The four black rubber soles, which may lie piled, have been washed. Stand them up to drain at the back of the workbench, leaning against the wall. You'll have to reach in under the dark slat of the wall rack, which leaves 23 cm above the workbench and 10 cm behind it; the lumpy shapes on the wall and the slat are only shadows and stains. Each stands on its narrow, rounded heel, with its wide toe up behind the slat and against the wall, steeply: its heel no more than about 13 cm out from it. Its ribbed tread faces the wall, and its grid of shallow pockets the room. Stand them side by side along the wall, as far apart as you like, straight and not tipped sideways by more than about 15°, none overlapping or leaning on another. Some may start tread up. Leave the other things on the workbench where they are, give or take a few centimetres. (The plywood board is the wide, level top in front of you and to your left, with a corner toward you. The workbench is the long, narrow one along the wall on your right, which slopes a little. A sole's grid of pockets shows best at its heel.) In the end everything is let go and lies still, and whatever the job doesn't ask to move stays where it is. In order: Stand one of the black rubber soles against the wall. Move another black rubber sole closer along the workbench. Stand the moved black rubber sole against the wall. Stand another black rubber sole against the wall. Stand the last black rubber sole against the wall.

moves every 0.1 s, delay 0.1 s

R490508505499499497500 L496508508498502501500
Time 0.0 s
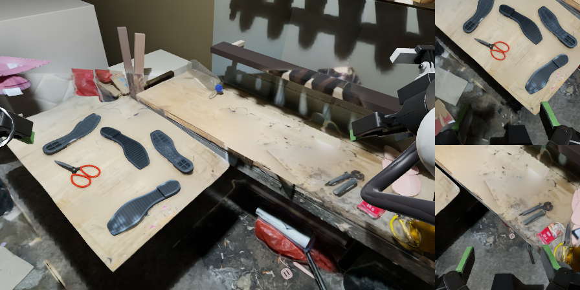C547 R584591343498587549600499506085e578549192 L407594334498589546600500506086e430547186

R480517510499498494500 L491516516495504501500
R470524515499497492500 L487523524493506502500
R466528519499497491500 L483527531492507502500
R465529520498497490500 L482526535492508503500
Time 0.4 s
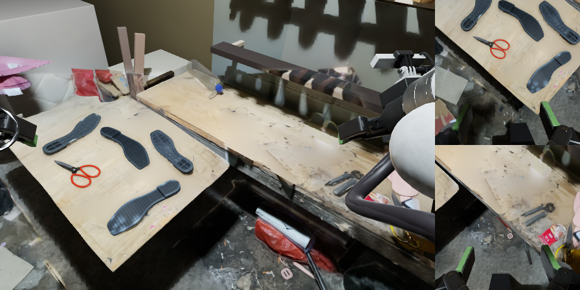C547 R580595344500588548600495508085e578548194 L406598335498590543600500504086e430545189

R466529520498497490500 L482524537492508503500
R467528521498497490500 L483523538492508503500
R467528521498497490500 L482523538492509503500
R467528522498496490500 L482523538492509503500
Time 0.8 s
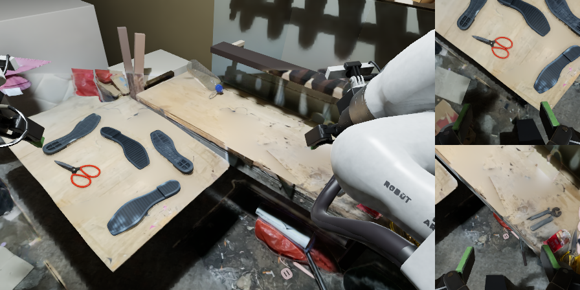C547 R569605350508589546598485513085e576540202 L401608344499593536600503497086e426533204

R466527522498496491500 L481523537492509503500
R465526523498496491500 L481524537492508503500
R464525524497497492500 L480524537492508503500
R464524525497497492500 L480524538492508503500
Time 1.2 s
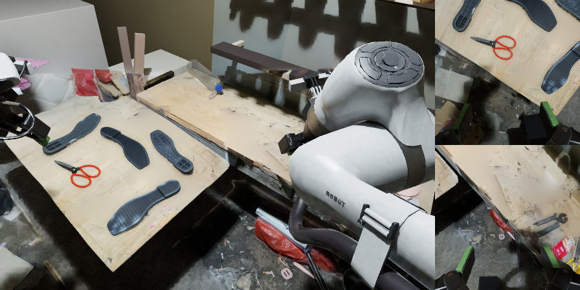C547 R559614354514589544595476518085e572533212 L397616352499596528599504489086e422525220

R465524526496497493500 L480524538492509504500
R465525527496497494500 L480525538493509504500
R465525528495496494500 L480525538493509503500
R464525528495496495500 L479525537493508503500
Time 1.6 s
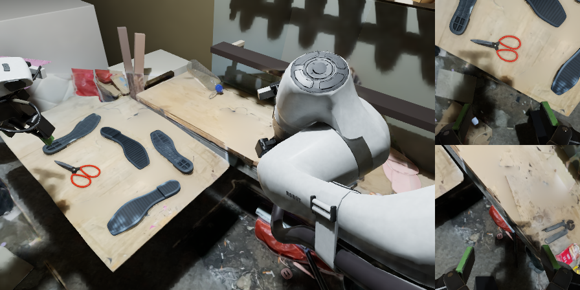C547 R549622359519589541593470523085e568527225 L393623360499598520598505482086e420522237

R463525528494496496500 L479525537493508503500
R462526527494497496500 L480525537493508502500
R461526527493497497500 L481525538493508502500
R461527526493497497500 L481526537493508501500
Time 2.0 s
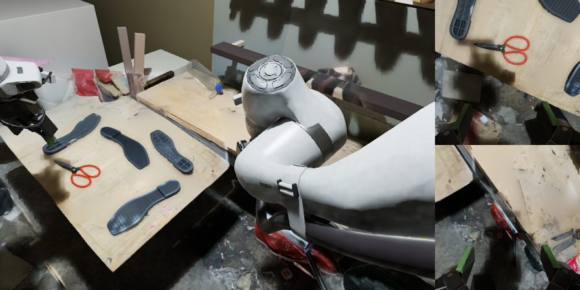C547 R540629363522590538590466528085e564523238 L389631367497599514597506476086e418521251

R461527526492497498500 L482526537493508501500
R462526525491497498500 L482526535493508501500
R462526525491496498500 L482525534493508501500
R461526525490496499500 L482525533493508501500
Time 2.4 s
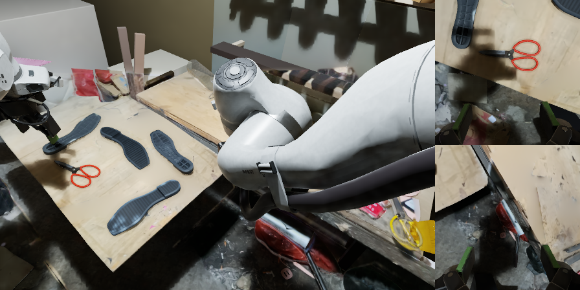C547 R528638370522592532587466536085e564522258 L383640377495600508594507468086e418524269

R461527525490496499500 L482524533492508500500
R461527525490496500500 L482524532492508500500
R460527525490496500500 L481525532492508500500
R459527523489496500500 L479525532492508500500
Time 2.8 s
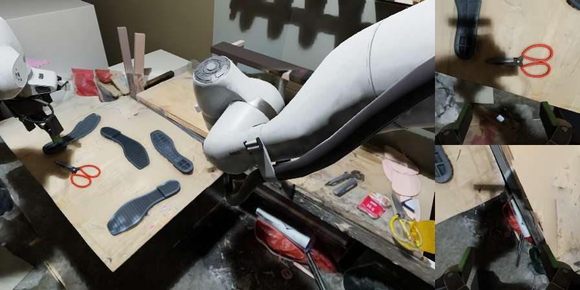C547 R518646375521595525585470544085e566525277 L379648385493600502592507461086e417530282

R458527523489495501500 L479525531492508500500
R458527523489495501500 L479525531492508499500
R459527523489494501500 L480525532492508499500
R460527524488492502500 L481526532493508499500
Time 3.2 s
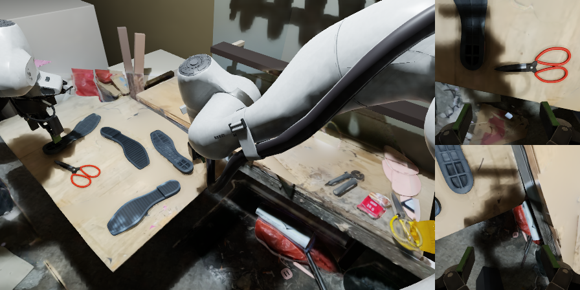C547 R507654380518597516583476550085e566532294 L373656392491600496589506454086e416537295

R461528525488492502500 L482526533493508499500
R462528525488492502500 L482526533493508499500
R461528525487492503500 L482526533493508499500
R461528524487491503500 L482526532493507499500
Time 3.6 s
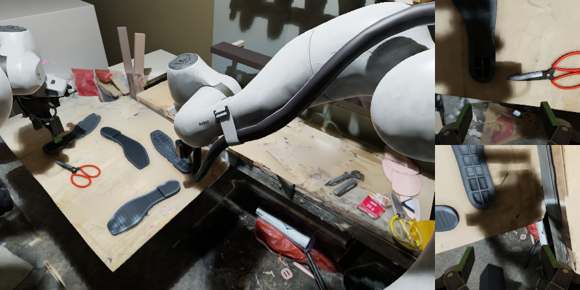C547 R496661385513599507580485558085e564542307 L368664400489599490585504448086e413547305

R460528523487491503500 L481527531493507499500
R463530520487493503500 L483529526494507499500
R466531517488494503500 L484530523495506499500
R475533513491495503500 L487531515496505499500
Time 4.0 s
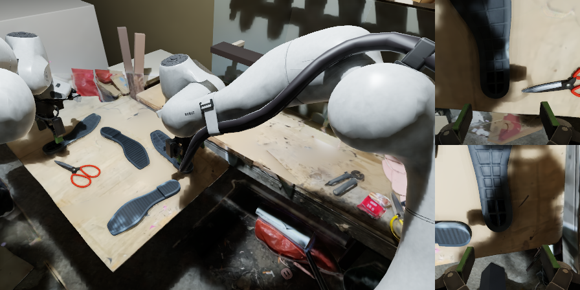C547 R486670390510599497575495565085e560555318 L363673407488598486582502443086e411559314

R483532510493496502500 L490528510497504499500
R490528507495497501500 L493523506498503498500
R494522505497498500500 L495517504499502498500
R496516505 L496512504
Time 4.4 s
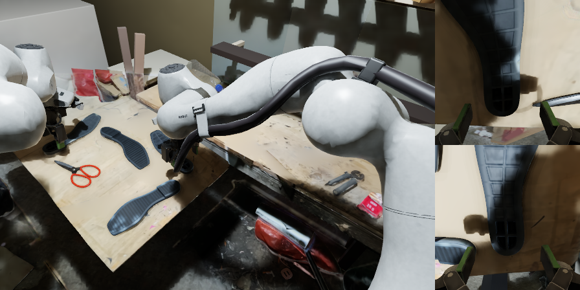C547 R482680392507599491573501568085e557564324 L361682408488598483581500441086e409567318

R497512505 L497509504
R498510505 L498508505
R498509506 L498507506
R498509506 L498508506
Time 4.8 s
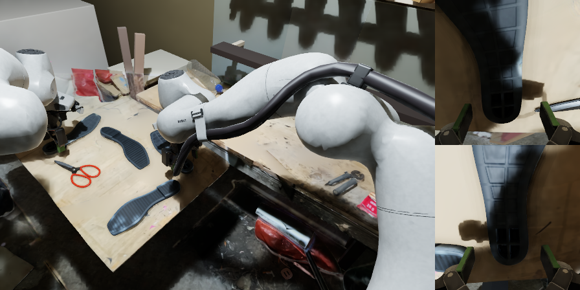C547 R481685391508599489573502568085e556567325 L360686407488598482581499441086e408569319

R498509507 L498508506
R498509507 L498508506
R498506507 L498505507
R498503507 L498502507
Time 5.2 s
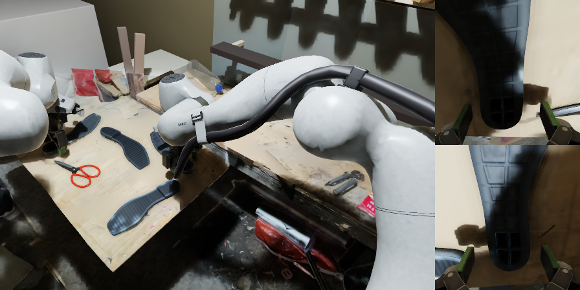C547 R482687390508599489574502568085e556569326 L360688407488598482581499441086e408570320

R498501508 L498500507
R498500508 L499499507
R498499508 L499499507
R498500508 L499499507
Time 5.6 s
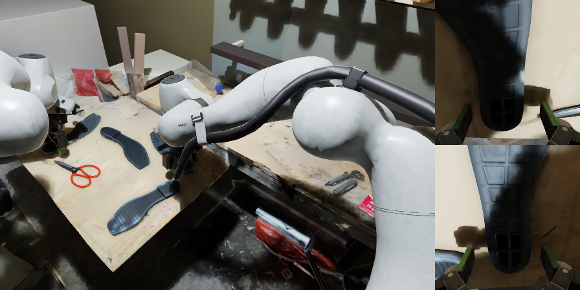C547 R482688391507599489574502568085e556569326 L360689407488598482581499441086e408571320

R498500506 L499500506
R498500504 L498500504
R498500502 L499501502
hold
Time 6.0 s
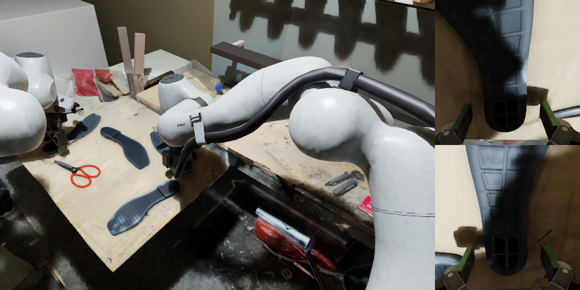C547 R481688392508599490573501569085e555569325 L360689409489598483580499440086e407571320

hold
hold
hold
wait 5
R500500498499501501460 L500498500500501501460
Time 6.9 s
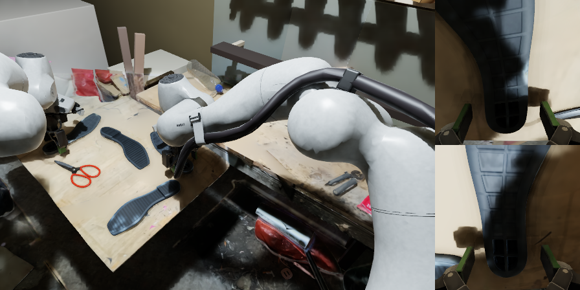C547 R481688393508599490572501569085e554570326 L360689409489598483580499440086e406571320

R499500498499501501460 L500497500500502501460
R499500498499501501460 L501497499499502501460
R500500499499500501460 L502498499499501501460
R500500499499500501460 L502498499500501500460
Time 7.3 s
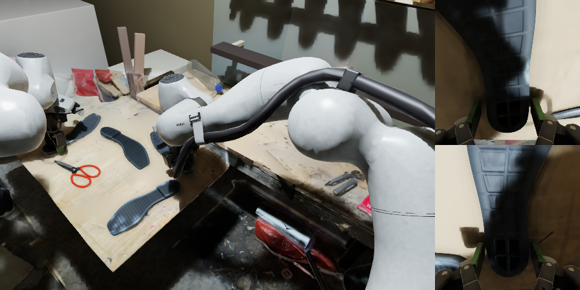C547 R481688392507599490573502568058e554570326 L359689409488598483579499439061e406571320

R500500499500500501460 L502498499500501500460
R500500499500500501460 L502498499500500500460
R500500499500500501460 L502498499500500500460
R500486499 L502484499500500500460
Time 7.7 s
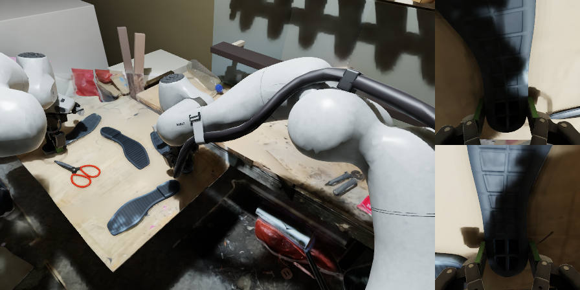C547 R481688392507599489573502568054e555569326 L359689409488598483579500439053e407571320

R500472499 L502470499
R500457499 L502456498
R502446499 L501446495
R505456497 L501458491
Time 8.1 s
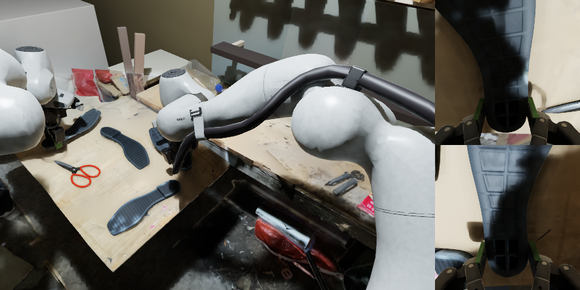C547 R479683393504599489573504568054e555568325 L359682411487598485579501438053e407569319

R506470495500499497490 L501473489497500500490
R507484493499499497490 L502488488497500500490
R507493492499500497490 L502497487496500499490
R507495493 L502498488497499499490
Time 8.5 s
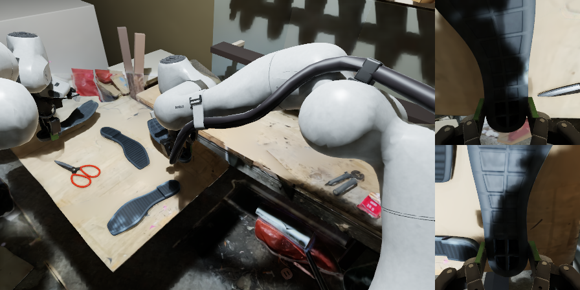C547 R479675394504599490573504568054e556564323 L359674412487598486578502438053e407565317

R506494493 L501497489497499499490
R505494494 L500496492
R504494496 L500495494
R503495497 L500496497
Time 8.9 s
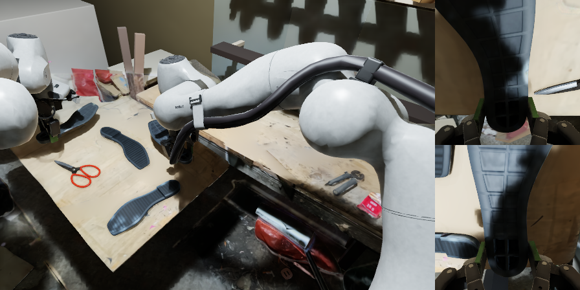C547 R480675393506599489573503568054e556563323 L359675409488598483579500438053e407564317

R502497498 L501497498
hold
hold
hold
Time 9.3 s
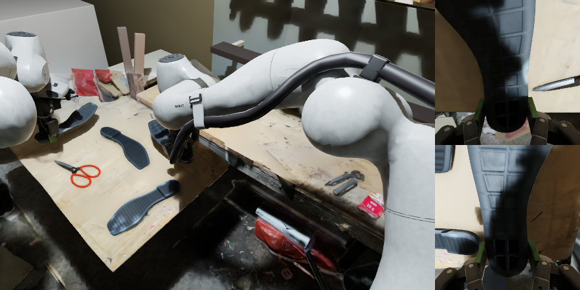C547 R481673392507599489573503569054e556562322 L360673409488598483579499438053e408563316

hold
R498501501
R498500501
R498500501
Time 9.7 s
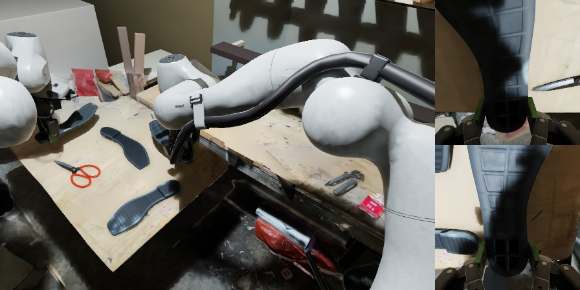C547 R481673392507599489573503568054e556562322 L360674408488598483579499438053e408563316

R498500501
R498500501
R498501502
R513498502503506500490 L513501500500498500490
R527494502506513500490 L525501499500495500490
R540491501509518500490 L537501497500492500490
R550489500510520499490 L542499495501489501490
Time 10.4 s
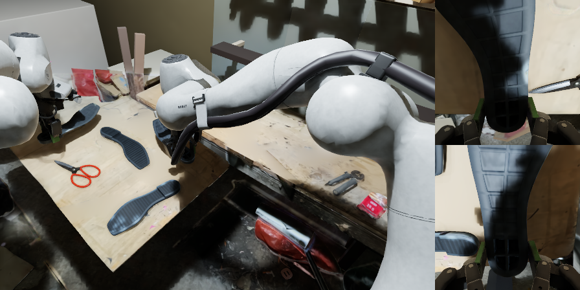C547 R483673392505599491578501562054e558559321 L363674408488598482579499439053e409563316

R554487498511521499490 L544498493501488501490
R554487496511521499490 L542498492501488501490
R554487494511521499490 L541498492501488501490
R553487493511521498490 L540499493502488501490
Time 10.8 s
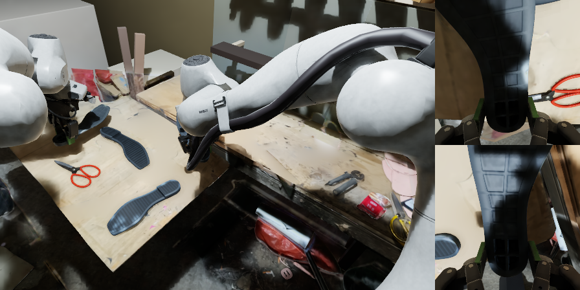C547 R497670393505600499590496543054e564550315 L376674407489597480584498446053e414559315

R553488494511522498490 L540499493502488501490
R552488494512522499490 L540499494502487501490
R551488495512522499490 L540500495503487501490
R551488496512522499490 L540500496503488501490
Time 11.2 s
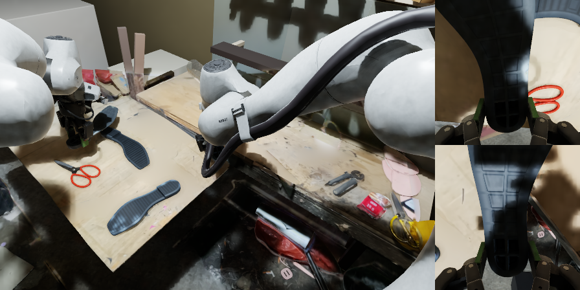C547 R512668392507599507598492520054e568541307 L389674404491597479589498454053e419556313

R551489497512521499490 L540500496503488501490
R551489499513521499490 L541500496503488500490
R550491499513521498490 L541500497503488500490
R550491499513521498490 L542500497503488500490
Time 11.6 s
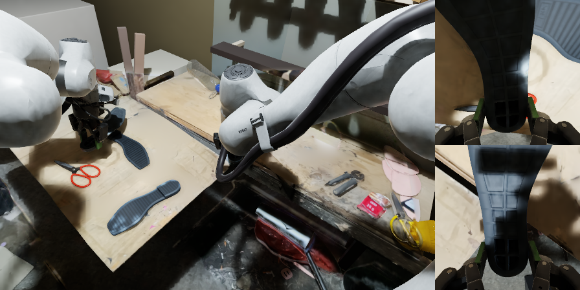C547 R527666392511598515599490495054e569535300 L401674402493597478593498463053e423553312

R548492499513521498490 L542500498503488500490
R546492500513521499490 L543500498503488500490
R545493500512520499490 L543500498503488501490
R544493500512519499490 L543500498503488501490
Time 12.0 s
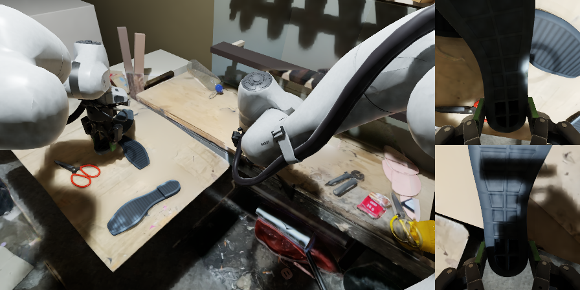C547 R542665392517596523595490470054e571532294 L413674399495597477596498471053e427551310

R544494502512517499490 L543500498503488500490
R543495503511515499490 L543500498503488500490
R543496505510512498490 L542500498504489500490
R542496506509510498490 L542500498504489500490
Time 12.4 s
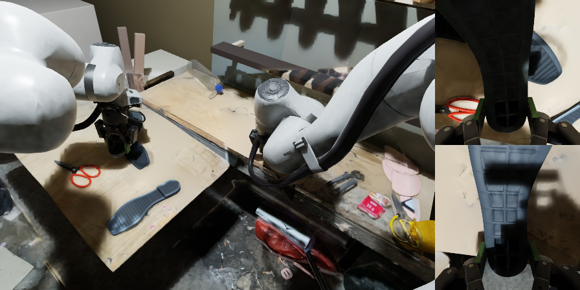C547 R555664392523593528587493452054e572530291 L424674397496597476598498479052e431550309

R541497508508506498490 L542500498503488500490
R541497509507503497490 L543500498503488500490
R541498511506500497490 L543500499503488500490
R542499512506498497490 L543500499503488500490
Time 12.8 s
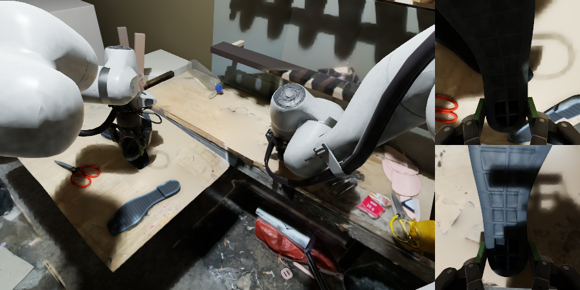C547 R569664394529590532581495442054e574529291 L437674395498597476599499487052e434549307

R542500514506497496490 L543500499503489500490
R542501515506497496490 L542500499503489500490
R539503517507497495490 L542500499504489500490
R537504521508497494490 L542500499504488500490
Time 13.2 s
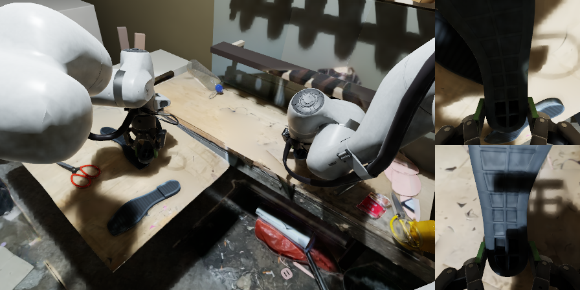C547 R585663396533587538581495441054e577530291 L451674392500597476600499496052e439548306

R534505527510497492490 L543500499503488500490
R532505532511497491490 L543499499503488500490
R530506535513496489490 L543499499503489500490
R528506538514496488490 L543500500503489499490
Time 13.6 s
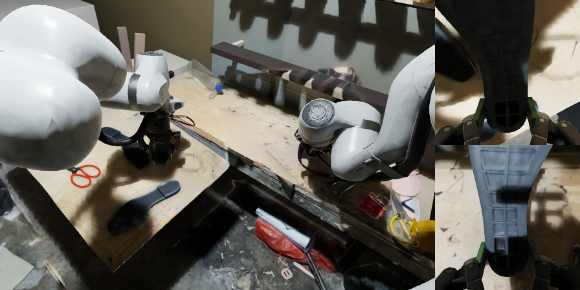C547 R597662400540579546580494441054e579531293 L463674390502597477600499505052e442548304

R528505539515497487490 L543500500503489499490
R528505541516497486490 L543500500503488499490
R527504540515497487490 L543500500503488500490
R526505539514496488490 L543500501503488500490
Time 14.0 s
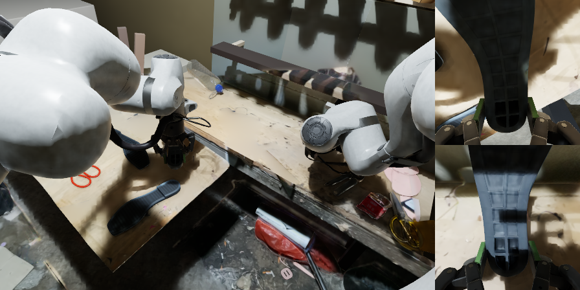C547 R607662408549566557580493440054e579534299 L475674387504597477599499513052e446548303

R525506537511496489490 L544501501503489500490
R525506535509497491490 L544501502503489499490
R524507532506497493490 L540506504503489499490
R524508531504497495490 L536511505503490499490
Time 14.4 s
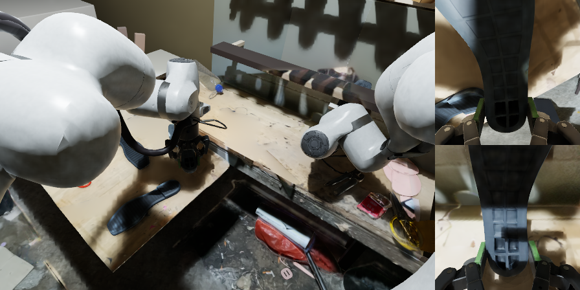C547 R615663415554554564579492440054e580538304 L487674384506597478598499520052e449548302

R523508528502497496490 L526520508503492500490
R521509525502497496490 L519526509503493500490
R516509522501497497490e513515516 L513527510502494500490
R511511518500497497490e513514513 L510526511502495499490
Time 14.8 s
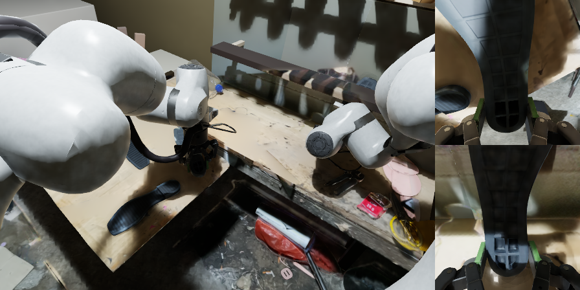C547 R622663420556551566579492439054e582541308 L494678383507598479597499524053e452549302

R507511515500497498490 L509522512502495499490
R504510513499496497490 L509519513503496499490
R502509512499496497490 L509516514503496499490
R501509511499496497490 L509515513503496499490
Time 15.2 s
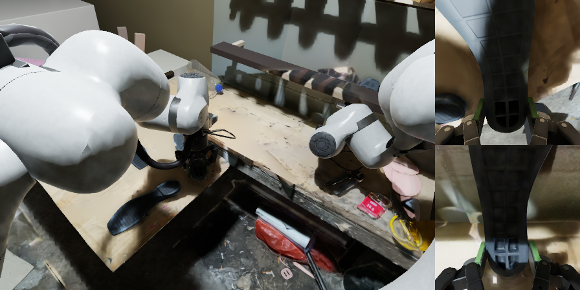C547 R625665422556551566579493439054e584543310 L494683382507598479597499526053e453552304

R502509511499496497490 L509514513502496499490
R502509510500496497490 L509515513502496499490
R502508510500496497490e512509507 L509513513502497499490
R501507510500496498490e511508506 L509511514503497499490
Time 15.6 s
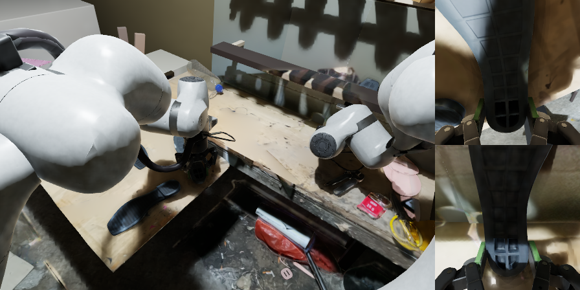C547 R626666422556551566579492439054e585544310 L493686382506598479597499526053e453553304

R501506509499497498490 L509508514503497498490
R501505509499497497490 L509506513503497498490
R500505509499497497490 L509505513502497498490
R499505509499497497490 L509505512502497499490
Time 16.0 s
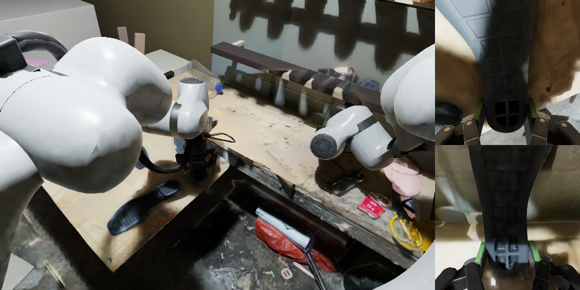C547 R626667423555550566579493439054e587545311 L494687383507598479597499526053e453554305

R499504507499497498490 L507505511502497499490
R500502504 L504504508
L501503505
L500501503
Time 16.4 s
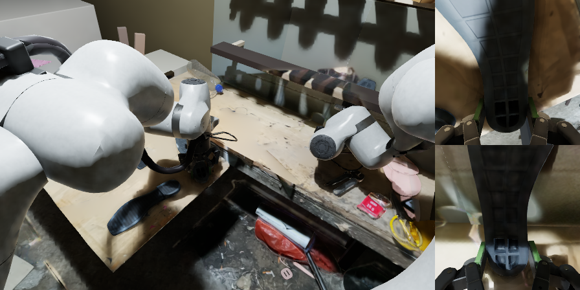C547 R626668425555550567580491441054e587546312 L496688385508598481596497528053e454555306

hold
hold
hold
hold
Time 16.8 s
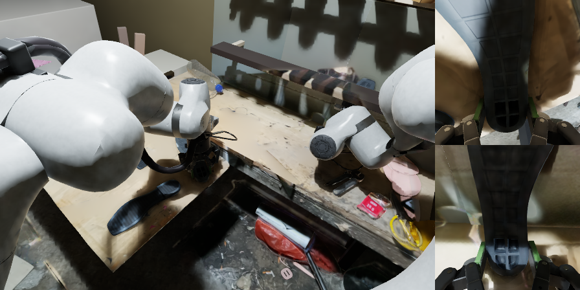C547 R626668425555549568581490442054e587546312 L496688386509598482596497529053e453556307

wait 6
R499500499500500500532 L499500499500500500534
R499500499500500500532 L499500499500500500534
R499500499500500500532 L499500499500500500534
R499500499500500500524 L499500498500500500526
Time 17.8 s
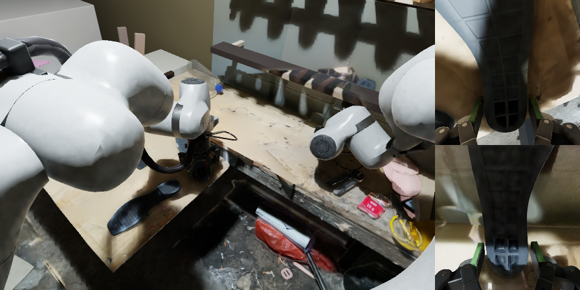C547 R626668425555549568581490442061e587546312 L496688386509598482596497529060e453556307

R490498488499500501514 L498489499499500500518
R480495478499500501505 L497479499500500500509
R472493469e495480479 L494471500500499500500
R467489462499500500500e493475474 L491465501499498501500
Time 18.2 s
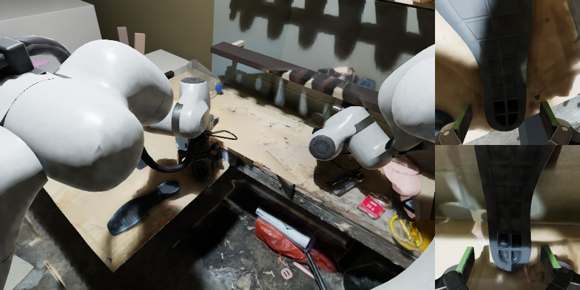C547 R623668424553551568582491443085e587545311 L496687387509598483596496529086e453555306

R466487460498501500500 L485465499498496501500
R468486460497502500500 L480468498497495501500
R468487462496502499500 L476473499498494501500
R467488465496501499500 L473477500498493502500
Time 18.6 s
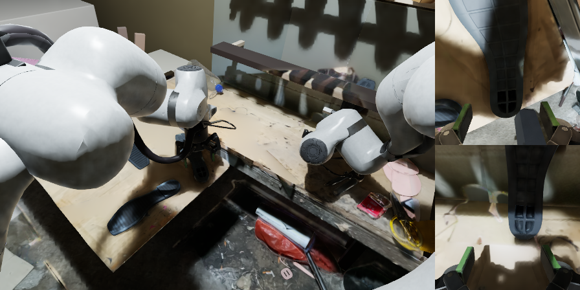C547 R612668418550554568583492445085e585541307 L495679389510598484595496531086e451552304

R464490468495500499500 L470482500497492502500
R463492471494500500500 L467485500497491502500
R461494475493500501500 L465488502497491501500
R460496477492499502500 L463490503498490501500
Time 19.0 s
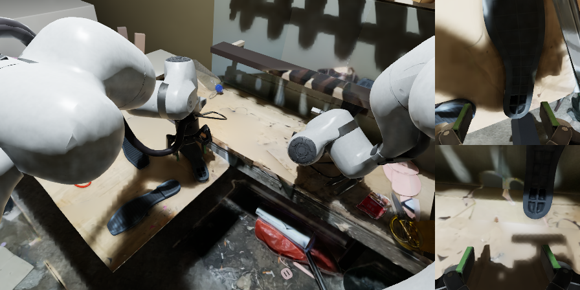C547 R598666411547559566585490448085e581537302 L486675394510599486592497539086e448550304

R458497480490498502500 L463491503498489501500
R458499482490498502500 L464492504498489500500
R457499483489498503500 L466492504498489500500
R456500484489497503500 L467492505498489499500
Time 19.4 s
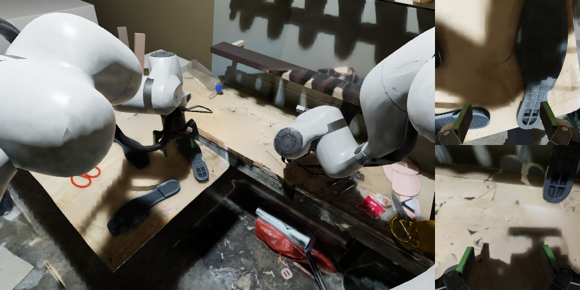C547 R584666408542566562587489452085e578535300 L474674399509599488588498548086e445550305

R457501485489496503500 L468492506498489499500
R457501486489496503500 L468493508498489498500
R457502486488496502500 L469493510498488498500
R457502487488495502500 L470493511498488498500
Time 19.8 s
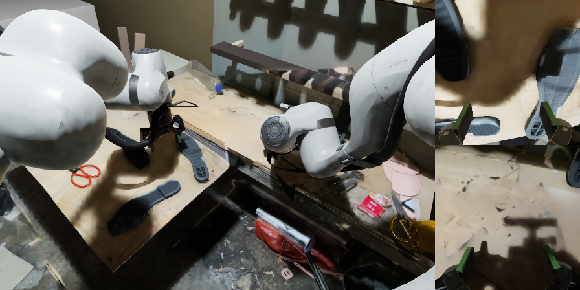C547 R569667406536575556590488458085e576535299 L463674402509599489583499556086e442550306

R456502487488494503500 L470494512498489498500
R457503487488494503500 L471496513497489498500
R457505487487493503500 L471498513497489497500
R457506486487493502500 L470499514497489497500
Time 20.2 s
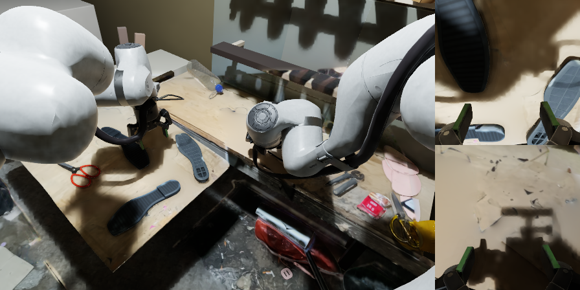C547 R555667404528582550594488467085e574534299 L452673407510599491576498565086e438550308

R456508486486492502500 L470500515497490497500
R456510486486492503500 L470500515497490497500
R457512485485491503500 L471499516496490497500
R458513485484491502500 L471499516496490497500
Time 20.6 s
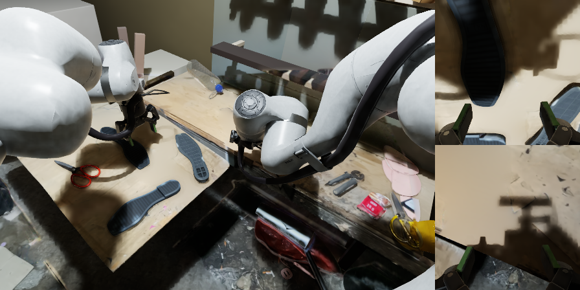C547 R539666401520588542597489478085e572535300 L442673411512599491569498572086e434553310

R460514484483491501500 L471499516496490497500
R460514483483490501500 L471500516496490497500
R460514481482489501500 L472501516496490497500
R460514480481488500500 L472501517496490496500
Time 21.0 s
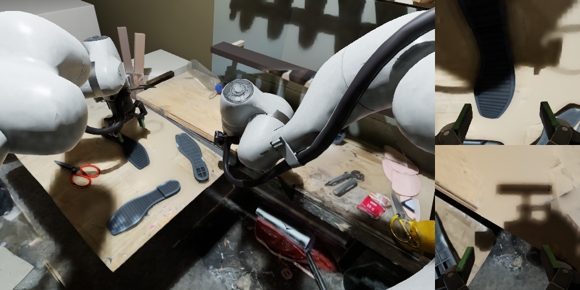C547 R525668398511594532599491492085e572537303 L431673416513599491562499578086e430557314

R460514478480488500500 L472501517496490496500
R459515477479487500500e494519522 L471500518496491496500
R458515476478486500500e492522524 L473502517497491497500
R458515475478485500500 L475503517497492497500
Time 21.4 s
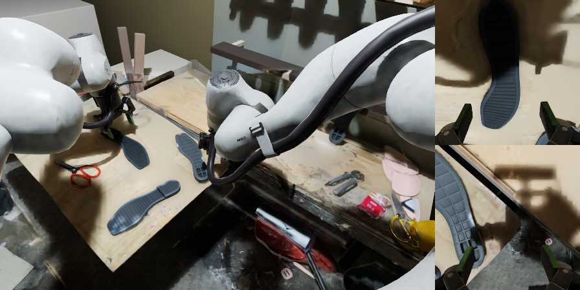C547 R512669394505598518599493508085e572541307 L420674420516598491554499584086e426562317

R459519475480486500500 L483509514497493497500
R462522476481487500500 L488513511497494496500
R472530478484491499500 L497520508497496497500
R481534482487494499500 L503522505498497497500
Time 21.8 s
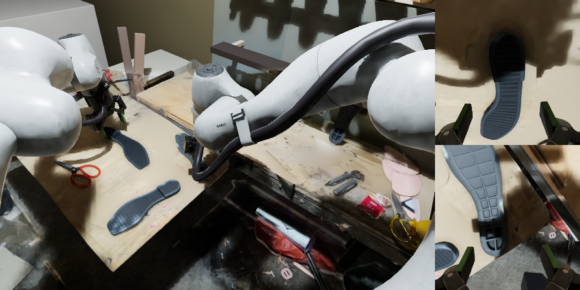C547 R500672390502600504597498523085e570547313 L413677424517598491548500588086e422567320

R489533484489497498500 L507520503498498497500
R495530486491498498500 L509516503499499497500
R499526488493499497500 L509512504
R501523489495500496500 L509509505
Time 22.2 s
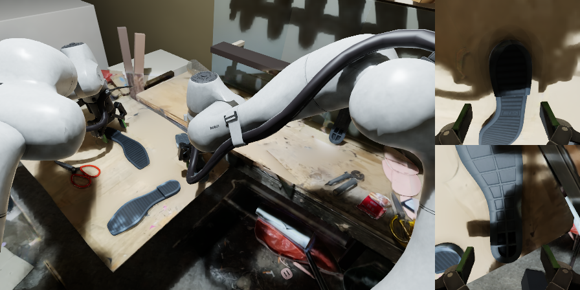C547 R496680388499600497596502528085e570553319 L413684423518598488547502588086e422572322

R502520490496500496500 L509507506
R503518491497500496500 L509506506
R503517492498500496500 L508506506
R503517493498500496500 L508506506
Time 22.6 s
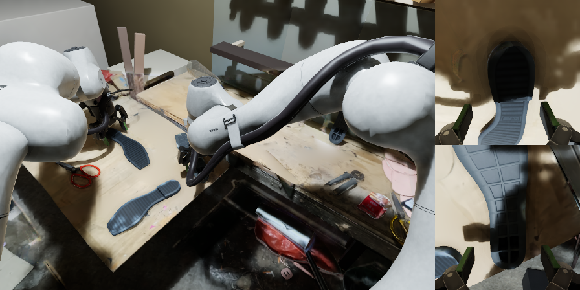C547 R496683387499600495596502528085e569556321 L413687423518598488547502588086e422573323

R503518493498500496500 L508507505
R502515493499500497500 L508505505
R501513493499500497500 L508502506
R502510493499501497500 L508500506
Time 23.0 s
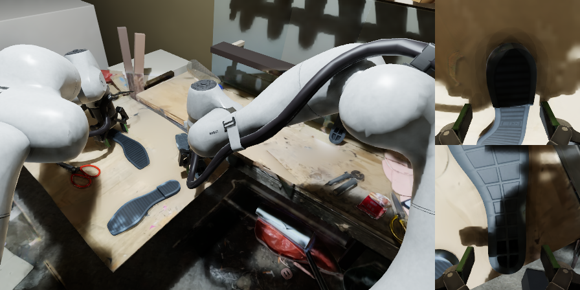C547 R496686387499600495596502528085e569557321 L413689423518598488547502588086e422574323

R502509493499501496500 L507499506
R502508493499501496500 L507499506
R502508493498501496500 L507499506
R502507493498501497500 L506499505
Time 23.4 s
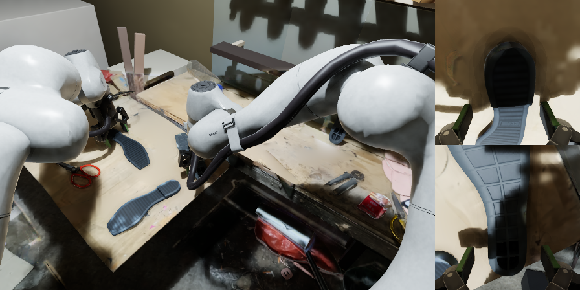C547 R496687386500600495596502529085e568557322 L414689423519598488547502588086e422574323

R502505495499501497500 L504500503
R502502497 L502500501
R502500498
R502499500
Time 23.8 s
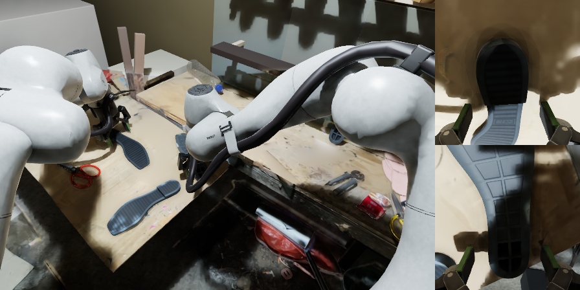C547 R496689385502600494596500528085e567558322 L416689424520597489546500589086e422575323

R502499500
hold
hold
hold
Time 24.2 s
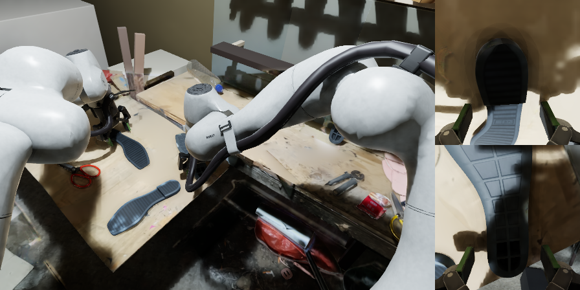C547 R496688385503600494596499528085e567558322 L416689424520597489546500589086e422575323

hold
hold
hold
hold
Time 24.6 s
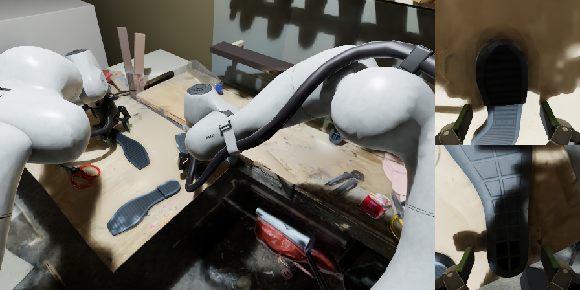C547 R496688385503600494596499528085e567558322 L415689424520597489547500588086e422575323

hold
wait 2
R500499499500500501460 L501500498499500499460
R500499499500500502460 L502499497498499498460
R500499499500500502460 L501499497498499498460
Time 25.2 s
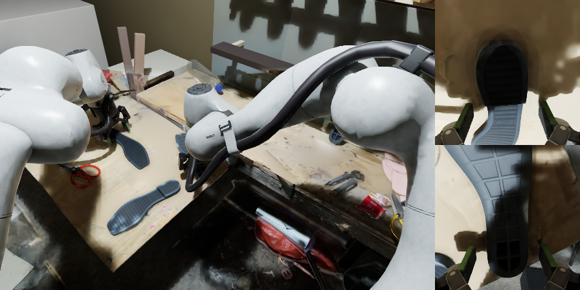C547 R496688385503600494596499528082e567558322 L415689424520597489547500588083e422575323

R500499499500500502460 L500499498499499498460
R498499498500500502460 L500499499499499499460
R498499498500500501460 L500499499499500499460
R498499498500500501460 L499500498499500499460
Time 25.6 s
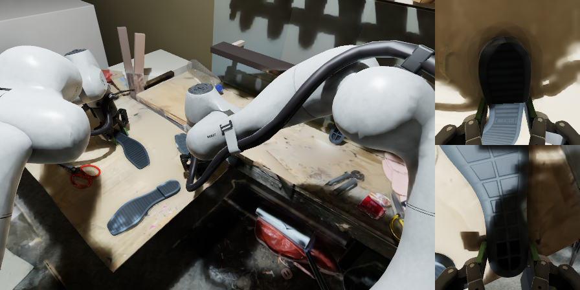C547 R497688385502600494596499527052e567558322 L416689424521597489546500589049e422575323

R498500498500500501460 L499501498499500499460
R499485498 L499486499499500499460
R499471498 L499472499
R500457499 L499458500
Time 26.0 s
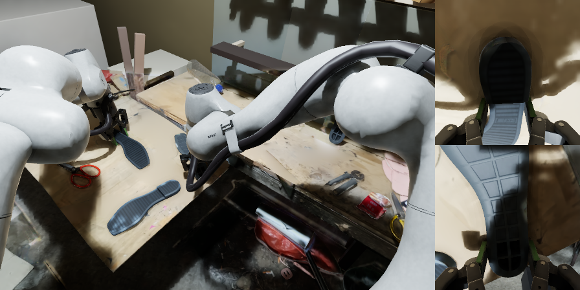C547 R496687385501600494596501527051e568557321 L416688423522597488546501589048e422574323

R503448500 L499447500
R506458498 L499457499
R507473497 L499471497
R506487496498499498490 L499486496
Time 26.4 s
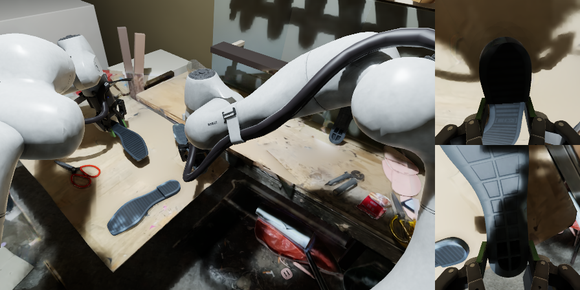C547 R495676386500600495596501527051e570552318 L416677425523597488547500588048e422571322

R505494496498499498490 L498495495
R504496497498499499490 L498497495
R504495498 L498497495
R504495499 L499496496
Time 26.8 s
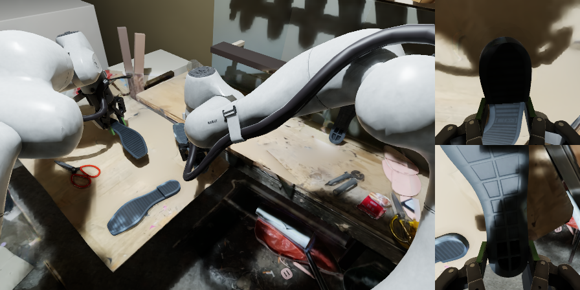C547 R495675385500600495596501527051e570551317 L416675424523597488547500588048e422570321

R503495500 L500496496
R501496501 L501495497
R500498501 L502496498
L502498500
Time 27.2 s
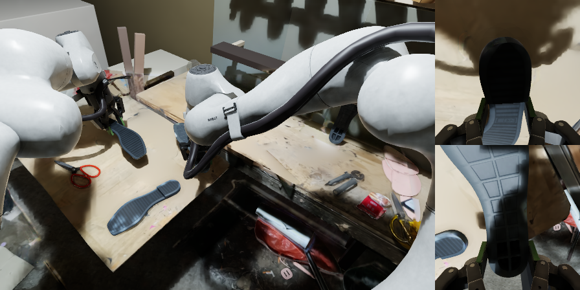C547 R496674385501600494596501527051e570550316 L415675424522597487546501589048e422569321

L502500501
L501501501
L500502502
L499502502
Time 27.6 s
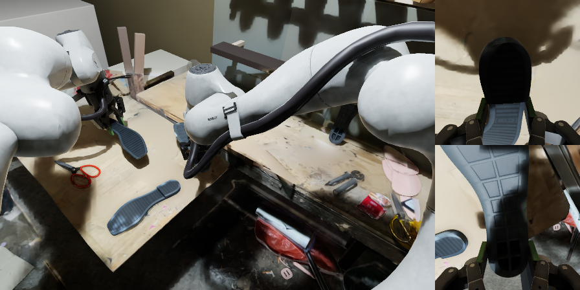C547 R496673385501600494596501527051e570550316 L416674423522597487546501589048e422568320

L499501503
L499501503
L499501503
L499501502
L499501502
hold
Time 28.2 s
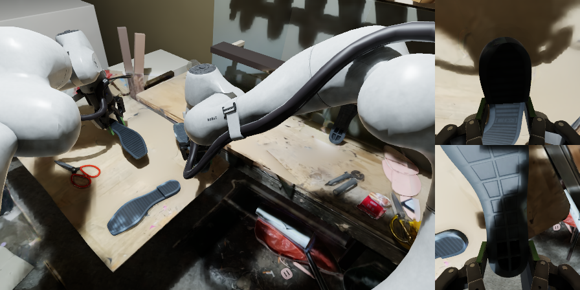C547 R496673385501600494596501528051e570550316 L416674423522597488546501589048e422568320

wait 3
R512497506503508499490 L508494499496494496490
R524494511507515498490 L516486498492489491490
R535491515511522498490 L524478497489485487490
R541488515514524498490 L528473498488483484490
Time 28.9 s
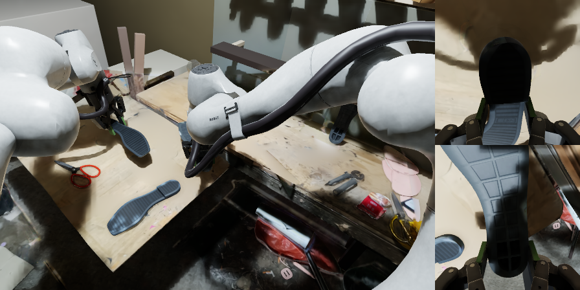C547 R498674386502600495597499523051e570549316 L417674423524596487542502591048e421568320

R545486512515525497490 L529473499487482483490
R546486511515525496490 L529474500486482482490
R547487510516525496490 L530475500486482482490
R546488509516525496490 L530476501486483482490
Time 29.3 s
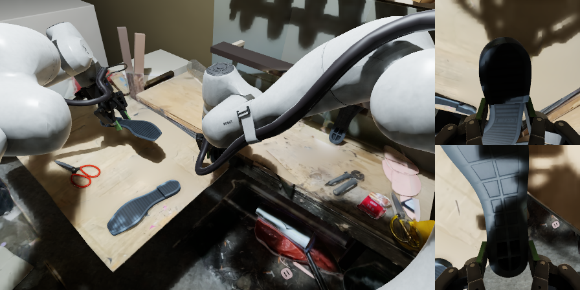C547 R512671393505600507600495494051e571543310 L425664420542588481523510597048e417569320

R545489508516525497490 L531476500486483482490
R543489508515525497490 L531475500486483482490
R541490507515525497490 L531474499485484483490
R540490508515525497490 L531473498484484483490
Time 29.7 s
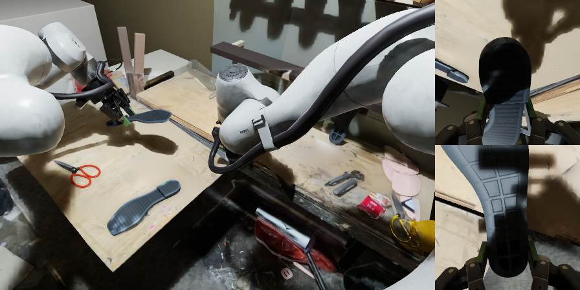C547 R526668397513598518594493467051e571539305 L433658419559578479507521597048e414570321

R540492507515525498490 L532473498483485483490
R540493507515524498490 L532473497483485483490
R540494507515523498490 L531474496482486484490
R539495508514522498490 L531475495482486484490
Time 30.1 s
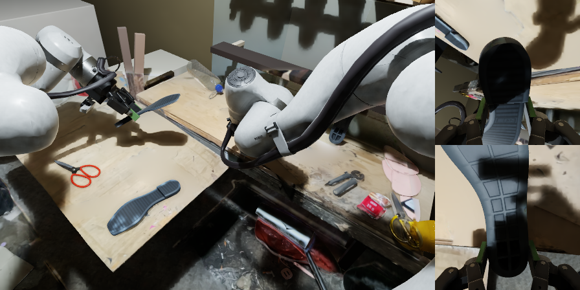C547 R539665401523594526582496443051e570536301 L442650419573565479494537593048e412570320

R538497509513519498490 L531475493481487484490
R538498510512515498490e498497496 L531475491480487483490
R539501512510511498490 L531473490479488484490
R539502514509507498490 L530472489479489484490
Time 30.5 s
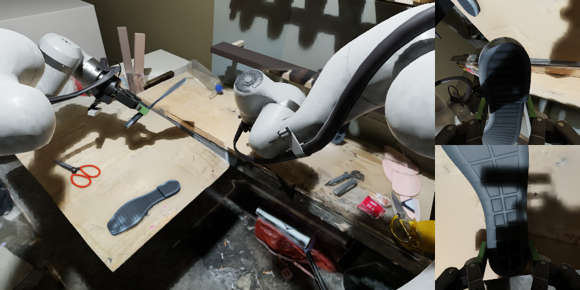C547 R552663406532589532569501428051e570535300 L450645418583551479487555583048e411570320

R539504516508503497490 L530471488478489484490
R538505518507501497490 L529470487478490484490
R537507520507499497490 L529470486477490485490
R534509523507498496490 L528470486477490485490
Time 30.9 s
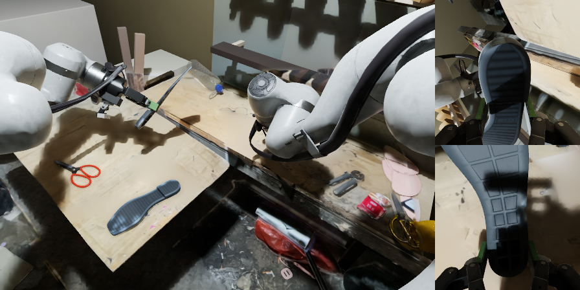C547 R564662410537586536565503424051e571536301 L458640416590538480486571569048e411569320

R533511526509498495490 L529470486477491485490
R531513529511498494490 L528470486477491485490
R528514531513498492490 L528470485476492485490
R525514532514498491490 L528471485476492485490
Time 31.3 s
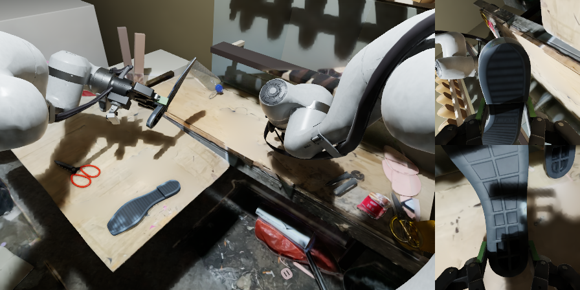C547 R578661417544578544566505425051e573537303 L468634413596521483489588546048e411566318

R522514533515497490490 L527472485476493486490
R522513534516497489490 L527472486476493486490
R523513534516498488490 L526473486476494486490
R523513534516498488490 L526474487476494486490
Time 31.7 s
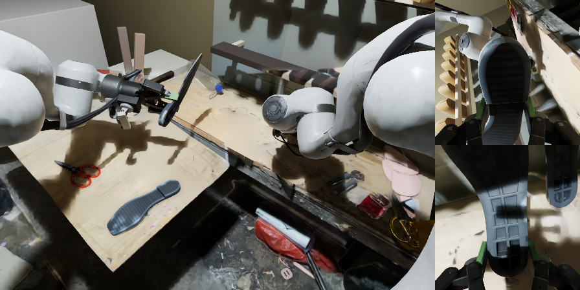C547 R588662425552565556567508427051e572541308 L478628410599506485498597523048e412563317

R521514533514498490490 L526475487475494486490
R520515531512498492490 L526476488475494486490
R519516529508498495490 L526476489475495487490
R518516527505498496490 L525477489475495487490
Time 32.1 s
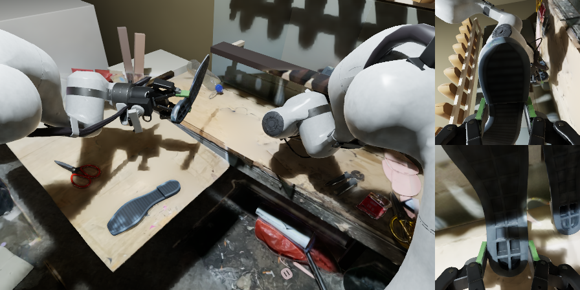C547 R595662433559551563568510428051e570546313 L486623406599493489507600501048e413560315

R516517524503497498490 L523479491477495488490
R514517521502497499490 L519481493479495489490
R512518517 L514484496482495491490
R507519511 L506488499487495494490
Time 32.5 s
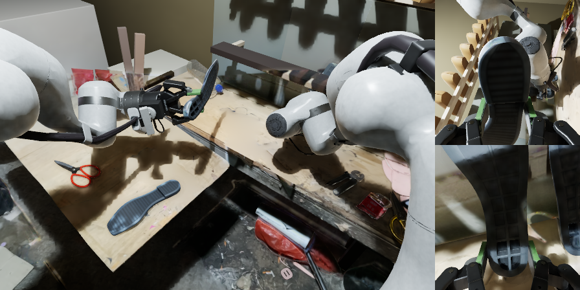C547 R601662440561545565569511428051e571550317 L495618402598480493518596477048e415557314

R504520508 L503489501490495495490
R502521505499497502490e513512510 L502489502491495496490
R502522504499497502490e514512510 L502489503491495496490
R502522503499497502490 L503489503491495496490
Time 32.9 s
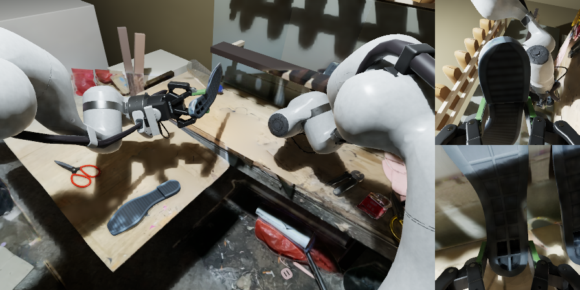C547 R604663442561544566569511429051e572553319 L500616399597474497523591465048e416555313

R502521503 L503489503492495496490
R500521504 L502490503492496496490
R499520503 L501490503493496496490
R498519503 L498492505495496497490
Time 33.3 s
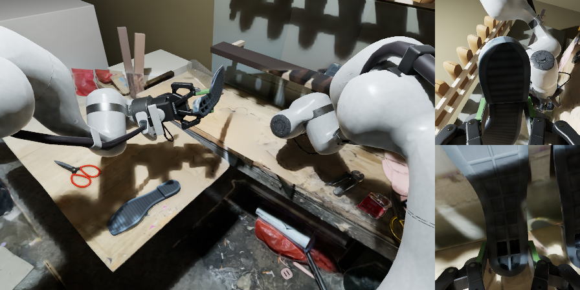C547 R606664443561544566569511429051e574554319 L502615398596472500526587459048e416554312

R498518502e512509507 L496493506497496498490
R498518501e512508507 L494493507498496498490
R498517501 L494493508498496498490
R498517500 L494493508498496498490
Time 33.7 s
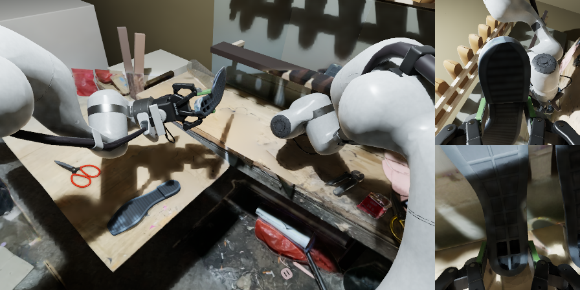C547 R606665443560544566570511429051e575554320 L503615398596471501526586457048e416553311

R498514500 L494494508499496498490
R498510500 L495495505499497499490
R498504501 L496497503
L498499501
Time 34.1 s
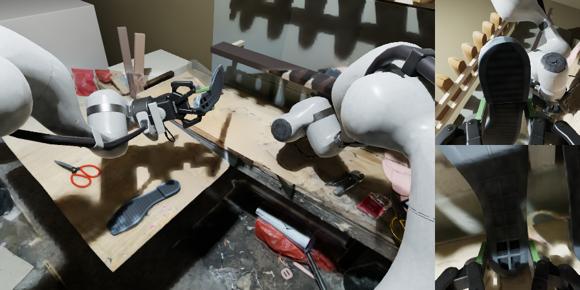C547 R606669443559546567571511430051e576556321 L502613399595469504529585456048e416553311

R500498500
hold
hold
hold
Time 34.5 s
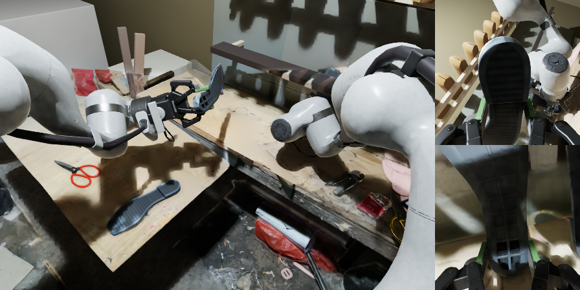C547 R605669444559546567571512430051e577556321 L502613400595469505529585456048e416552310

hold
hold
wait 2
R500499499500501500534
R500499499500501500534
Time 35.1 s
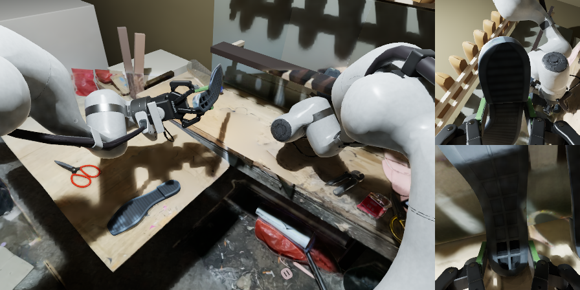C547 R605669444559546567571512430051e577556321 L502613400595470505529585456048e416552311

R500499499500501500534
R499500499500500500526
R490497488500500500517
R481495477500500500507e500483488
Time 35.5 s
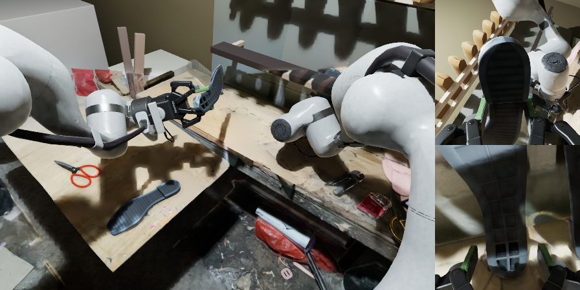C547 R606669444559545567570512430082e577556321 L502613399595470505529585456048e417552311

R474491467499500501500e498476481
R470488459498499501500
R472484457496499502500
R474481455495499503500
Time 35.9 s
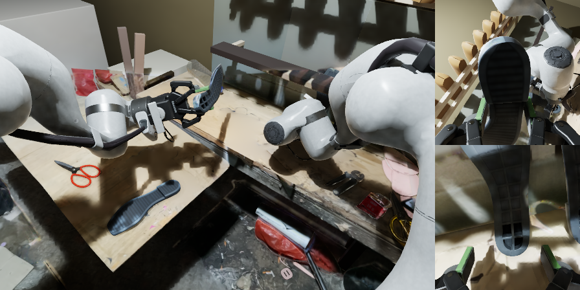C547 R598667438558546568571512431085e576552318 L502613399595470505529585456048e417552310

R474479456493499503500
R473479456492498504500
R471478458489497505500
R471477459487496506500
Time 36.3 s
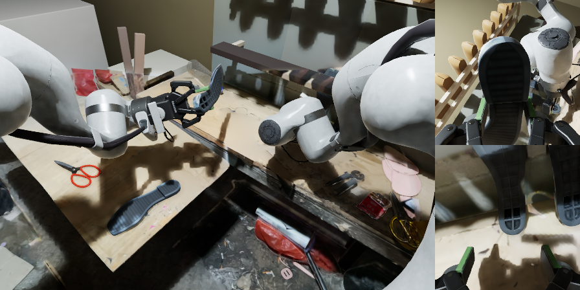C547 R589662429555550567572513431085e574544311 L502613399595470505529585456048e417552310

R471475461486495507500
R470473463485494508500
R470472464484493509500
R470472465484493510500
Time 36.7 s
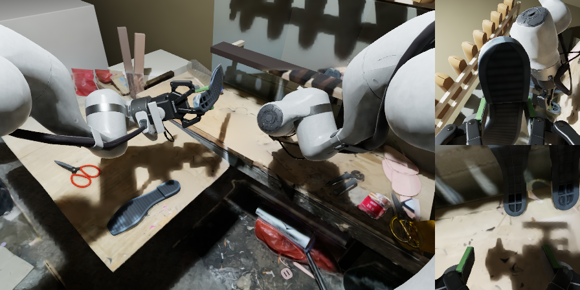C547 R579655421548562562573510433085e574536301 L502613400595470505529585456048e417552310

R471472467485493511500
R470473468485492512500
R469473469486492512500
R469473470487492513500
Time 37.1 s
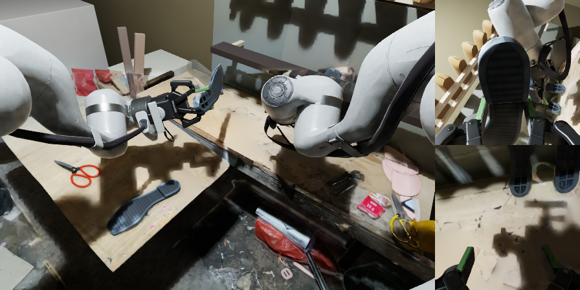C547 R570646414537576554575510435085e574530291 L502613400595470505529585456048e417552310

R468473471488491514500
R468472472488491515500
R468472473489491516500
R467472475490492516500
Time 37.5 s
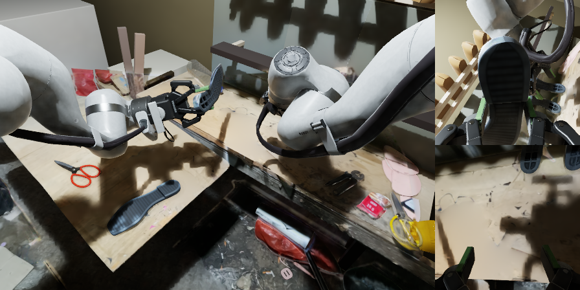C547 R559638408521587545577514438085e574526282 L502613400595470505529585456048e417552310

R467472476491492517500
R467473477491492517500
R468473477491491517500
R467473478491491518500
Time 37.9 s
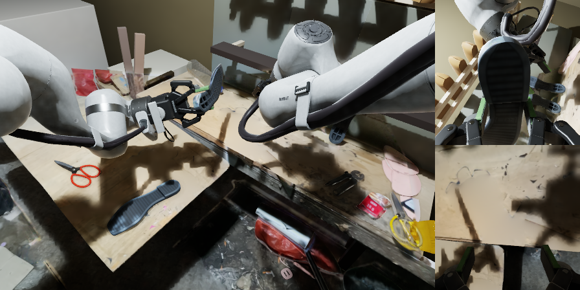C547 R548630402500593538578523442085e572524275 L502613400595470505529585456048e417552310

R465472480491491519500
R462471482492491520500
R460470486492490521500
R460470488493490522500
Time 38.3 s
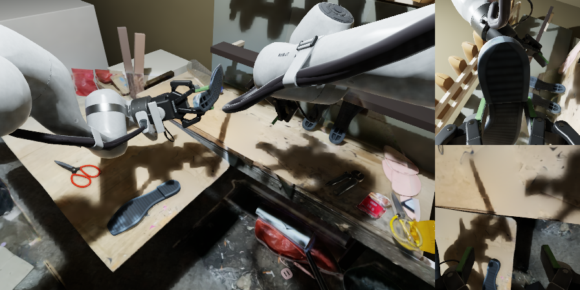C547 R537623396479593529576534445085e571522269 L502613400595470505529585456048e417552310

R460470490493490523500
R460469491494490523500
R460469492494489524500
R460469492495489525500
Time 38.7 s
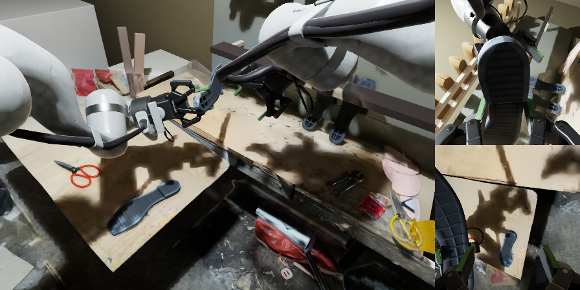C547 R525616392457588519572547449085e571522268 L502613399595470504529585456048e417552310

R460469494495490526500
R460470495495490526500
R459477498496491524500
R459483500496492521500
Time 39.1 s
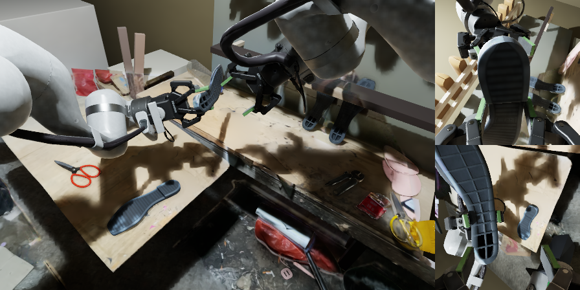C547 R513607387435575509563561452085e571522269 L502613399595470504529585456048e417552311

R461495503497494516500
R465503506498496511500
R471506508499497508500
R476507509500498506500
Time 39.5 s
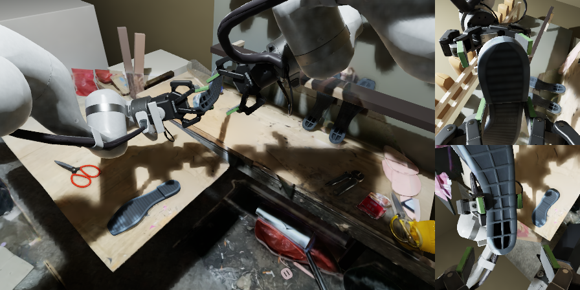C547 R502606386424565503557568453085e571523273 L502613400595470504529585456048e417553311

R481507510501499505500
R484506511501500503500
R486506511502501503500
R487505512502502502500
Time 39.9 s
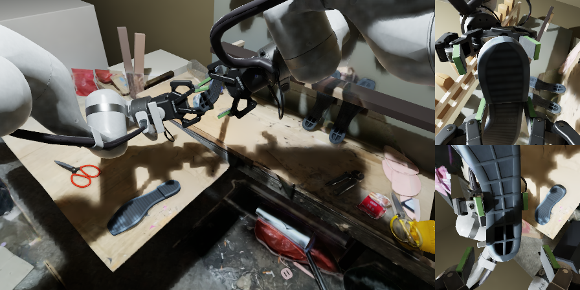C547 R497608385423563500556569454085e571524276 L502613400595470504529585456048e417553311

R488505512502502502500
R488505512502502502500
R489505512502502502500
R491503512502502502500
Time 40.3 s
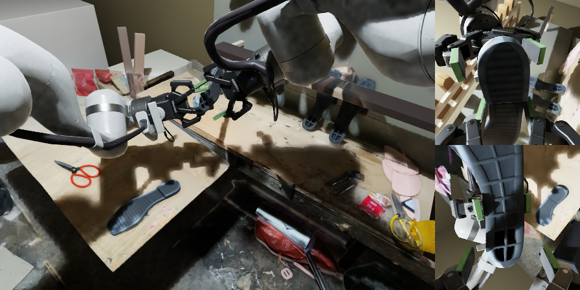C547 R494610385423563500556569454085e570524277 L502613400595470504529585456048e417553311

R493502512502502502500
R495500512502502502500
R496500512502502502500
R496499512502501502500
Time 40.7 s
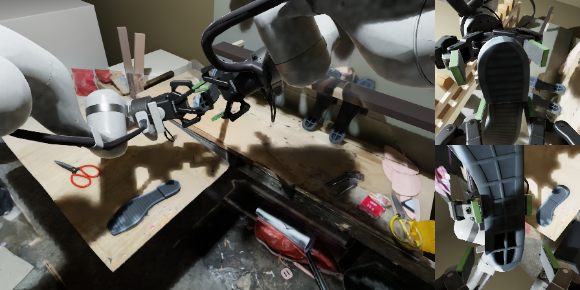C547 R494611385423563500556569454085e570525278 L502613400595470504529585456048e417553311

R496499512502501502500
R496500510
R497501507
R498501503
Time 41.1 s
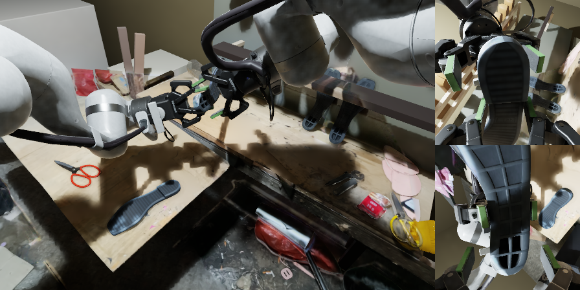C547 R493610388422562502555570454085e570525279 L502613400595470504529585456048e417553311

hold
hold
hold
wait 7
R503502498499502502460
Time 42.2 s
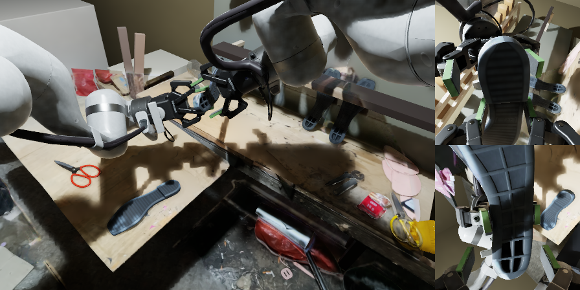C547 R492611388421562502554571455085e570525280 L502613400595470504529585456048e417553311

R504504498498503503460
R505505497498502503460
R504505496499501501460
R503503496499501500460
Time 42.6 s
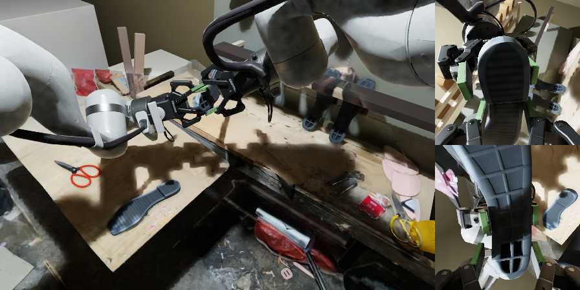C547 R493611389420560503552571453057e570525280 L502613400595470505529585456048e417553311

R501501497500500500460
R501501497500500500460
R501501496500500500460
R501501496
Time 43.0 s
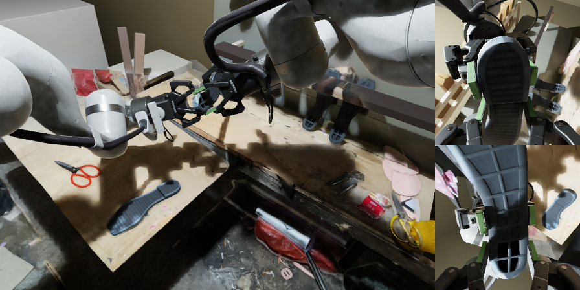C547 R493611389420560503552571452050e570525280 L502613400595470505529585456047e417553311

R501501496
R501501497
R500501497
R500501497
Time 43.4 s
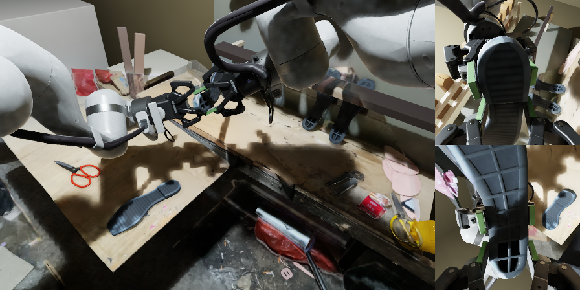C547 R493611389420560504551571452050e570525279 L502613400595470504529585456047e417553311

R499501497
R499501498
R499501498
R499501498
R499501498
R499501498
R499501498
R499501498
R499501498 L499500501500499500539
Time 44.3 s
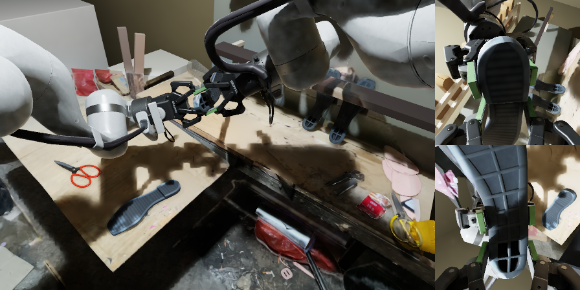C547 R494611388420560504551571452050e570525279 L502613399595470504529585456047e417553311

R499501498 L499500501500499500539
R499501498 L499499501500499500539
L499499501500499500531
R513489505 L499500501500499500523
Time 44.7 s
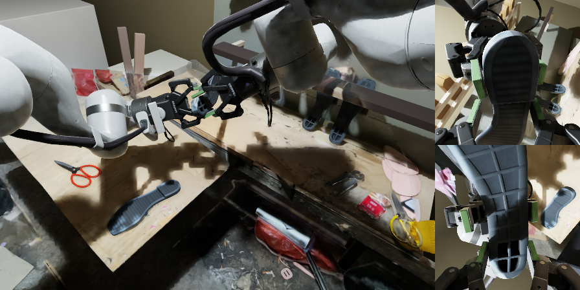C547 R492613387420560502552571453050e570525279 L502613399595470504529585456063e417553311

R522480507 L499500500500500500514
R529476507 L491504499500500501506
R533476505500501499490 L483507497
R532483505499502496490 L476510495501501502500
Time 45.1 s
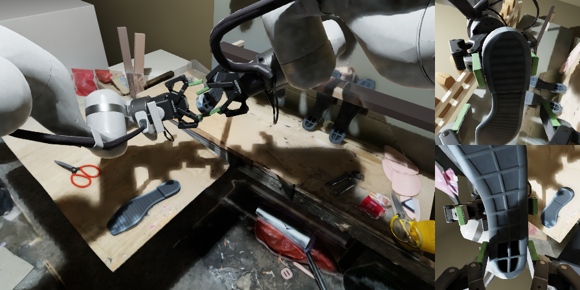C547 R497609387420559503551572453050e571524277 L501613400595469505530585456086e416553311

R529489505498502494490 L473513492502502503500
R524498505497504491490 L474516489503504504500
R521504507496504489490 L476518488503504505500
R518511509496506486490 L478519487504505506500
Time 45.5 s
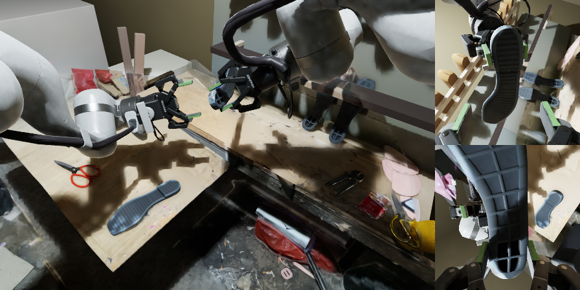C547 R504607388423564504554569452050e572524275 L493615400596471505528586457086e413553310

R517517514496507484490 L480520487505506506500
R513523518497509482490 L482520487507506508500
R509528520497509481490 L483520488507507508500
R505532522497509480490 L484520489508507509500
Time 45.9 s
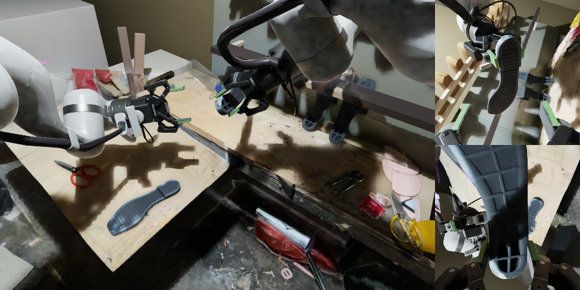C547 R510613388434575504562558447050e571524275 L487619398597477501521589459086e411553310

R505534524498509480490 L485520488509508510500
R504534527499510480490 L487521488510509511500
R504532530500510481490 L488522487510509512500
R504531531501510481490 L490522487510510514500
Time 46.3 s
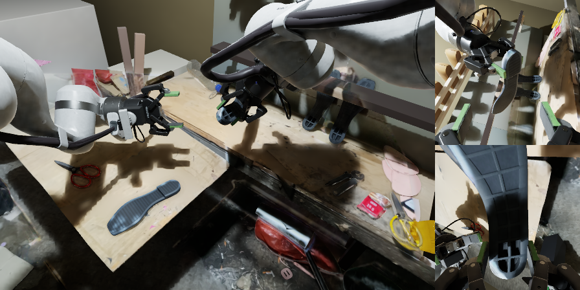C547 R513624390452587506569542441050e570525278 L483623395599486494511593465086e411553310

R504531532501509481490 L491523486511510515500
R504531533502509481490 L493524486511510516500
R505531535503509482490 L494524487512510516500
R506531536504509482490 L494525488512510517500
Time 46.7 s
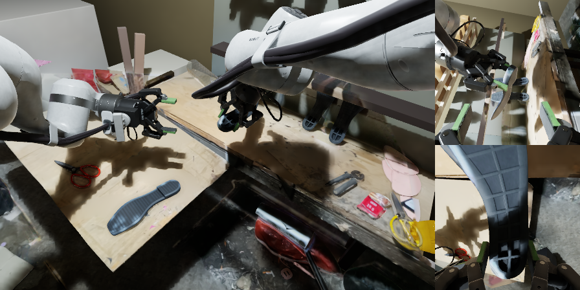C547 R515633393469595508572529437050e568527283 L479627392599497486499596472086e411553310

R507531536505509482490 L494525488512509518500
R507530537506509482490 L493525489512509518500
R507530537507510482490 L492525488512509518500
R507530537508510482490 L492525488512509518500
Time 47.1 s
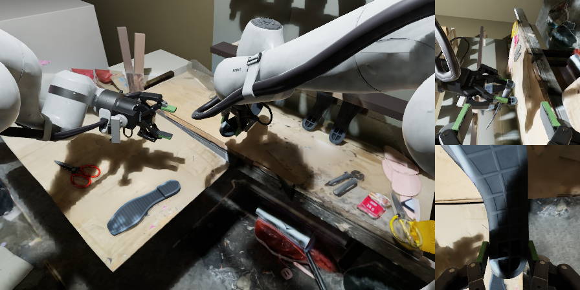C547 R519644399491599511572514432050e565531291 L477633388597513477483597483086e413551309

R507530538509510482490 L491525488512510518500
R508530539510509482490 L491524488513510518500
R508529539510509482490 L491524488513510518500
R510528539510509483490 L490524487513510518500
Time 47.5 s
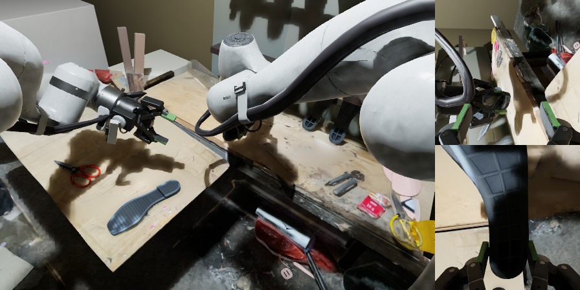C547 R523653404511598517569505427050e560535298 L475638386591529471468595495086e416549307

R512526538510509483490 L490524486512510518500
R516522538510508484490 L489524484512510518500
R518518537510507485490 L489523483512510517500
R521514536509506487490 L489522483512510517500
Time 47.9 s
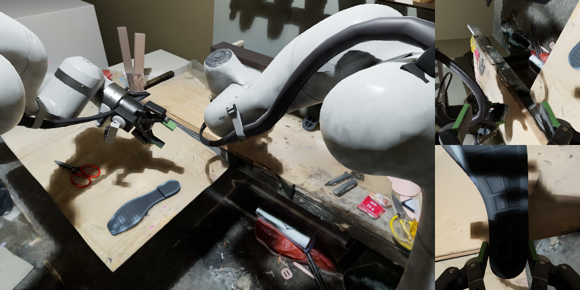C547 R527661411527594523564500423050e555541304 L474643383583545468455589508086e419546305

R523511536509505488490 L488522483512510517500
R526507535508504490490e483519513 L488522483512510517500
R528504534508503491490e486517511 L488521482513510517500
R528502534508502492490 L487521482513510517500
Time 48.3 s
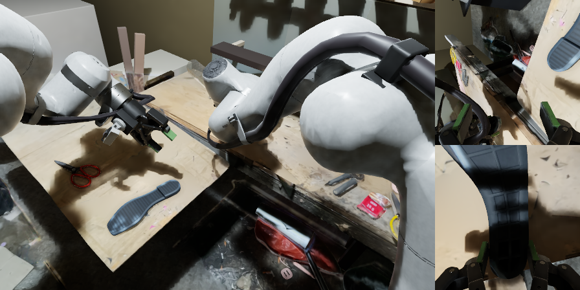C547 R535666416537589526561498421050e552545307 L472649380573559466445581520086e422543302

R527501534508501494490 L487520482513511516500
R527501535509500495490 L486519482512511516500
R527501535509500495490 L486519482512511516500
R527501536510499494490 L486519483512511516500
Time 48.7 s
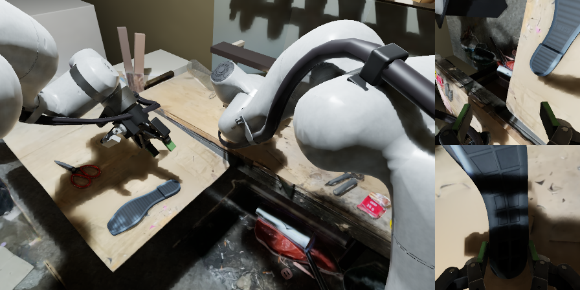C547 R545666421542586529560498420050e552547309 L470654377561572467437570533086e425539298

R526501536511499493490 L487518483513512516500
R524501537512499492490 L487518483513512516500
R523500538513499491490 L486517483513512516500
R520500539514499490490 L486516483512512516500
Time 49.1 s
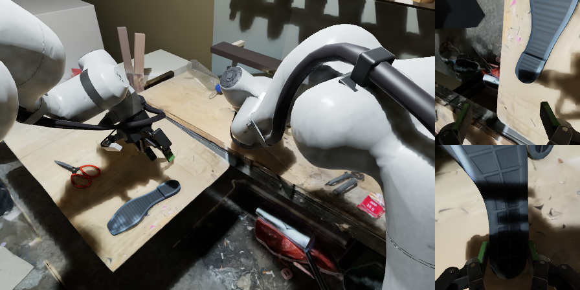C547 R555667427546581535560500420050e552549311 L468659373548583470431556546086e428536294

R518499539516499490490 L486515483512512516500
R517499540517498489490 L486515484512512516500
R516498540517498489490 L487514484512511515500
R516498541517498488490 L487514484512511515500
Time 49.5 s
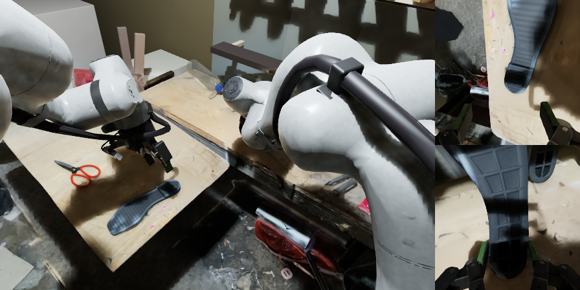C547 R563667434554572543560503420050e549553313 L466664370533591475430542558086e430534290

R516497542517498488490 L487513484512511515500
R514497542516497489490 L488512485512510516500
R513497541516497490490 L489512485512510516500
R512497540514496491490 L489512486511510515500
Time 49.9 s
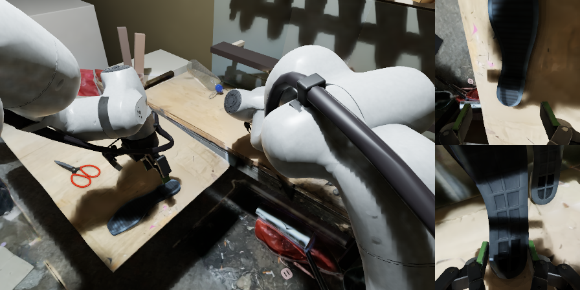C547 R571668440561561551560506420050e545559315 L463669366519597483432525569086e433532286

R511497539513496492490 L490512486511509514500
R510497538511496493490 L490513488510508513500
R509497537509496494490 L491515489510508511500
R507497535508496495490 L492518492508507509500
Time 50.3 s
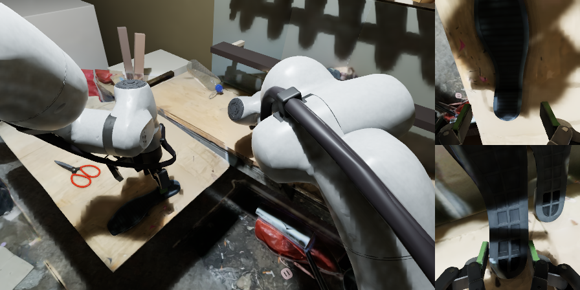C547 R577668446565552555561509421050e543564318 L461674363505599491436510576086e435531284

R507498534506496496490 L493521493507505507500
R506499533505496497490 L495523497505504505500
R505500531505496498490 L496524499503503504500
R503500528504496498490 L497524501502502503500
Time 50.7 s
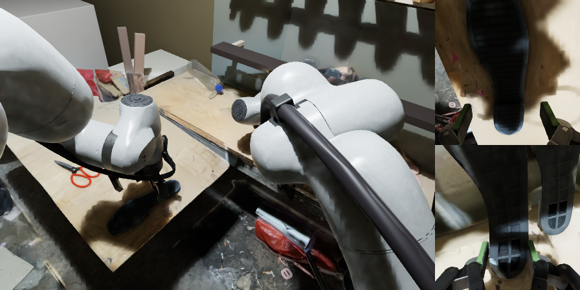C547 R582669451566549557560510421050e543569321 L460679360500600496439503579086e436531284

R499499524504496498490 L497518503502502503500
R497500521504495498490 L498516504502502502500
R495500519503495498490 L498513504502502502500
R495500519503496498490 L499513505503502502500
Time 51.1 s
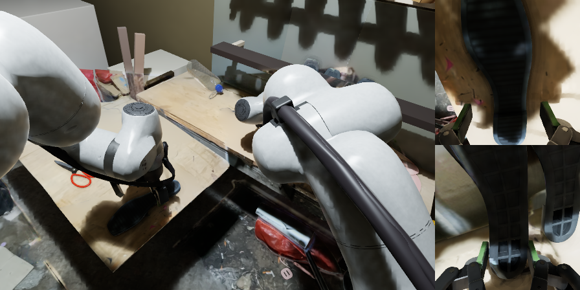C547 R584669453566549557560510421050e544571322 L459684359499600496439503579086e437533287

R496500519503496498490 L499513505502502502500
R496500519503496498490 L499513504502502502500
R497501518503496498490 L499514504502502502500
R496501517503496498490 L499511505502502502500
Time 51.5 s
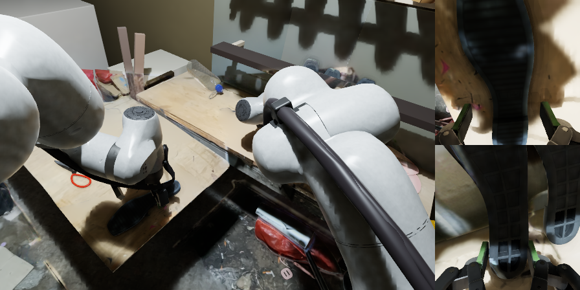C547 R585670454566548557561510421050e545572323 L459687359499600496439502579086e438534289

R495501516503496498490 L499508505502502502500
R495501516503496498490 L499505506502502502500
R495501516503496498490 L499504506502502502500
R495501516503496498490 L499503506502502502500
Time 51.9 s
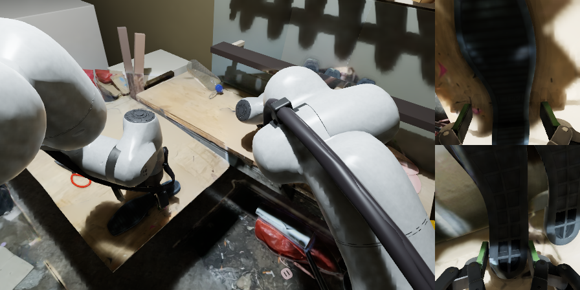C547 R585670454566548557561510421050e545572323 L459688359499600496439502579086e439535290

R495501516503496498490 L500503506502502502500
R495501514503496499490 L500503505
R495501510502497499490 L500503504
R496501506 L500502503
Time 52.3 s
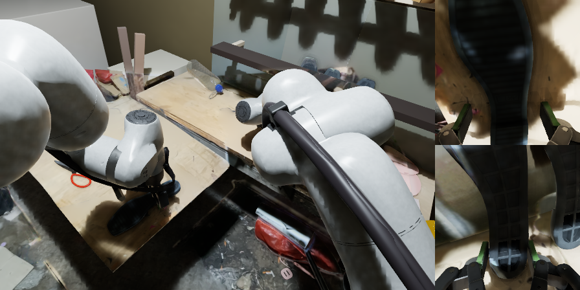C547 R585670457566546559562511423050e545574324 L459689360498600497440501580086e439535290

R497500503 L500501502
hold
hold
R500500498
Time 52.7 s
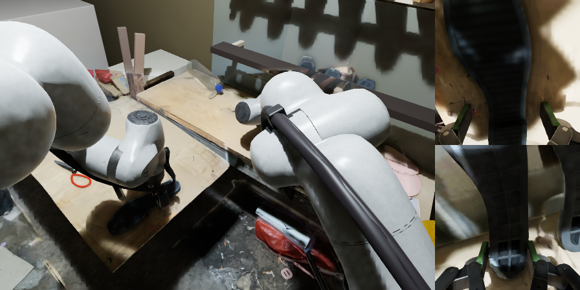C547 R584670459565545561564511424050e544576324 L459689361497600498440500580086e440536291

R500500497
R500500497
R500500497
R500500497
R500500497
R500500497
R500500497
R500500497499501501535 L501499501500500500460
R500500497499501500535 L502499502499500500460
R500500497499501500535 L502499502499500500460
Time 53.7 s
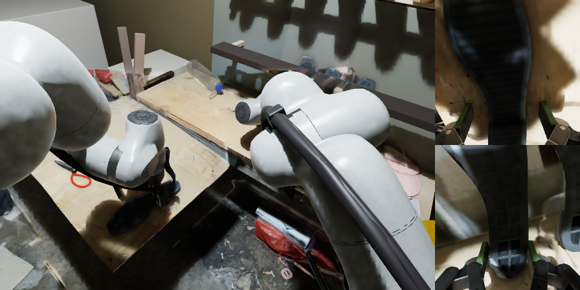C547 R584670459565545561564511424054e544576324 L459689361497600498440500580079e440536291

R501500497499501500527 L502500501499500500460
R492496486500501500518 L501500499499500500460
R483493475500501500508 L501501499499500500460
R475489465 L501501499499500500460
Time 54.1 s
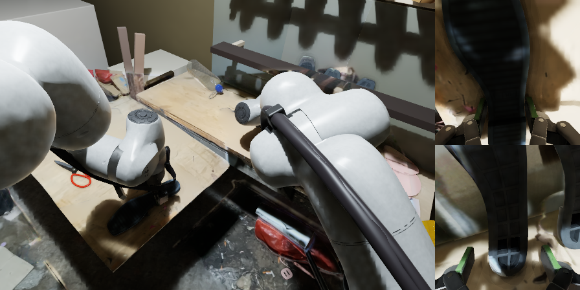C547 R583671458565546561564511424085e544575324 L460689361497600499440500580050e440536291

R472484459 L501501499499500500460
R476479456 L500487499499500500460
R480477455 L500473499499500500460
R485474454 L500458498
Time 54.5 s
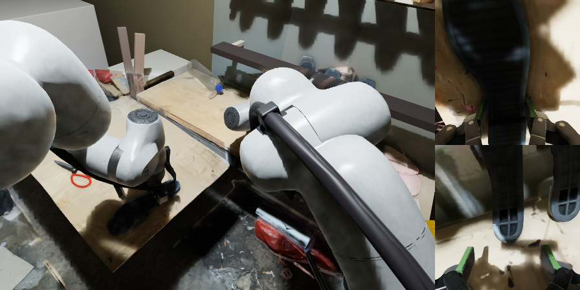C547 R572670448563547562565512425085e538568318 L460689362497600499440499580049e439535290

R489472454 L500446497
R493470456 L499455496
R497470461 L498468494
R500472466 L497483492
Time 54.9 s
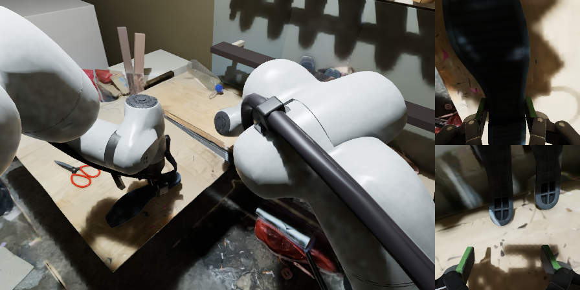C547 R565665437564547562565512425085e535560310 L460678363498600499440499580049e437532285

R503478476 L497492491
R504481481 L497496490
R505482484 L497495491
R504482486 L498495493
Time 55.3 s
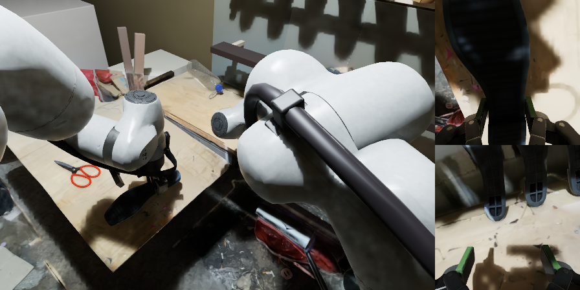C547 R563661430564547561564511424085e535553304 L460676363498600498440500580049e437530283

R504482488 L499494495
R503483489 L499495497
R504483490502501498500 L499497498
R504484491502501498500
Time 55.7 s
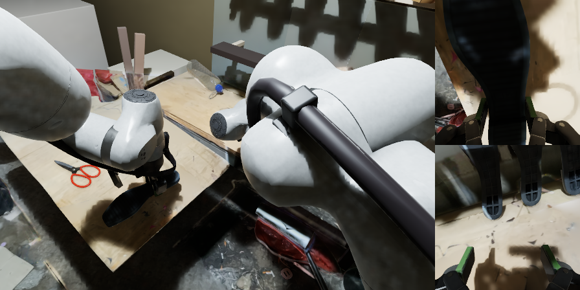C547 R562659427564548561564511424085e535550302 L460675361497600498440500580049e436530281

R504483491502501498500
R505485494502501498500
R505486496502501497500 L501502501
R506488499502502497500 L501501502
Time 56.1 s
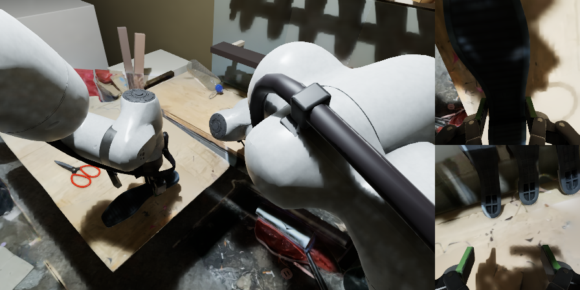C547 R562657424563548561564511424085e536548300 L459674361497600498440500580049e436529280

R506488500502502497500 L501501502
R506489500502501497500 L501501502
R506489501502501498500 L501501502
R504491500 L501501502
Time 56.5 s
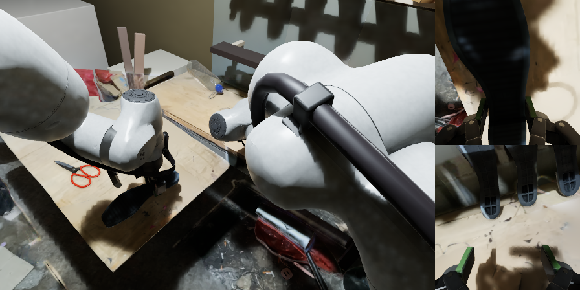C547 R562656424564547561564511424085e536547299 L460674361497600498440500580049e436529280

R503494500 L501501502
R502497500 L500501502
L500501502
L500501502
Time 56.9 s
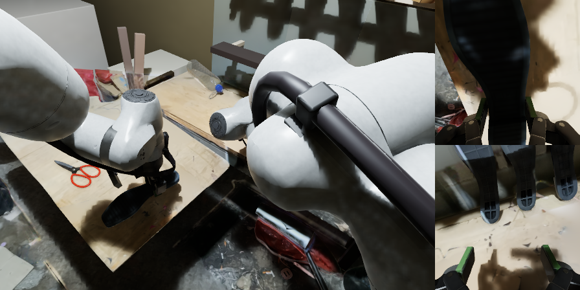C547 R563654424565546561564511424085e536547299 L460674361497600498440500580049e436529280

L500501502
L500501502
L500501502
R490496498497500507500 L504494508502501492490
R481493495494500514500 L507486514504503484490
R472490492491499521500 L510479519507505477490
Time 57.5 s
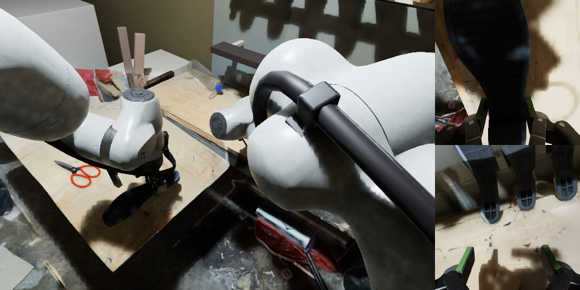C547 R562654424564547561563513424085e537546298 L460674362500600498440502580049e435529280

R468489490488499525500 L509474522509506474490
R468488489487498526500 L508471521510506473490
R469487489487498527500 L509469521511507473490
R468487489488497526500 L510468520511507473490
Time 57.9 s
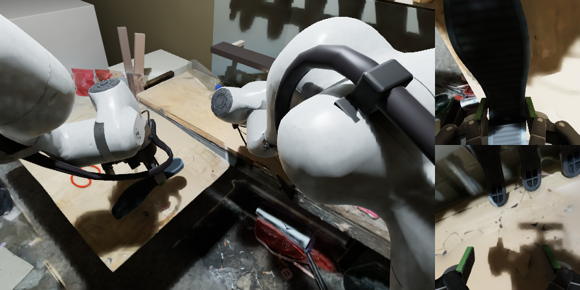C547 R553650422552564557559521422085e545540296 L464668368526597502445513582049e432529280

R468487489488497526500 L511468519511507473490
R467486488488497526500 L512467519511506473490
R466485489488497526500 L512468519512506473490
R466483489489497526500 L511468519513506473490
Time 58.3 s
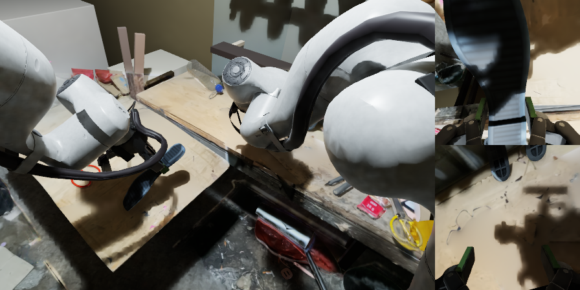C547 R544646419533581549553527420085e553534293 L467660374552585508453521586049e428528280

R467481490490498526500 L511469519513505473490
R467480490490498525500 L510471520514504473490
R468479490490498525500 L510473521514504474490
R468478489490498525500 L510474522514503474490
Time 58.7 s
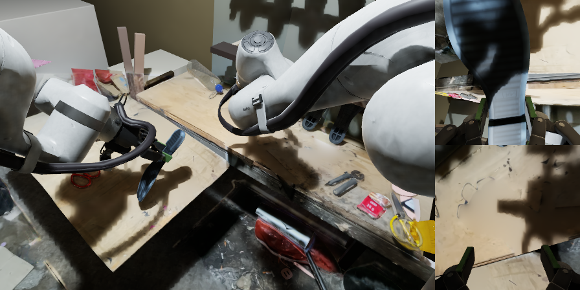C547 R535641416513590541547531417085e559531291 L471652377571570511462524590049e425528281

R469477488489499524500 L510475523514503474490
R469476488488499524500 L509475523515503473490
R468474490488499524500 L508475523516502473490
R468472492489499524500 L507475523516502473490
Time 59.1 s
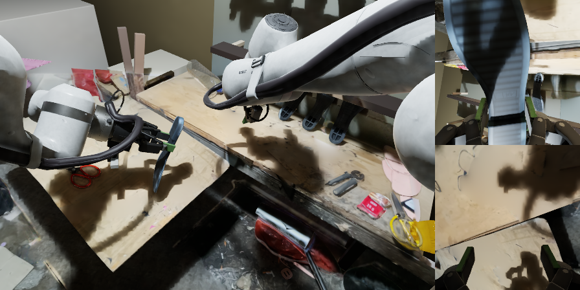C547 R523635411486594530537533413085e563529288 L475643382589544514474523594049e421531287

R467471494489500524500 L507475523516501474490
R467470494489500524500 L507475523517501474490
R467469494489501524500 L507475523517501474490
R467468495490501524500 L507474523518501473490
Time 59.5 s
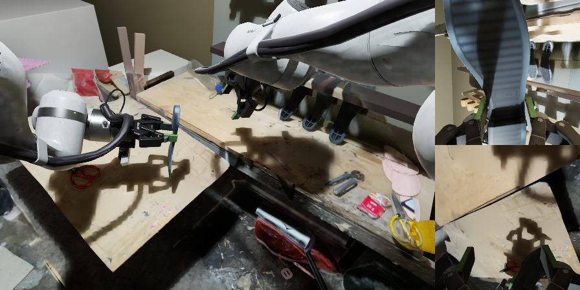C547 R514627406465592519529531409085e565528286 L478636386597518514483518597049e417537294

R467467495490501524500 L506474523518501473490
R467466495490502524500 L505474524518500473490
R467465495490502524500 L504474524518500473490
R468464495490503524500 L504474524518500473490
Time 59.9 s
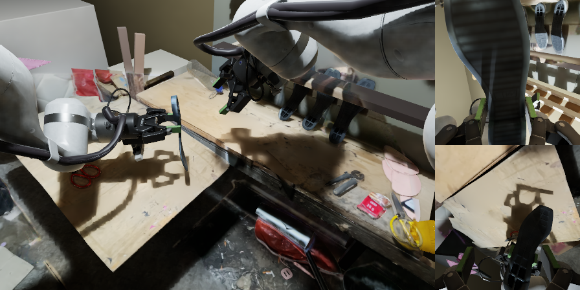C547 R504618401445583511521526406085e567527285 L481628390599491510491509599049e413545303

R468464495490503524500 L504473523518500473490
R469464495490503523500 L503473524518499472490
R469464495490503523500 L502473524518499472490
R469469498492503521500 L499480520514497479490
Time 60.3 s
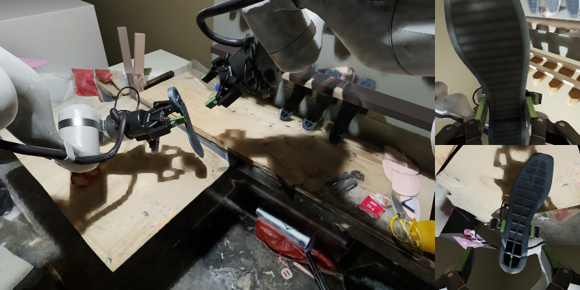C547 R494609396429570504514519403085e567527284 L484621393594466503496497600049e410555312

R469475500493503519500 L496488517510496486490
R469486504495503515500 L493492513506495491490
R471496506497502511500 L492491511505495494490
R475503509498502508500 L493490509504495495490
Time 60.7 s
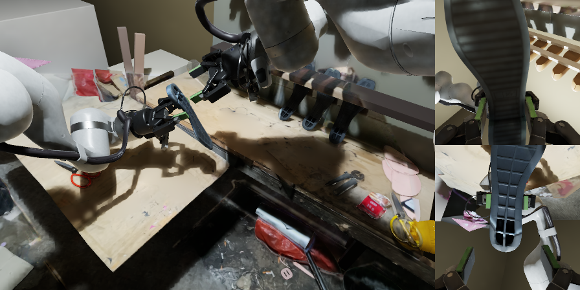C547 R484603393419558500509513401085e567527284 L485620396589455499497492600049e408563316

R479507512500502506500 L494491508504495495490
R482508515501503505500 L495494505503496496490
R484507518501503504500 L497497503501497497490
R486506519502503503500
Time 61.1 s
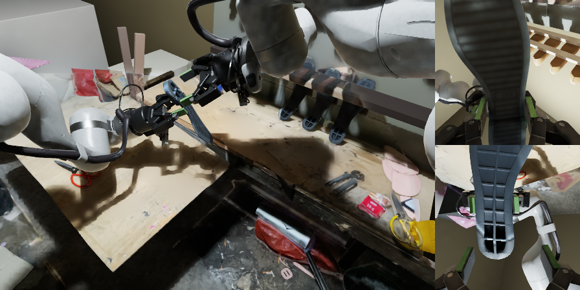C547 R478605391417556498510512401085e566528285 L484617398588452500493489599049e407564317

R487505520502503503500
R487504521502504503500
R487504521502504504500
R487504520502504504500
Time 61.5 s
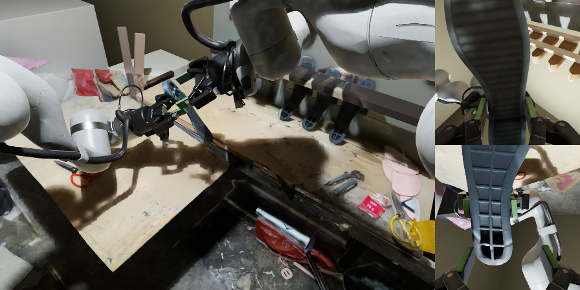C547 R476607390417556498510511401085e565528286 L483617398587451502492489599049e407565317

R490503520502504503500
R492501521502503503500
R494499521502503503500
R495499521502503503500
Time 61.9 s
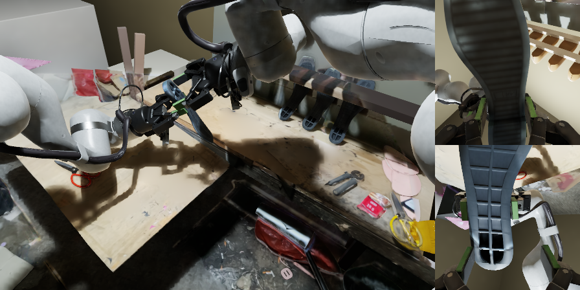C547 R474608390417556498510512401085e564529287 L483617398587451501492489599049e407565317

R496500520501503503500
R496500520501503503500
R496500517501503503500
R498501513501502502500
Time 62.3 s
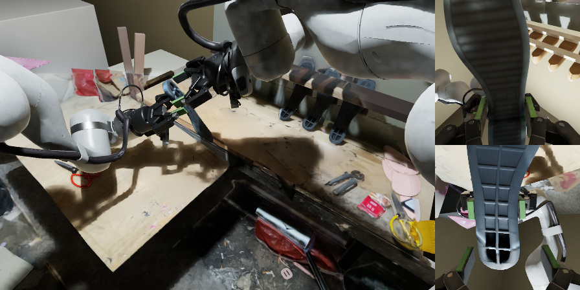C547 R473607393416555500509512401085e564529288 L483617398587451501492489599049e407565317

R499500507
R500499503
R500498500
R501498498
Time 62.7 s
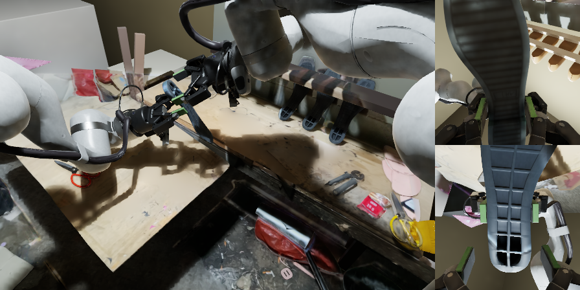C547 R473608396415553501507513401085e563530290 L483617398587450502492489599049e407565317

R501499497
R501499497
R501499497
R501499498
R502499498
R502499498
R502499498
R502500498
R501500497
R501501497
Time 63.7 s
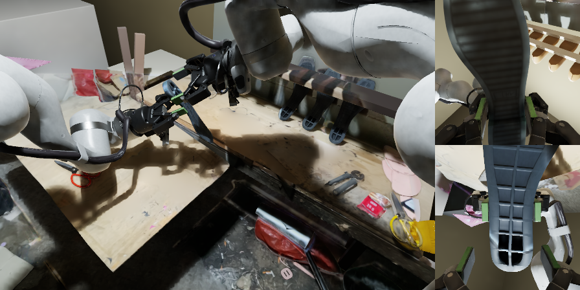C547 R473607396415553501507514401085e564530290 L484617398587451501492489599049e407564317

R501501497
R501501498
hold
hold
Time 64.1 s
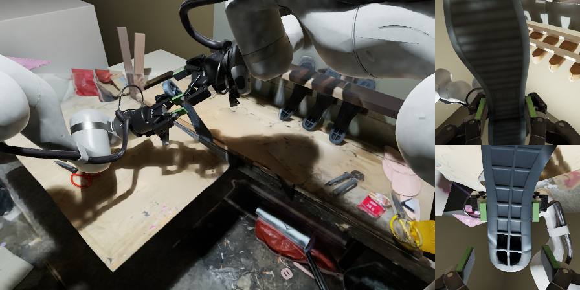C547 R473607396415553501507513401085e564530290 L484617398587451501492489599049e407564317

hold
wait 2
R498501499500501500460
R496503498500502499460
R496502497500502500460
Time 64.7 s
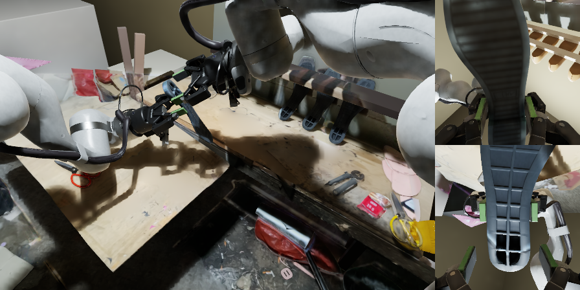C547 R473608396415553501507513401082e564530290 L483617398587451502492489599049e407564317

R496501497500502500460
R497500498500501500460
R497499499500501500460
R497500499500501500460
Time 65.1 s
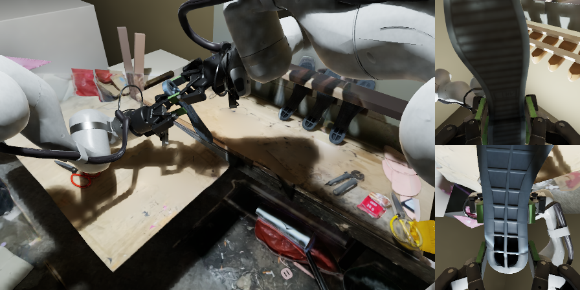C547 R473608395416554502506514401052e564530289 L483617398587451502492489599049e407564317

R497500499500501500460
R497500499500500500460
R497500499
R498500499
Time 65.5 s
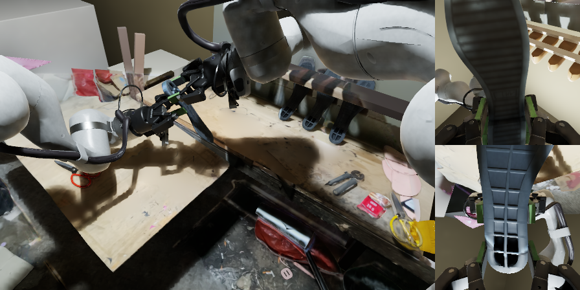C547 R473608395416554503505514401051e564530289 L483617398587451502492489599049e407564317

R498499499
R498499499
R498499499
R498499499
R498499499
R498499499
R498499499
R498499499
R498499499 L502501500500501501538
R498499499 L501501500501501501538
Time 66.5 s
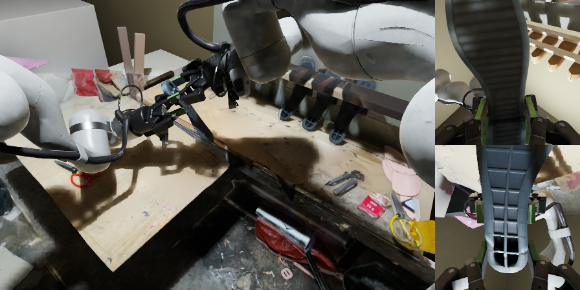C547 R473608395416554503505514401051e563530289 L483617398587451502492489599049e407564317

L502501500501501501538
R501499501 L501501500501500501529
R518493505 L487507500500500501521
R531486507 L474513500500500500513
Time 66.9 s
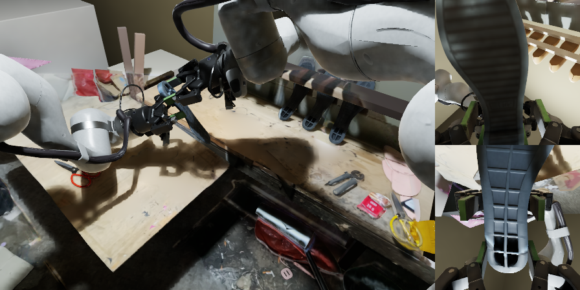C547 R470608394416554502506514401051e563529288 L484617398587451501493489599077e407564317

R539484507501500497490 L463516498
R542485506502499495490 L456516497
R539493505504497491490 L454513496
R535501505504495488490 L454510495
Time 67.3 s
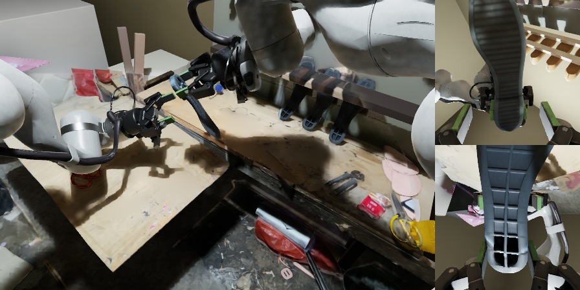C547 R479604396416555503506515401051e565528287 L476620398588453502492489599086e404565316

R530511508506494485490 L456506494501501497500
R527517513507493483490 L456503494501501497500
R522524518508491480490 L456499493502502497500
R519530524509491478490 L455497492502502497500
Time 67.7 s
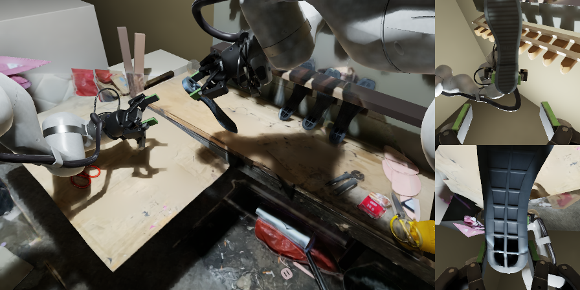C547 R488606397425566502515519403051e566528286 L464621397588453503491490599086e399566315

R516535529510490477490 L455494491501502498500
R513539533511490476490 L455492490
R512540535512490476490 L455489489
R512540537513490476490 L455486489
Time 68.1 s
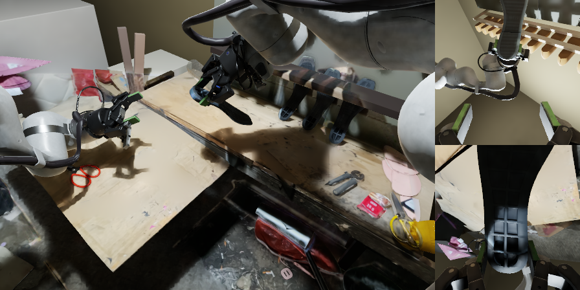C547 R493616401441581500530522407051e564530290 L451619396588453503491490599086e395566313

R512539537513490476490 L456485488
R513539537513490476490 L456484488
R513538537513490476490 L456485487
R513538537513489476490 L456485487
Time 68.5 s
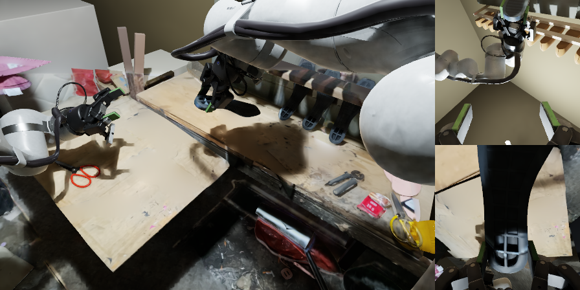C547 R497627407463593504545522413051e560534296 L439615394588452503491490599086e390564311

R513538538514489476490 L456485487
R513538538514489476490 L456485487
R513538538514488476490 L456486487
R513537538513488476490 L456486487
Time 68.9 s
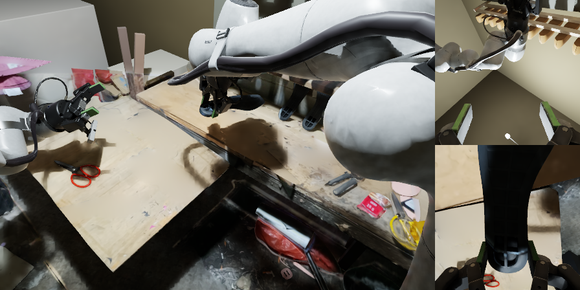C547 R501639414485598511559518421051e554539301 L427610392588452503491490599086e386563308

R512537538513488476490 L456486487
R512537539514487476490 L456486487
R512537539514487476490 L456486487
R512537539514487476490 L456487487
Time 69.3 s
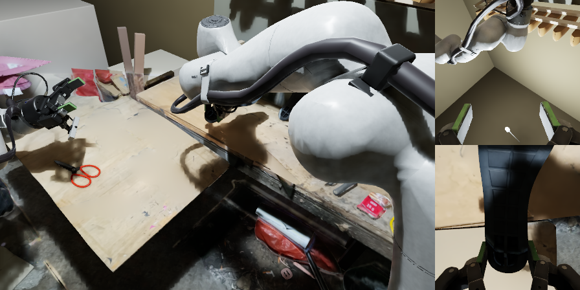C547 R505650421507598520571509430051e547546305 L414606390588452503491490599086e382563305

R514534538513487478490 L456487487
R516531539512488479490 L456488487
R520526539512489481490 L468493489502502498500
R523522539511490483490 L479498492502502498500
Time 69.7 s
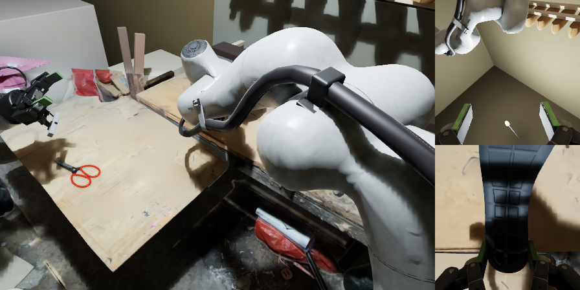C547 R511660428525592531579500438051e540553309 L403601388588453504491490599086e379563302

R527518538510492486490 L489503494502502498500
R530514537509493488490 L494505495502502498500
R534509536509494490490 L494505495502502498500
R536506536508495491490 L494505495502502498500
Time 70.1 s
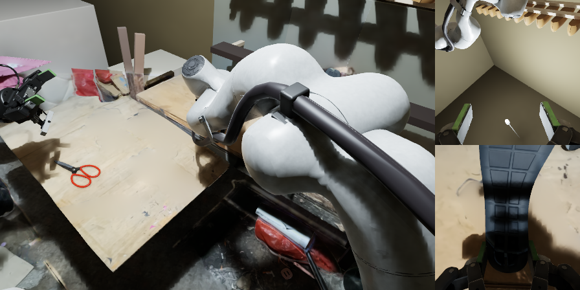C547 R518666434534586538581494442051e537559311 L400599388588453504490490599086e378563302

R537505535508495492490 L494505496502502498500
R537504535508496492490 L495504497
R536505536510496492490 L496502498
R534505536511496491490 L498500499
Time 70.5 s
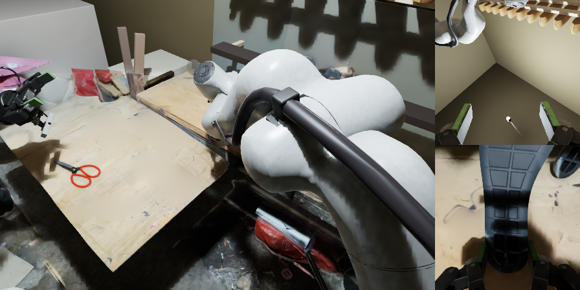C547 R532666443540580545581492442051e538562314 L399601387587451501492489599086e377566302

R532506537513495489490
R529506538514495487490 L501498500
R527506538516495485490 L502498500
R524506539517495485490 L502499500
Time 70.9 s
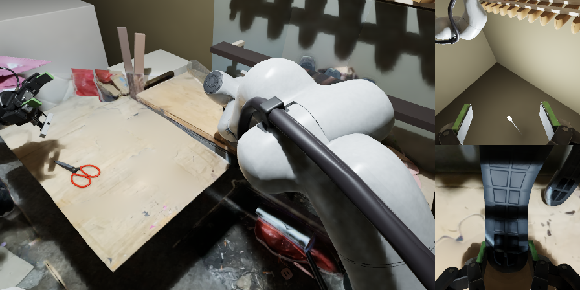C547 R544667451547570554581491441051e536567316 L398601387587451501493489599086e376567303

R522507539516495485490 L502499500
R522508538515495485490
R521508537513494487490
R520508536511494488490
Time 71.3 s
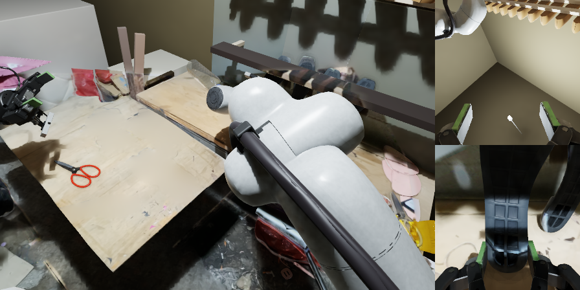C547 R553667459555554563579490440051e532577318 L398601387587451500493488599086e376567303

R519509534508494491490
R517509532505495493490
R512509526503495495490
R511509523501495496490
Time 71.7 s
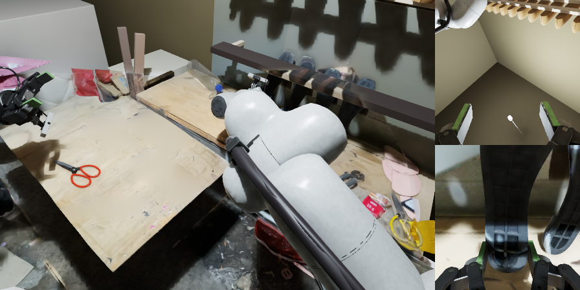C547 R560668466558545567579489439051e532585320 L398601387587451500493488599086e376567303

R510510521500495496490
R510510519500495496490
R508510517500495496490
R507512514499495496490
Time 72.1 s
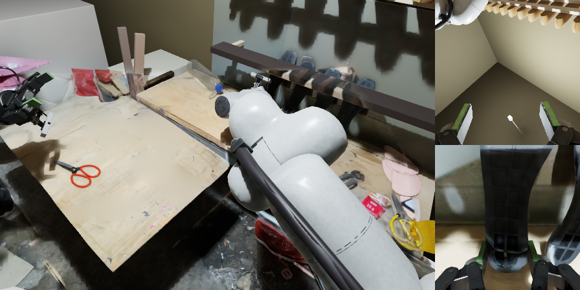C547 R563668470559543568579490439051e534589323 L398601387587451500493488599086e376567303

R506513513499495497490
R506515512499495497490
R507516511499495497490
R506516511499495497490
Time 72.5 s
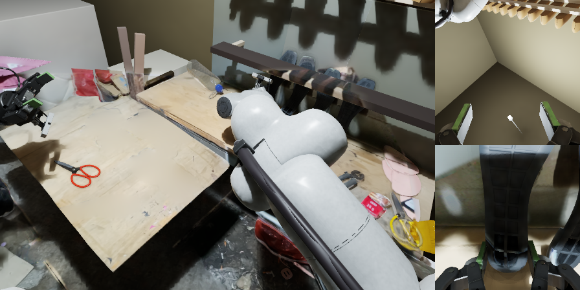C547 R564669471559543569579489439051e535591324 L398601387587451500493488599086e376567303

R505514509499495497490
R503511508499496498490
R502509508499496498490
R502508507498496498490
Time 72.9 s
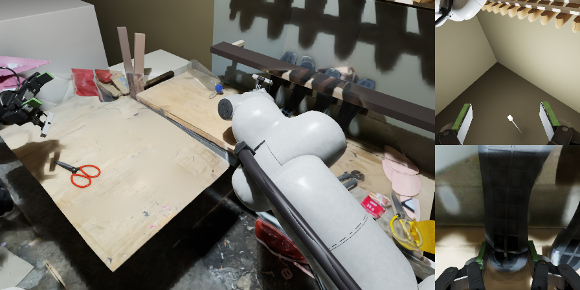C547 R565671472559542569579489439051e536592325 L399601386587451500493488599086e377566302

R502509507498496498490
R502508506498496498490e504510504
R501506504498497498490
R500503503499498498490
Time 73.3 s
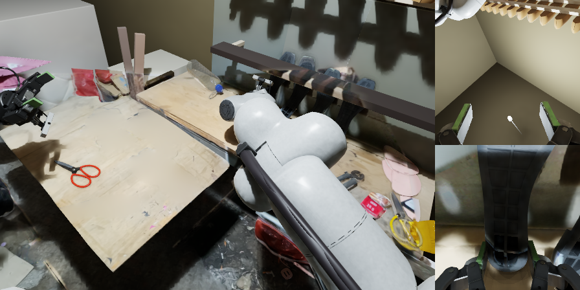C547 R566673473558542570580488441051e537594325 L399601387587451501492488599086e377566302

hold
hold
R500498499
R501499498
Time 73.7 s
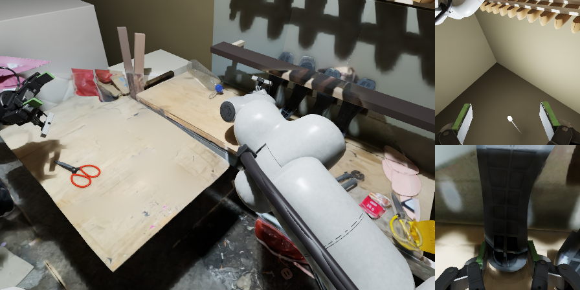C547 R566673474557542571581486443051e538596326 L399601387587451501492488599086e377566302

R501499498
R501499498
R501499498
R501500497
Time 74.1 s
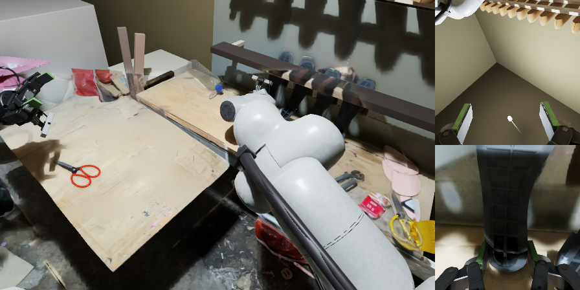C547 R566673474557542571581487443051e538596326 L399601387587451501492488599086e377566302

R501501497
R501501497
R501501497
R501501498
R501500498
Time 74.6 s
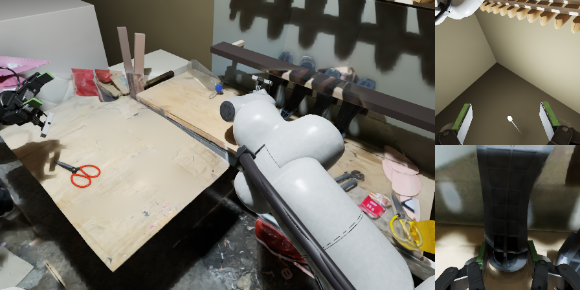C547 R566673474557542571581486443051e537596326 L399601387587451501492488599086e377566302

hold
hold
hold
hold
R500499499500500501535
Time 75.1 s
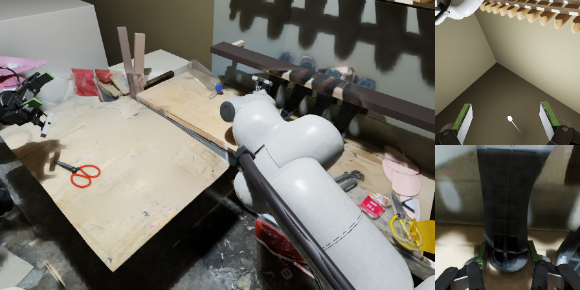C547 R566673474557542571581486443051e537596326 L399601387587451501492488599086e377566302

R499499499500500501535
R499499499500500501535
R499499499500500501526
R491498488500500501517
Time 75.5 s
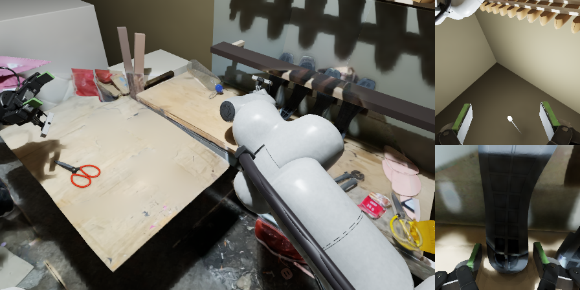C547 R566673474557542571581486443072e537595325 L399601387587451501492488599086e377566302

R482496476500500501508
R474494466
R471491460
R473488457
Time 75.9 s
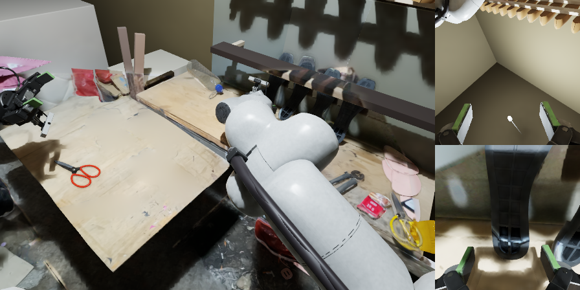C547 R560672469557542571581488443085e532592322 L399601387587451501492488599086e377566302

R477486456
R483483456
R486481456
R488479456
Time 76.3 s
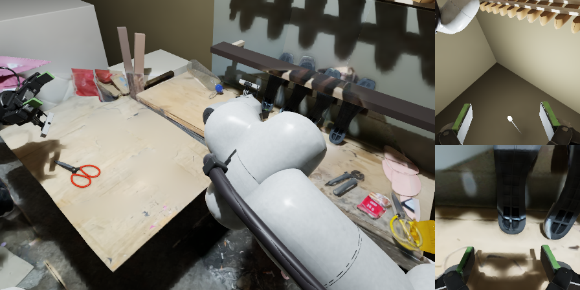C547 R552668459557542571581488443085e523586314 L399601387587451501492488599086e377566302

R489477456
R490475456
R490474456
R494481469
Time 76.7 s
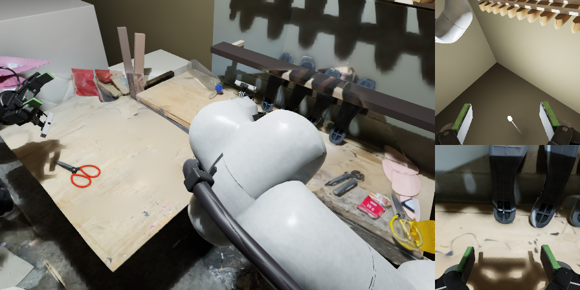C547 R546661446557541571581487442085e516576302 L399601387587451501492488599086e377566302

R498488481
R502494492
R503497499
R501497503
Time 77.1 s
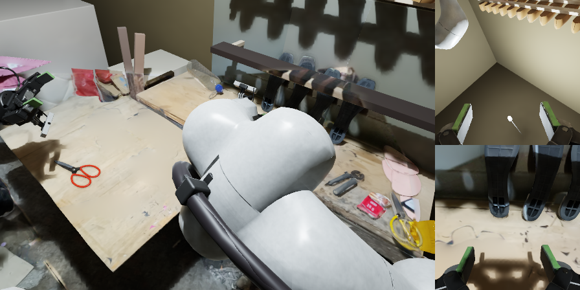C547 R545658439557543570581488442085e514570296 L399601387587451501492488599086e377566302

R499496504
R498496504
R499497504
R499498503
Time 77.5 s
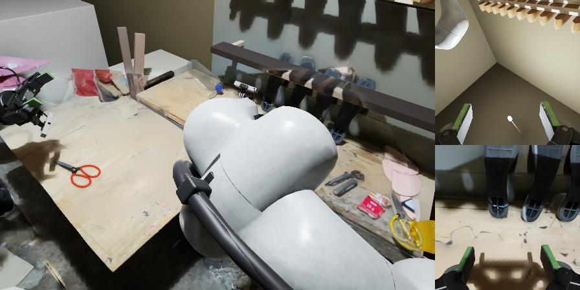C547 R545657439557542570581487442085e514570296 L399601387587451501492488599086e377566302

R499500503
R499501503
R498501502
R498502502
R498502501
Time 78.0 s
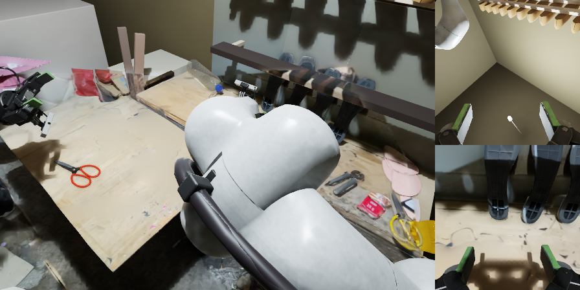C547 R545656439557542571581487443085e515569297 L399601387587451501492488599086e377566302

R499502501
hold
hold
hold
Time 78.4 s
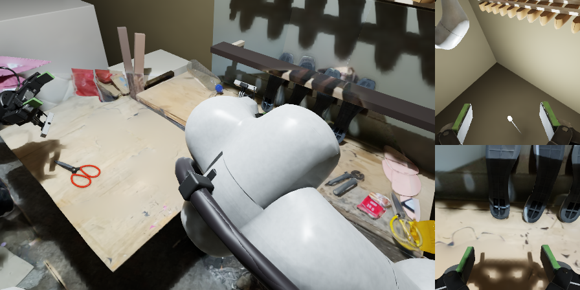C547 R545657439557542571581487443085e515569297 L399601387587451501492488599086e377566302

hold
hold
hold
hold
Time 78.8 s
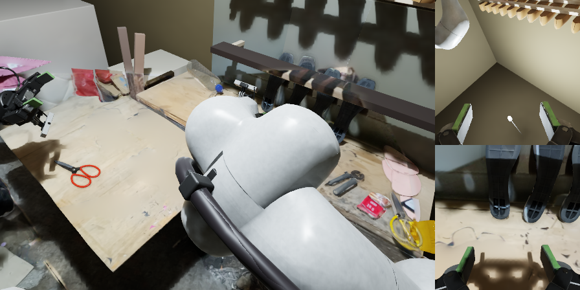C547 R545657439557542571581487443085e515569297 L399601387587451501492488599086e377566302

hold
hold
hold
hold
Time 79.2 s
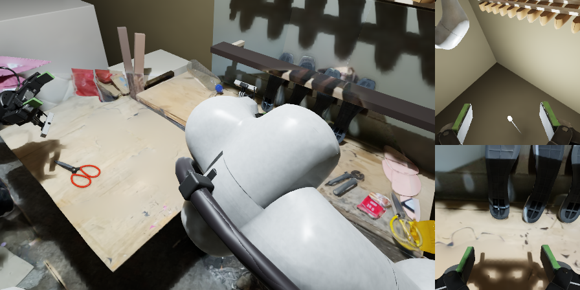C547 R545657439557542571581487443085e515569297 L399601387587451501492488599086e377566302

hold
hold
hold
hold
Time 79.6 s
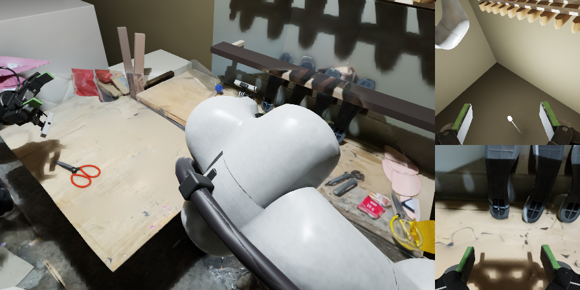C547 R545657439557542571581487443085e515569297 L399601387587451501492488599086e377566302

done
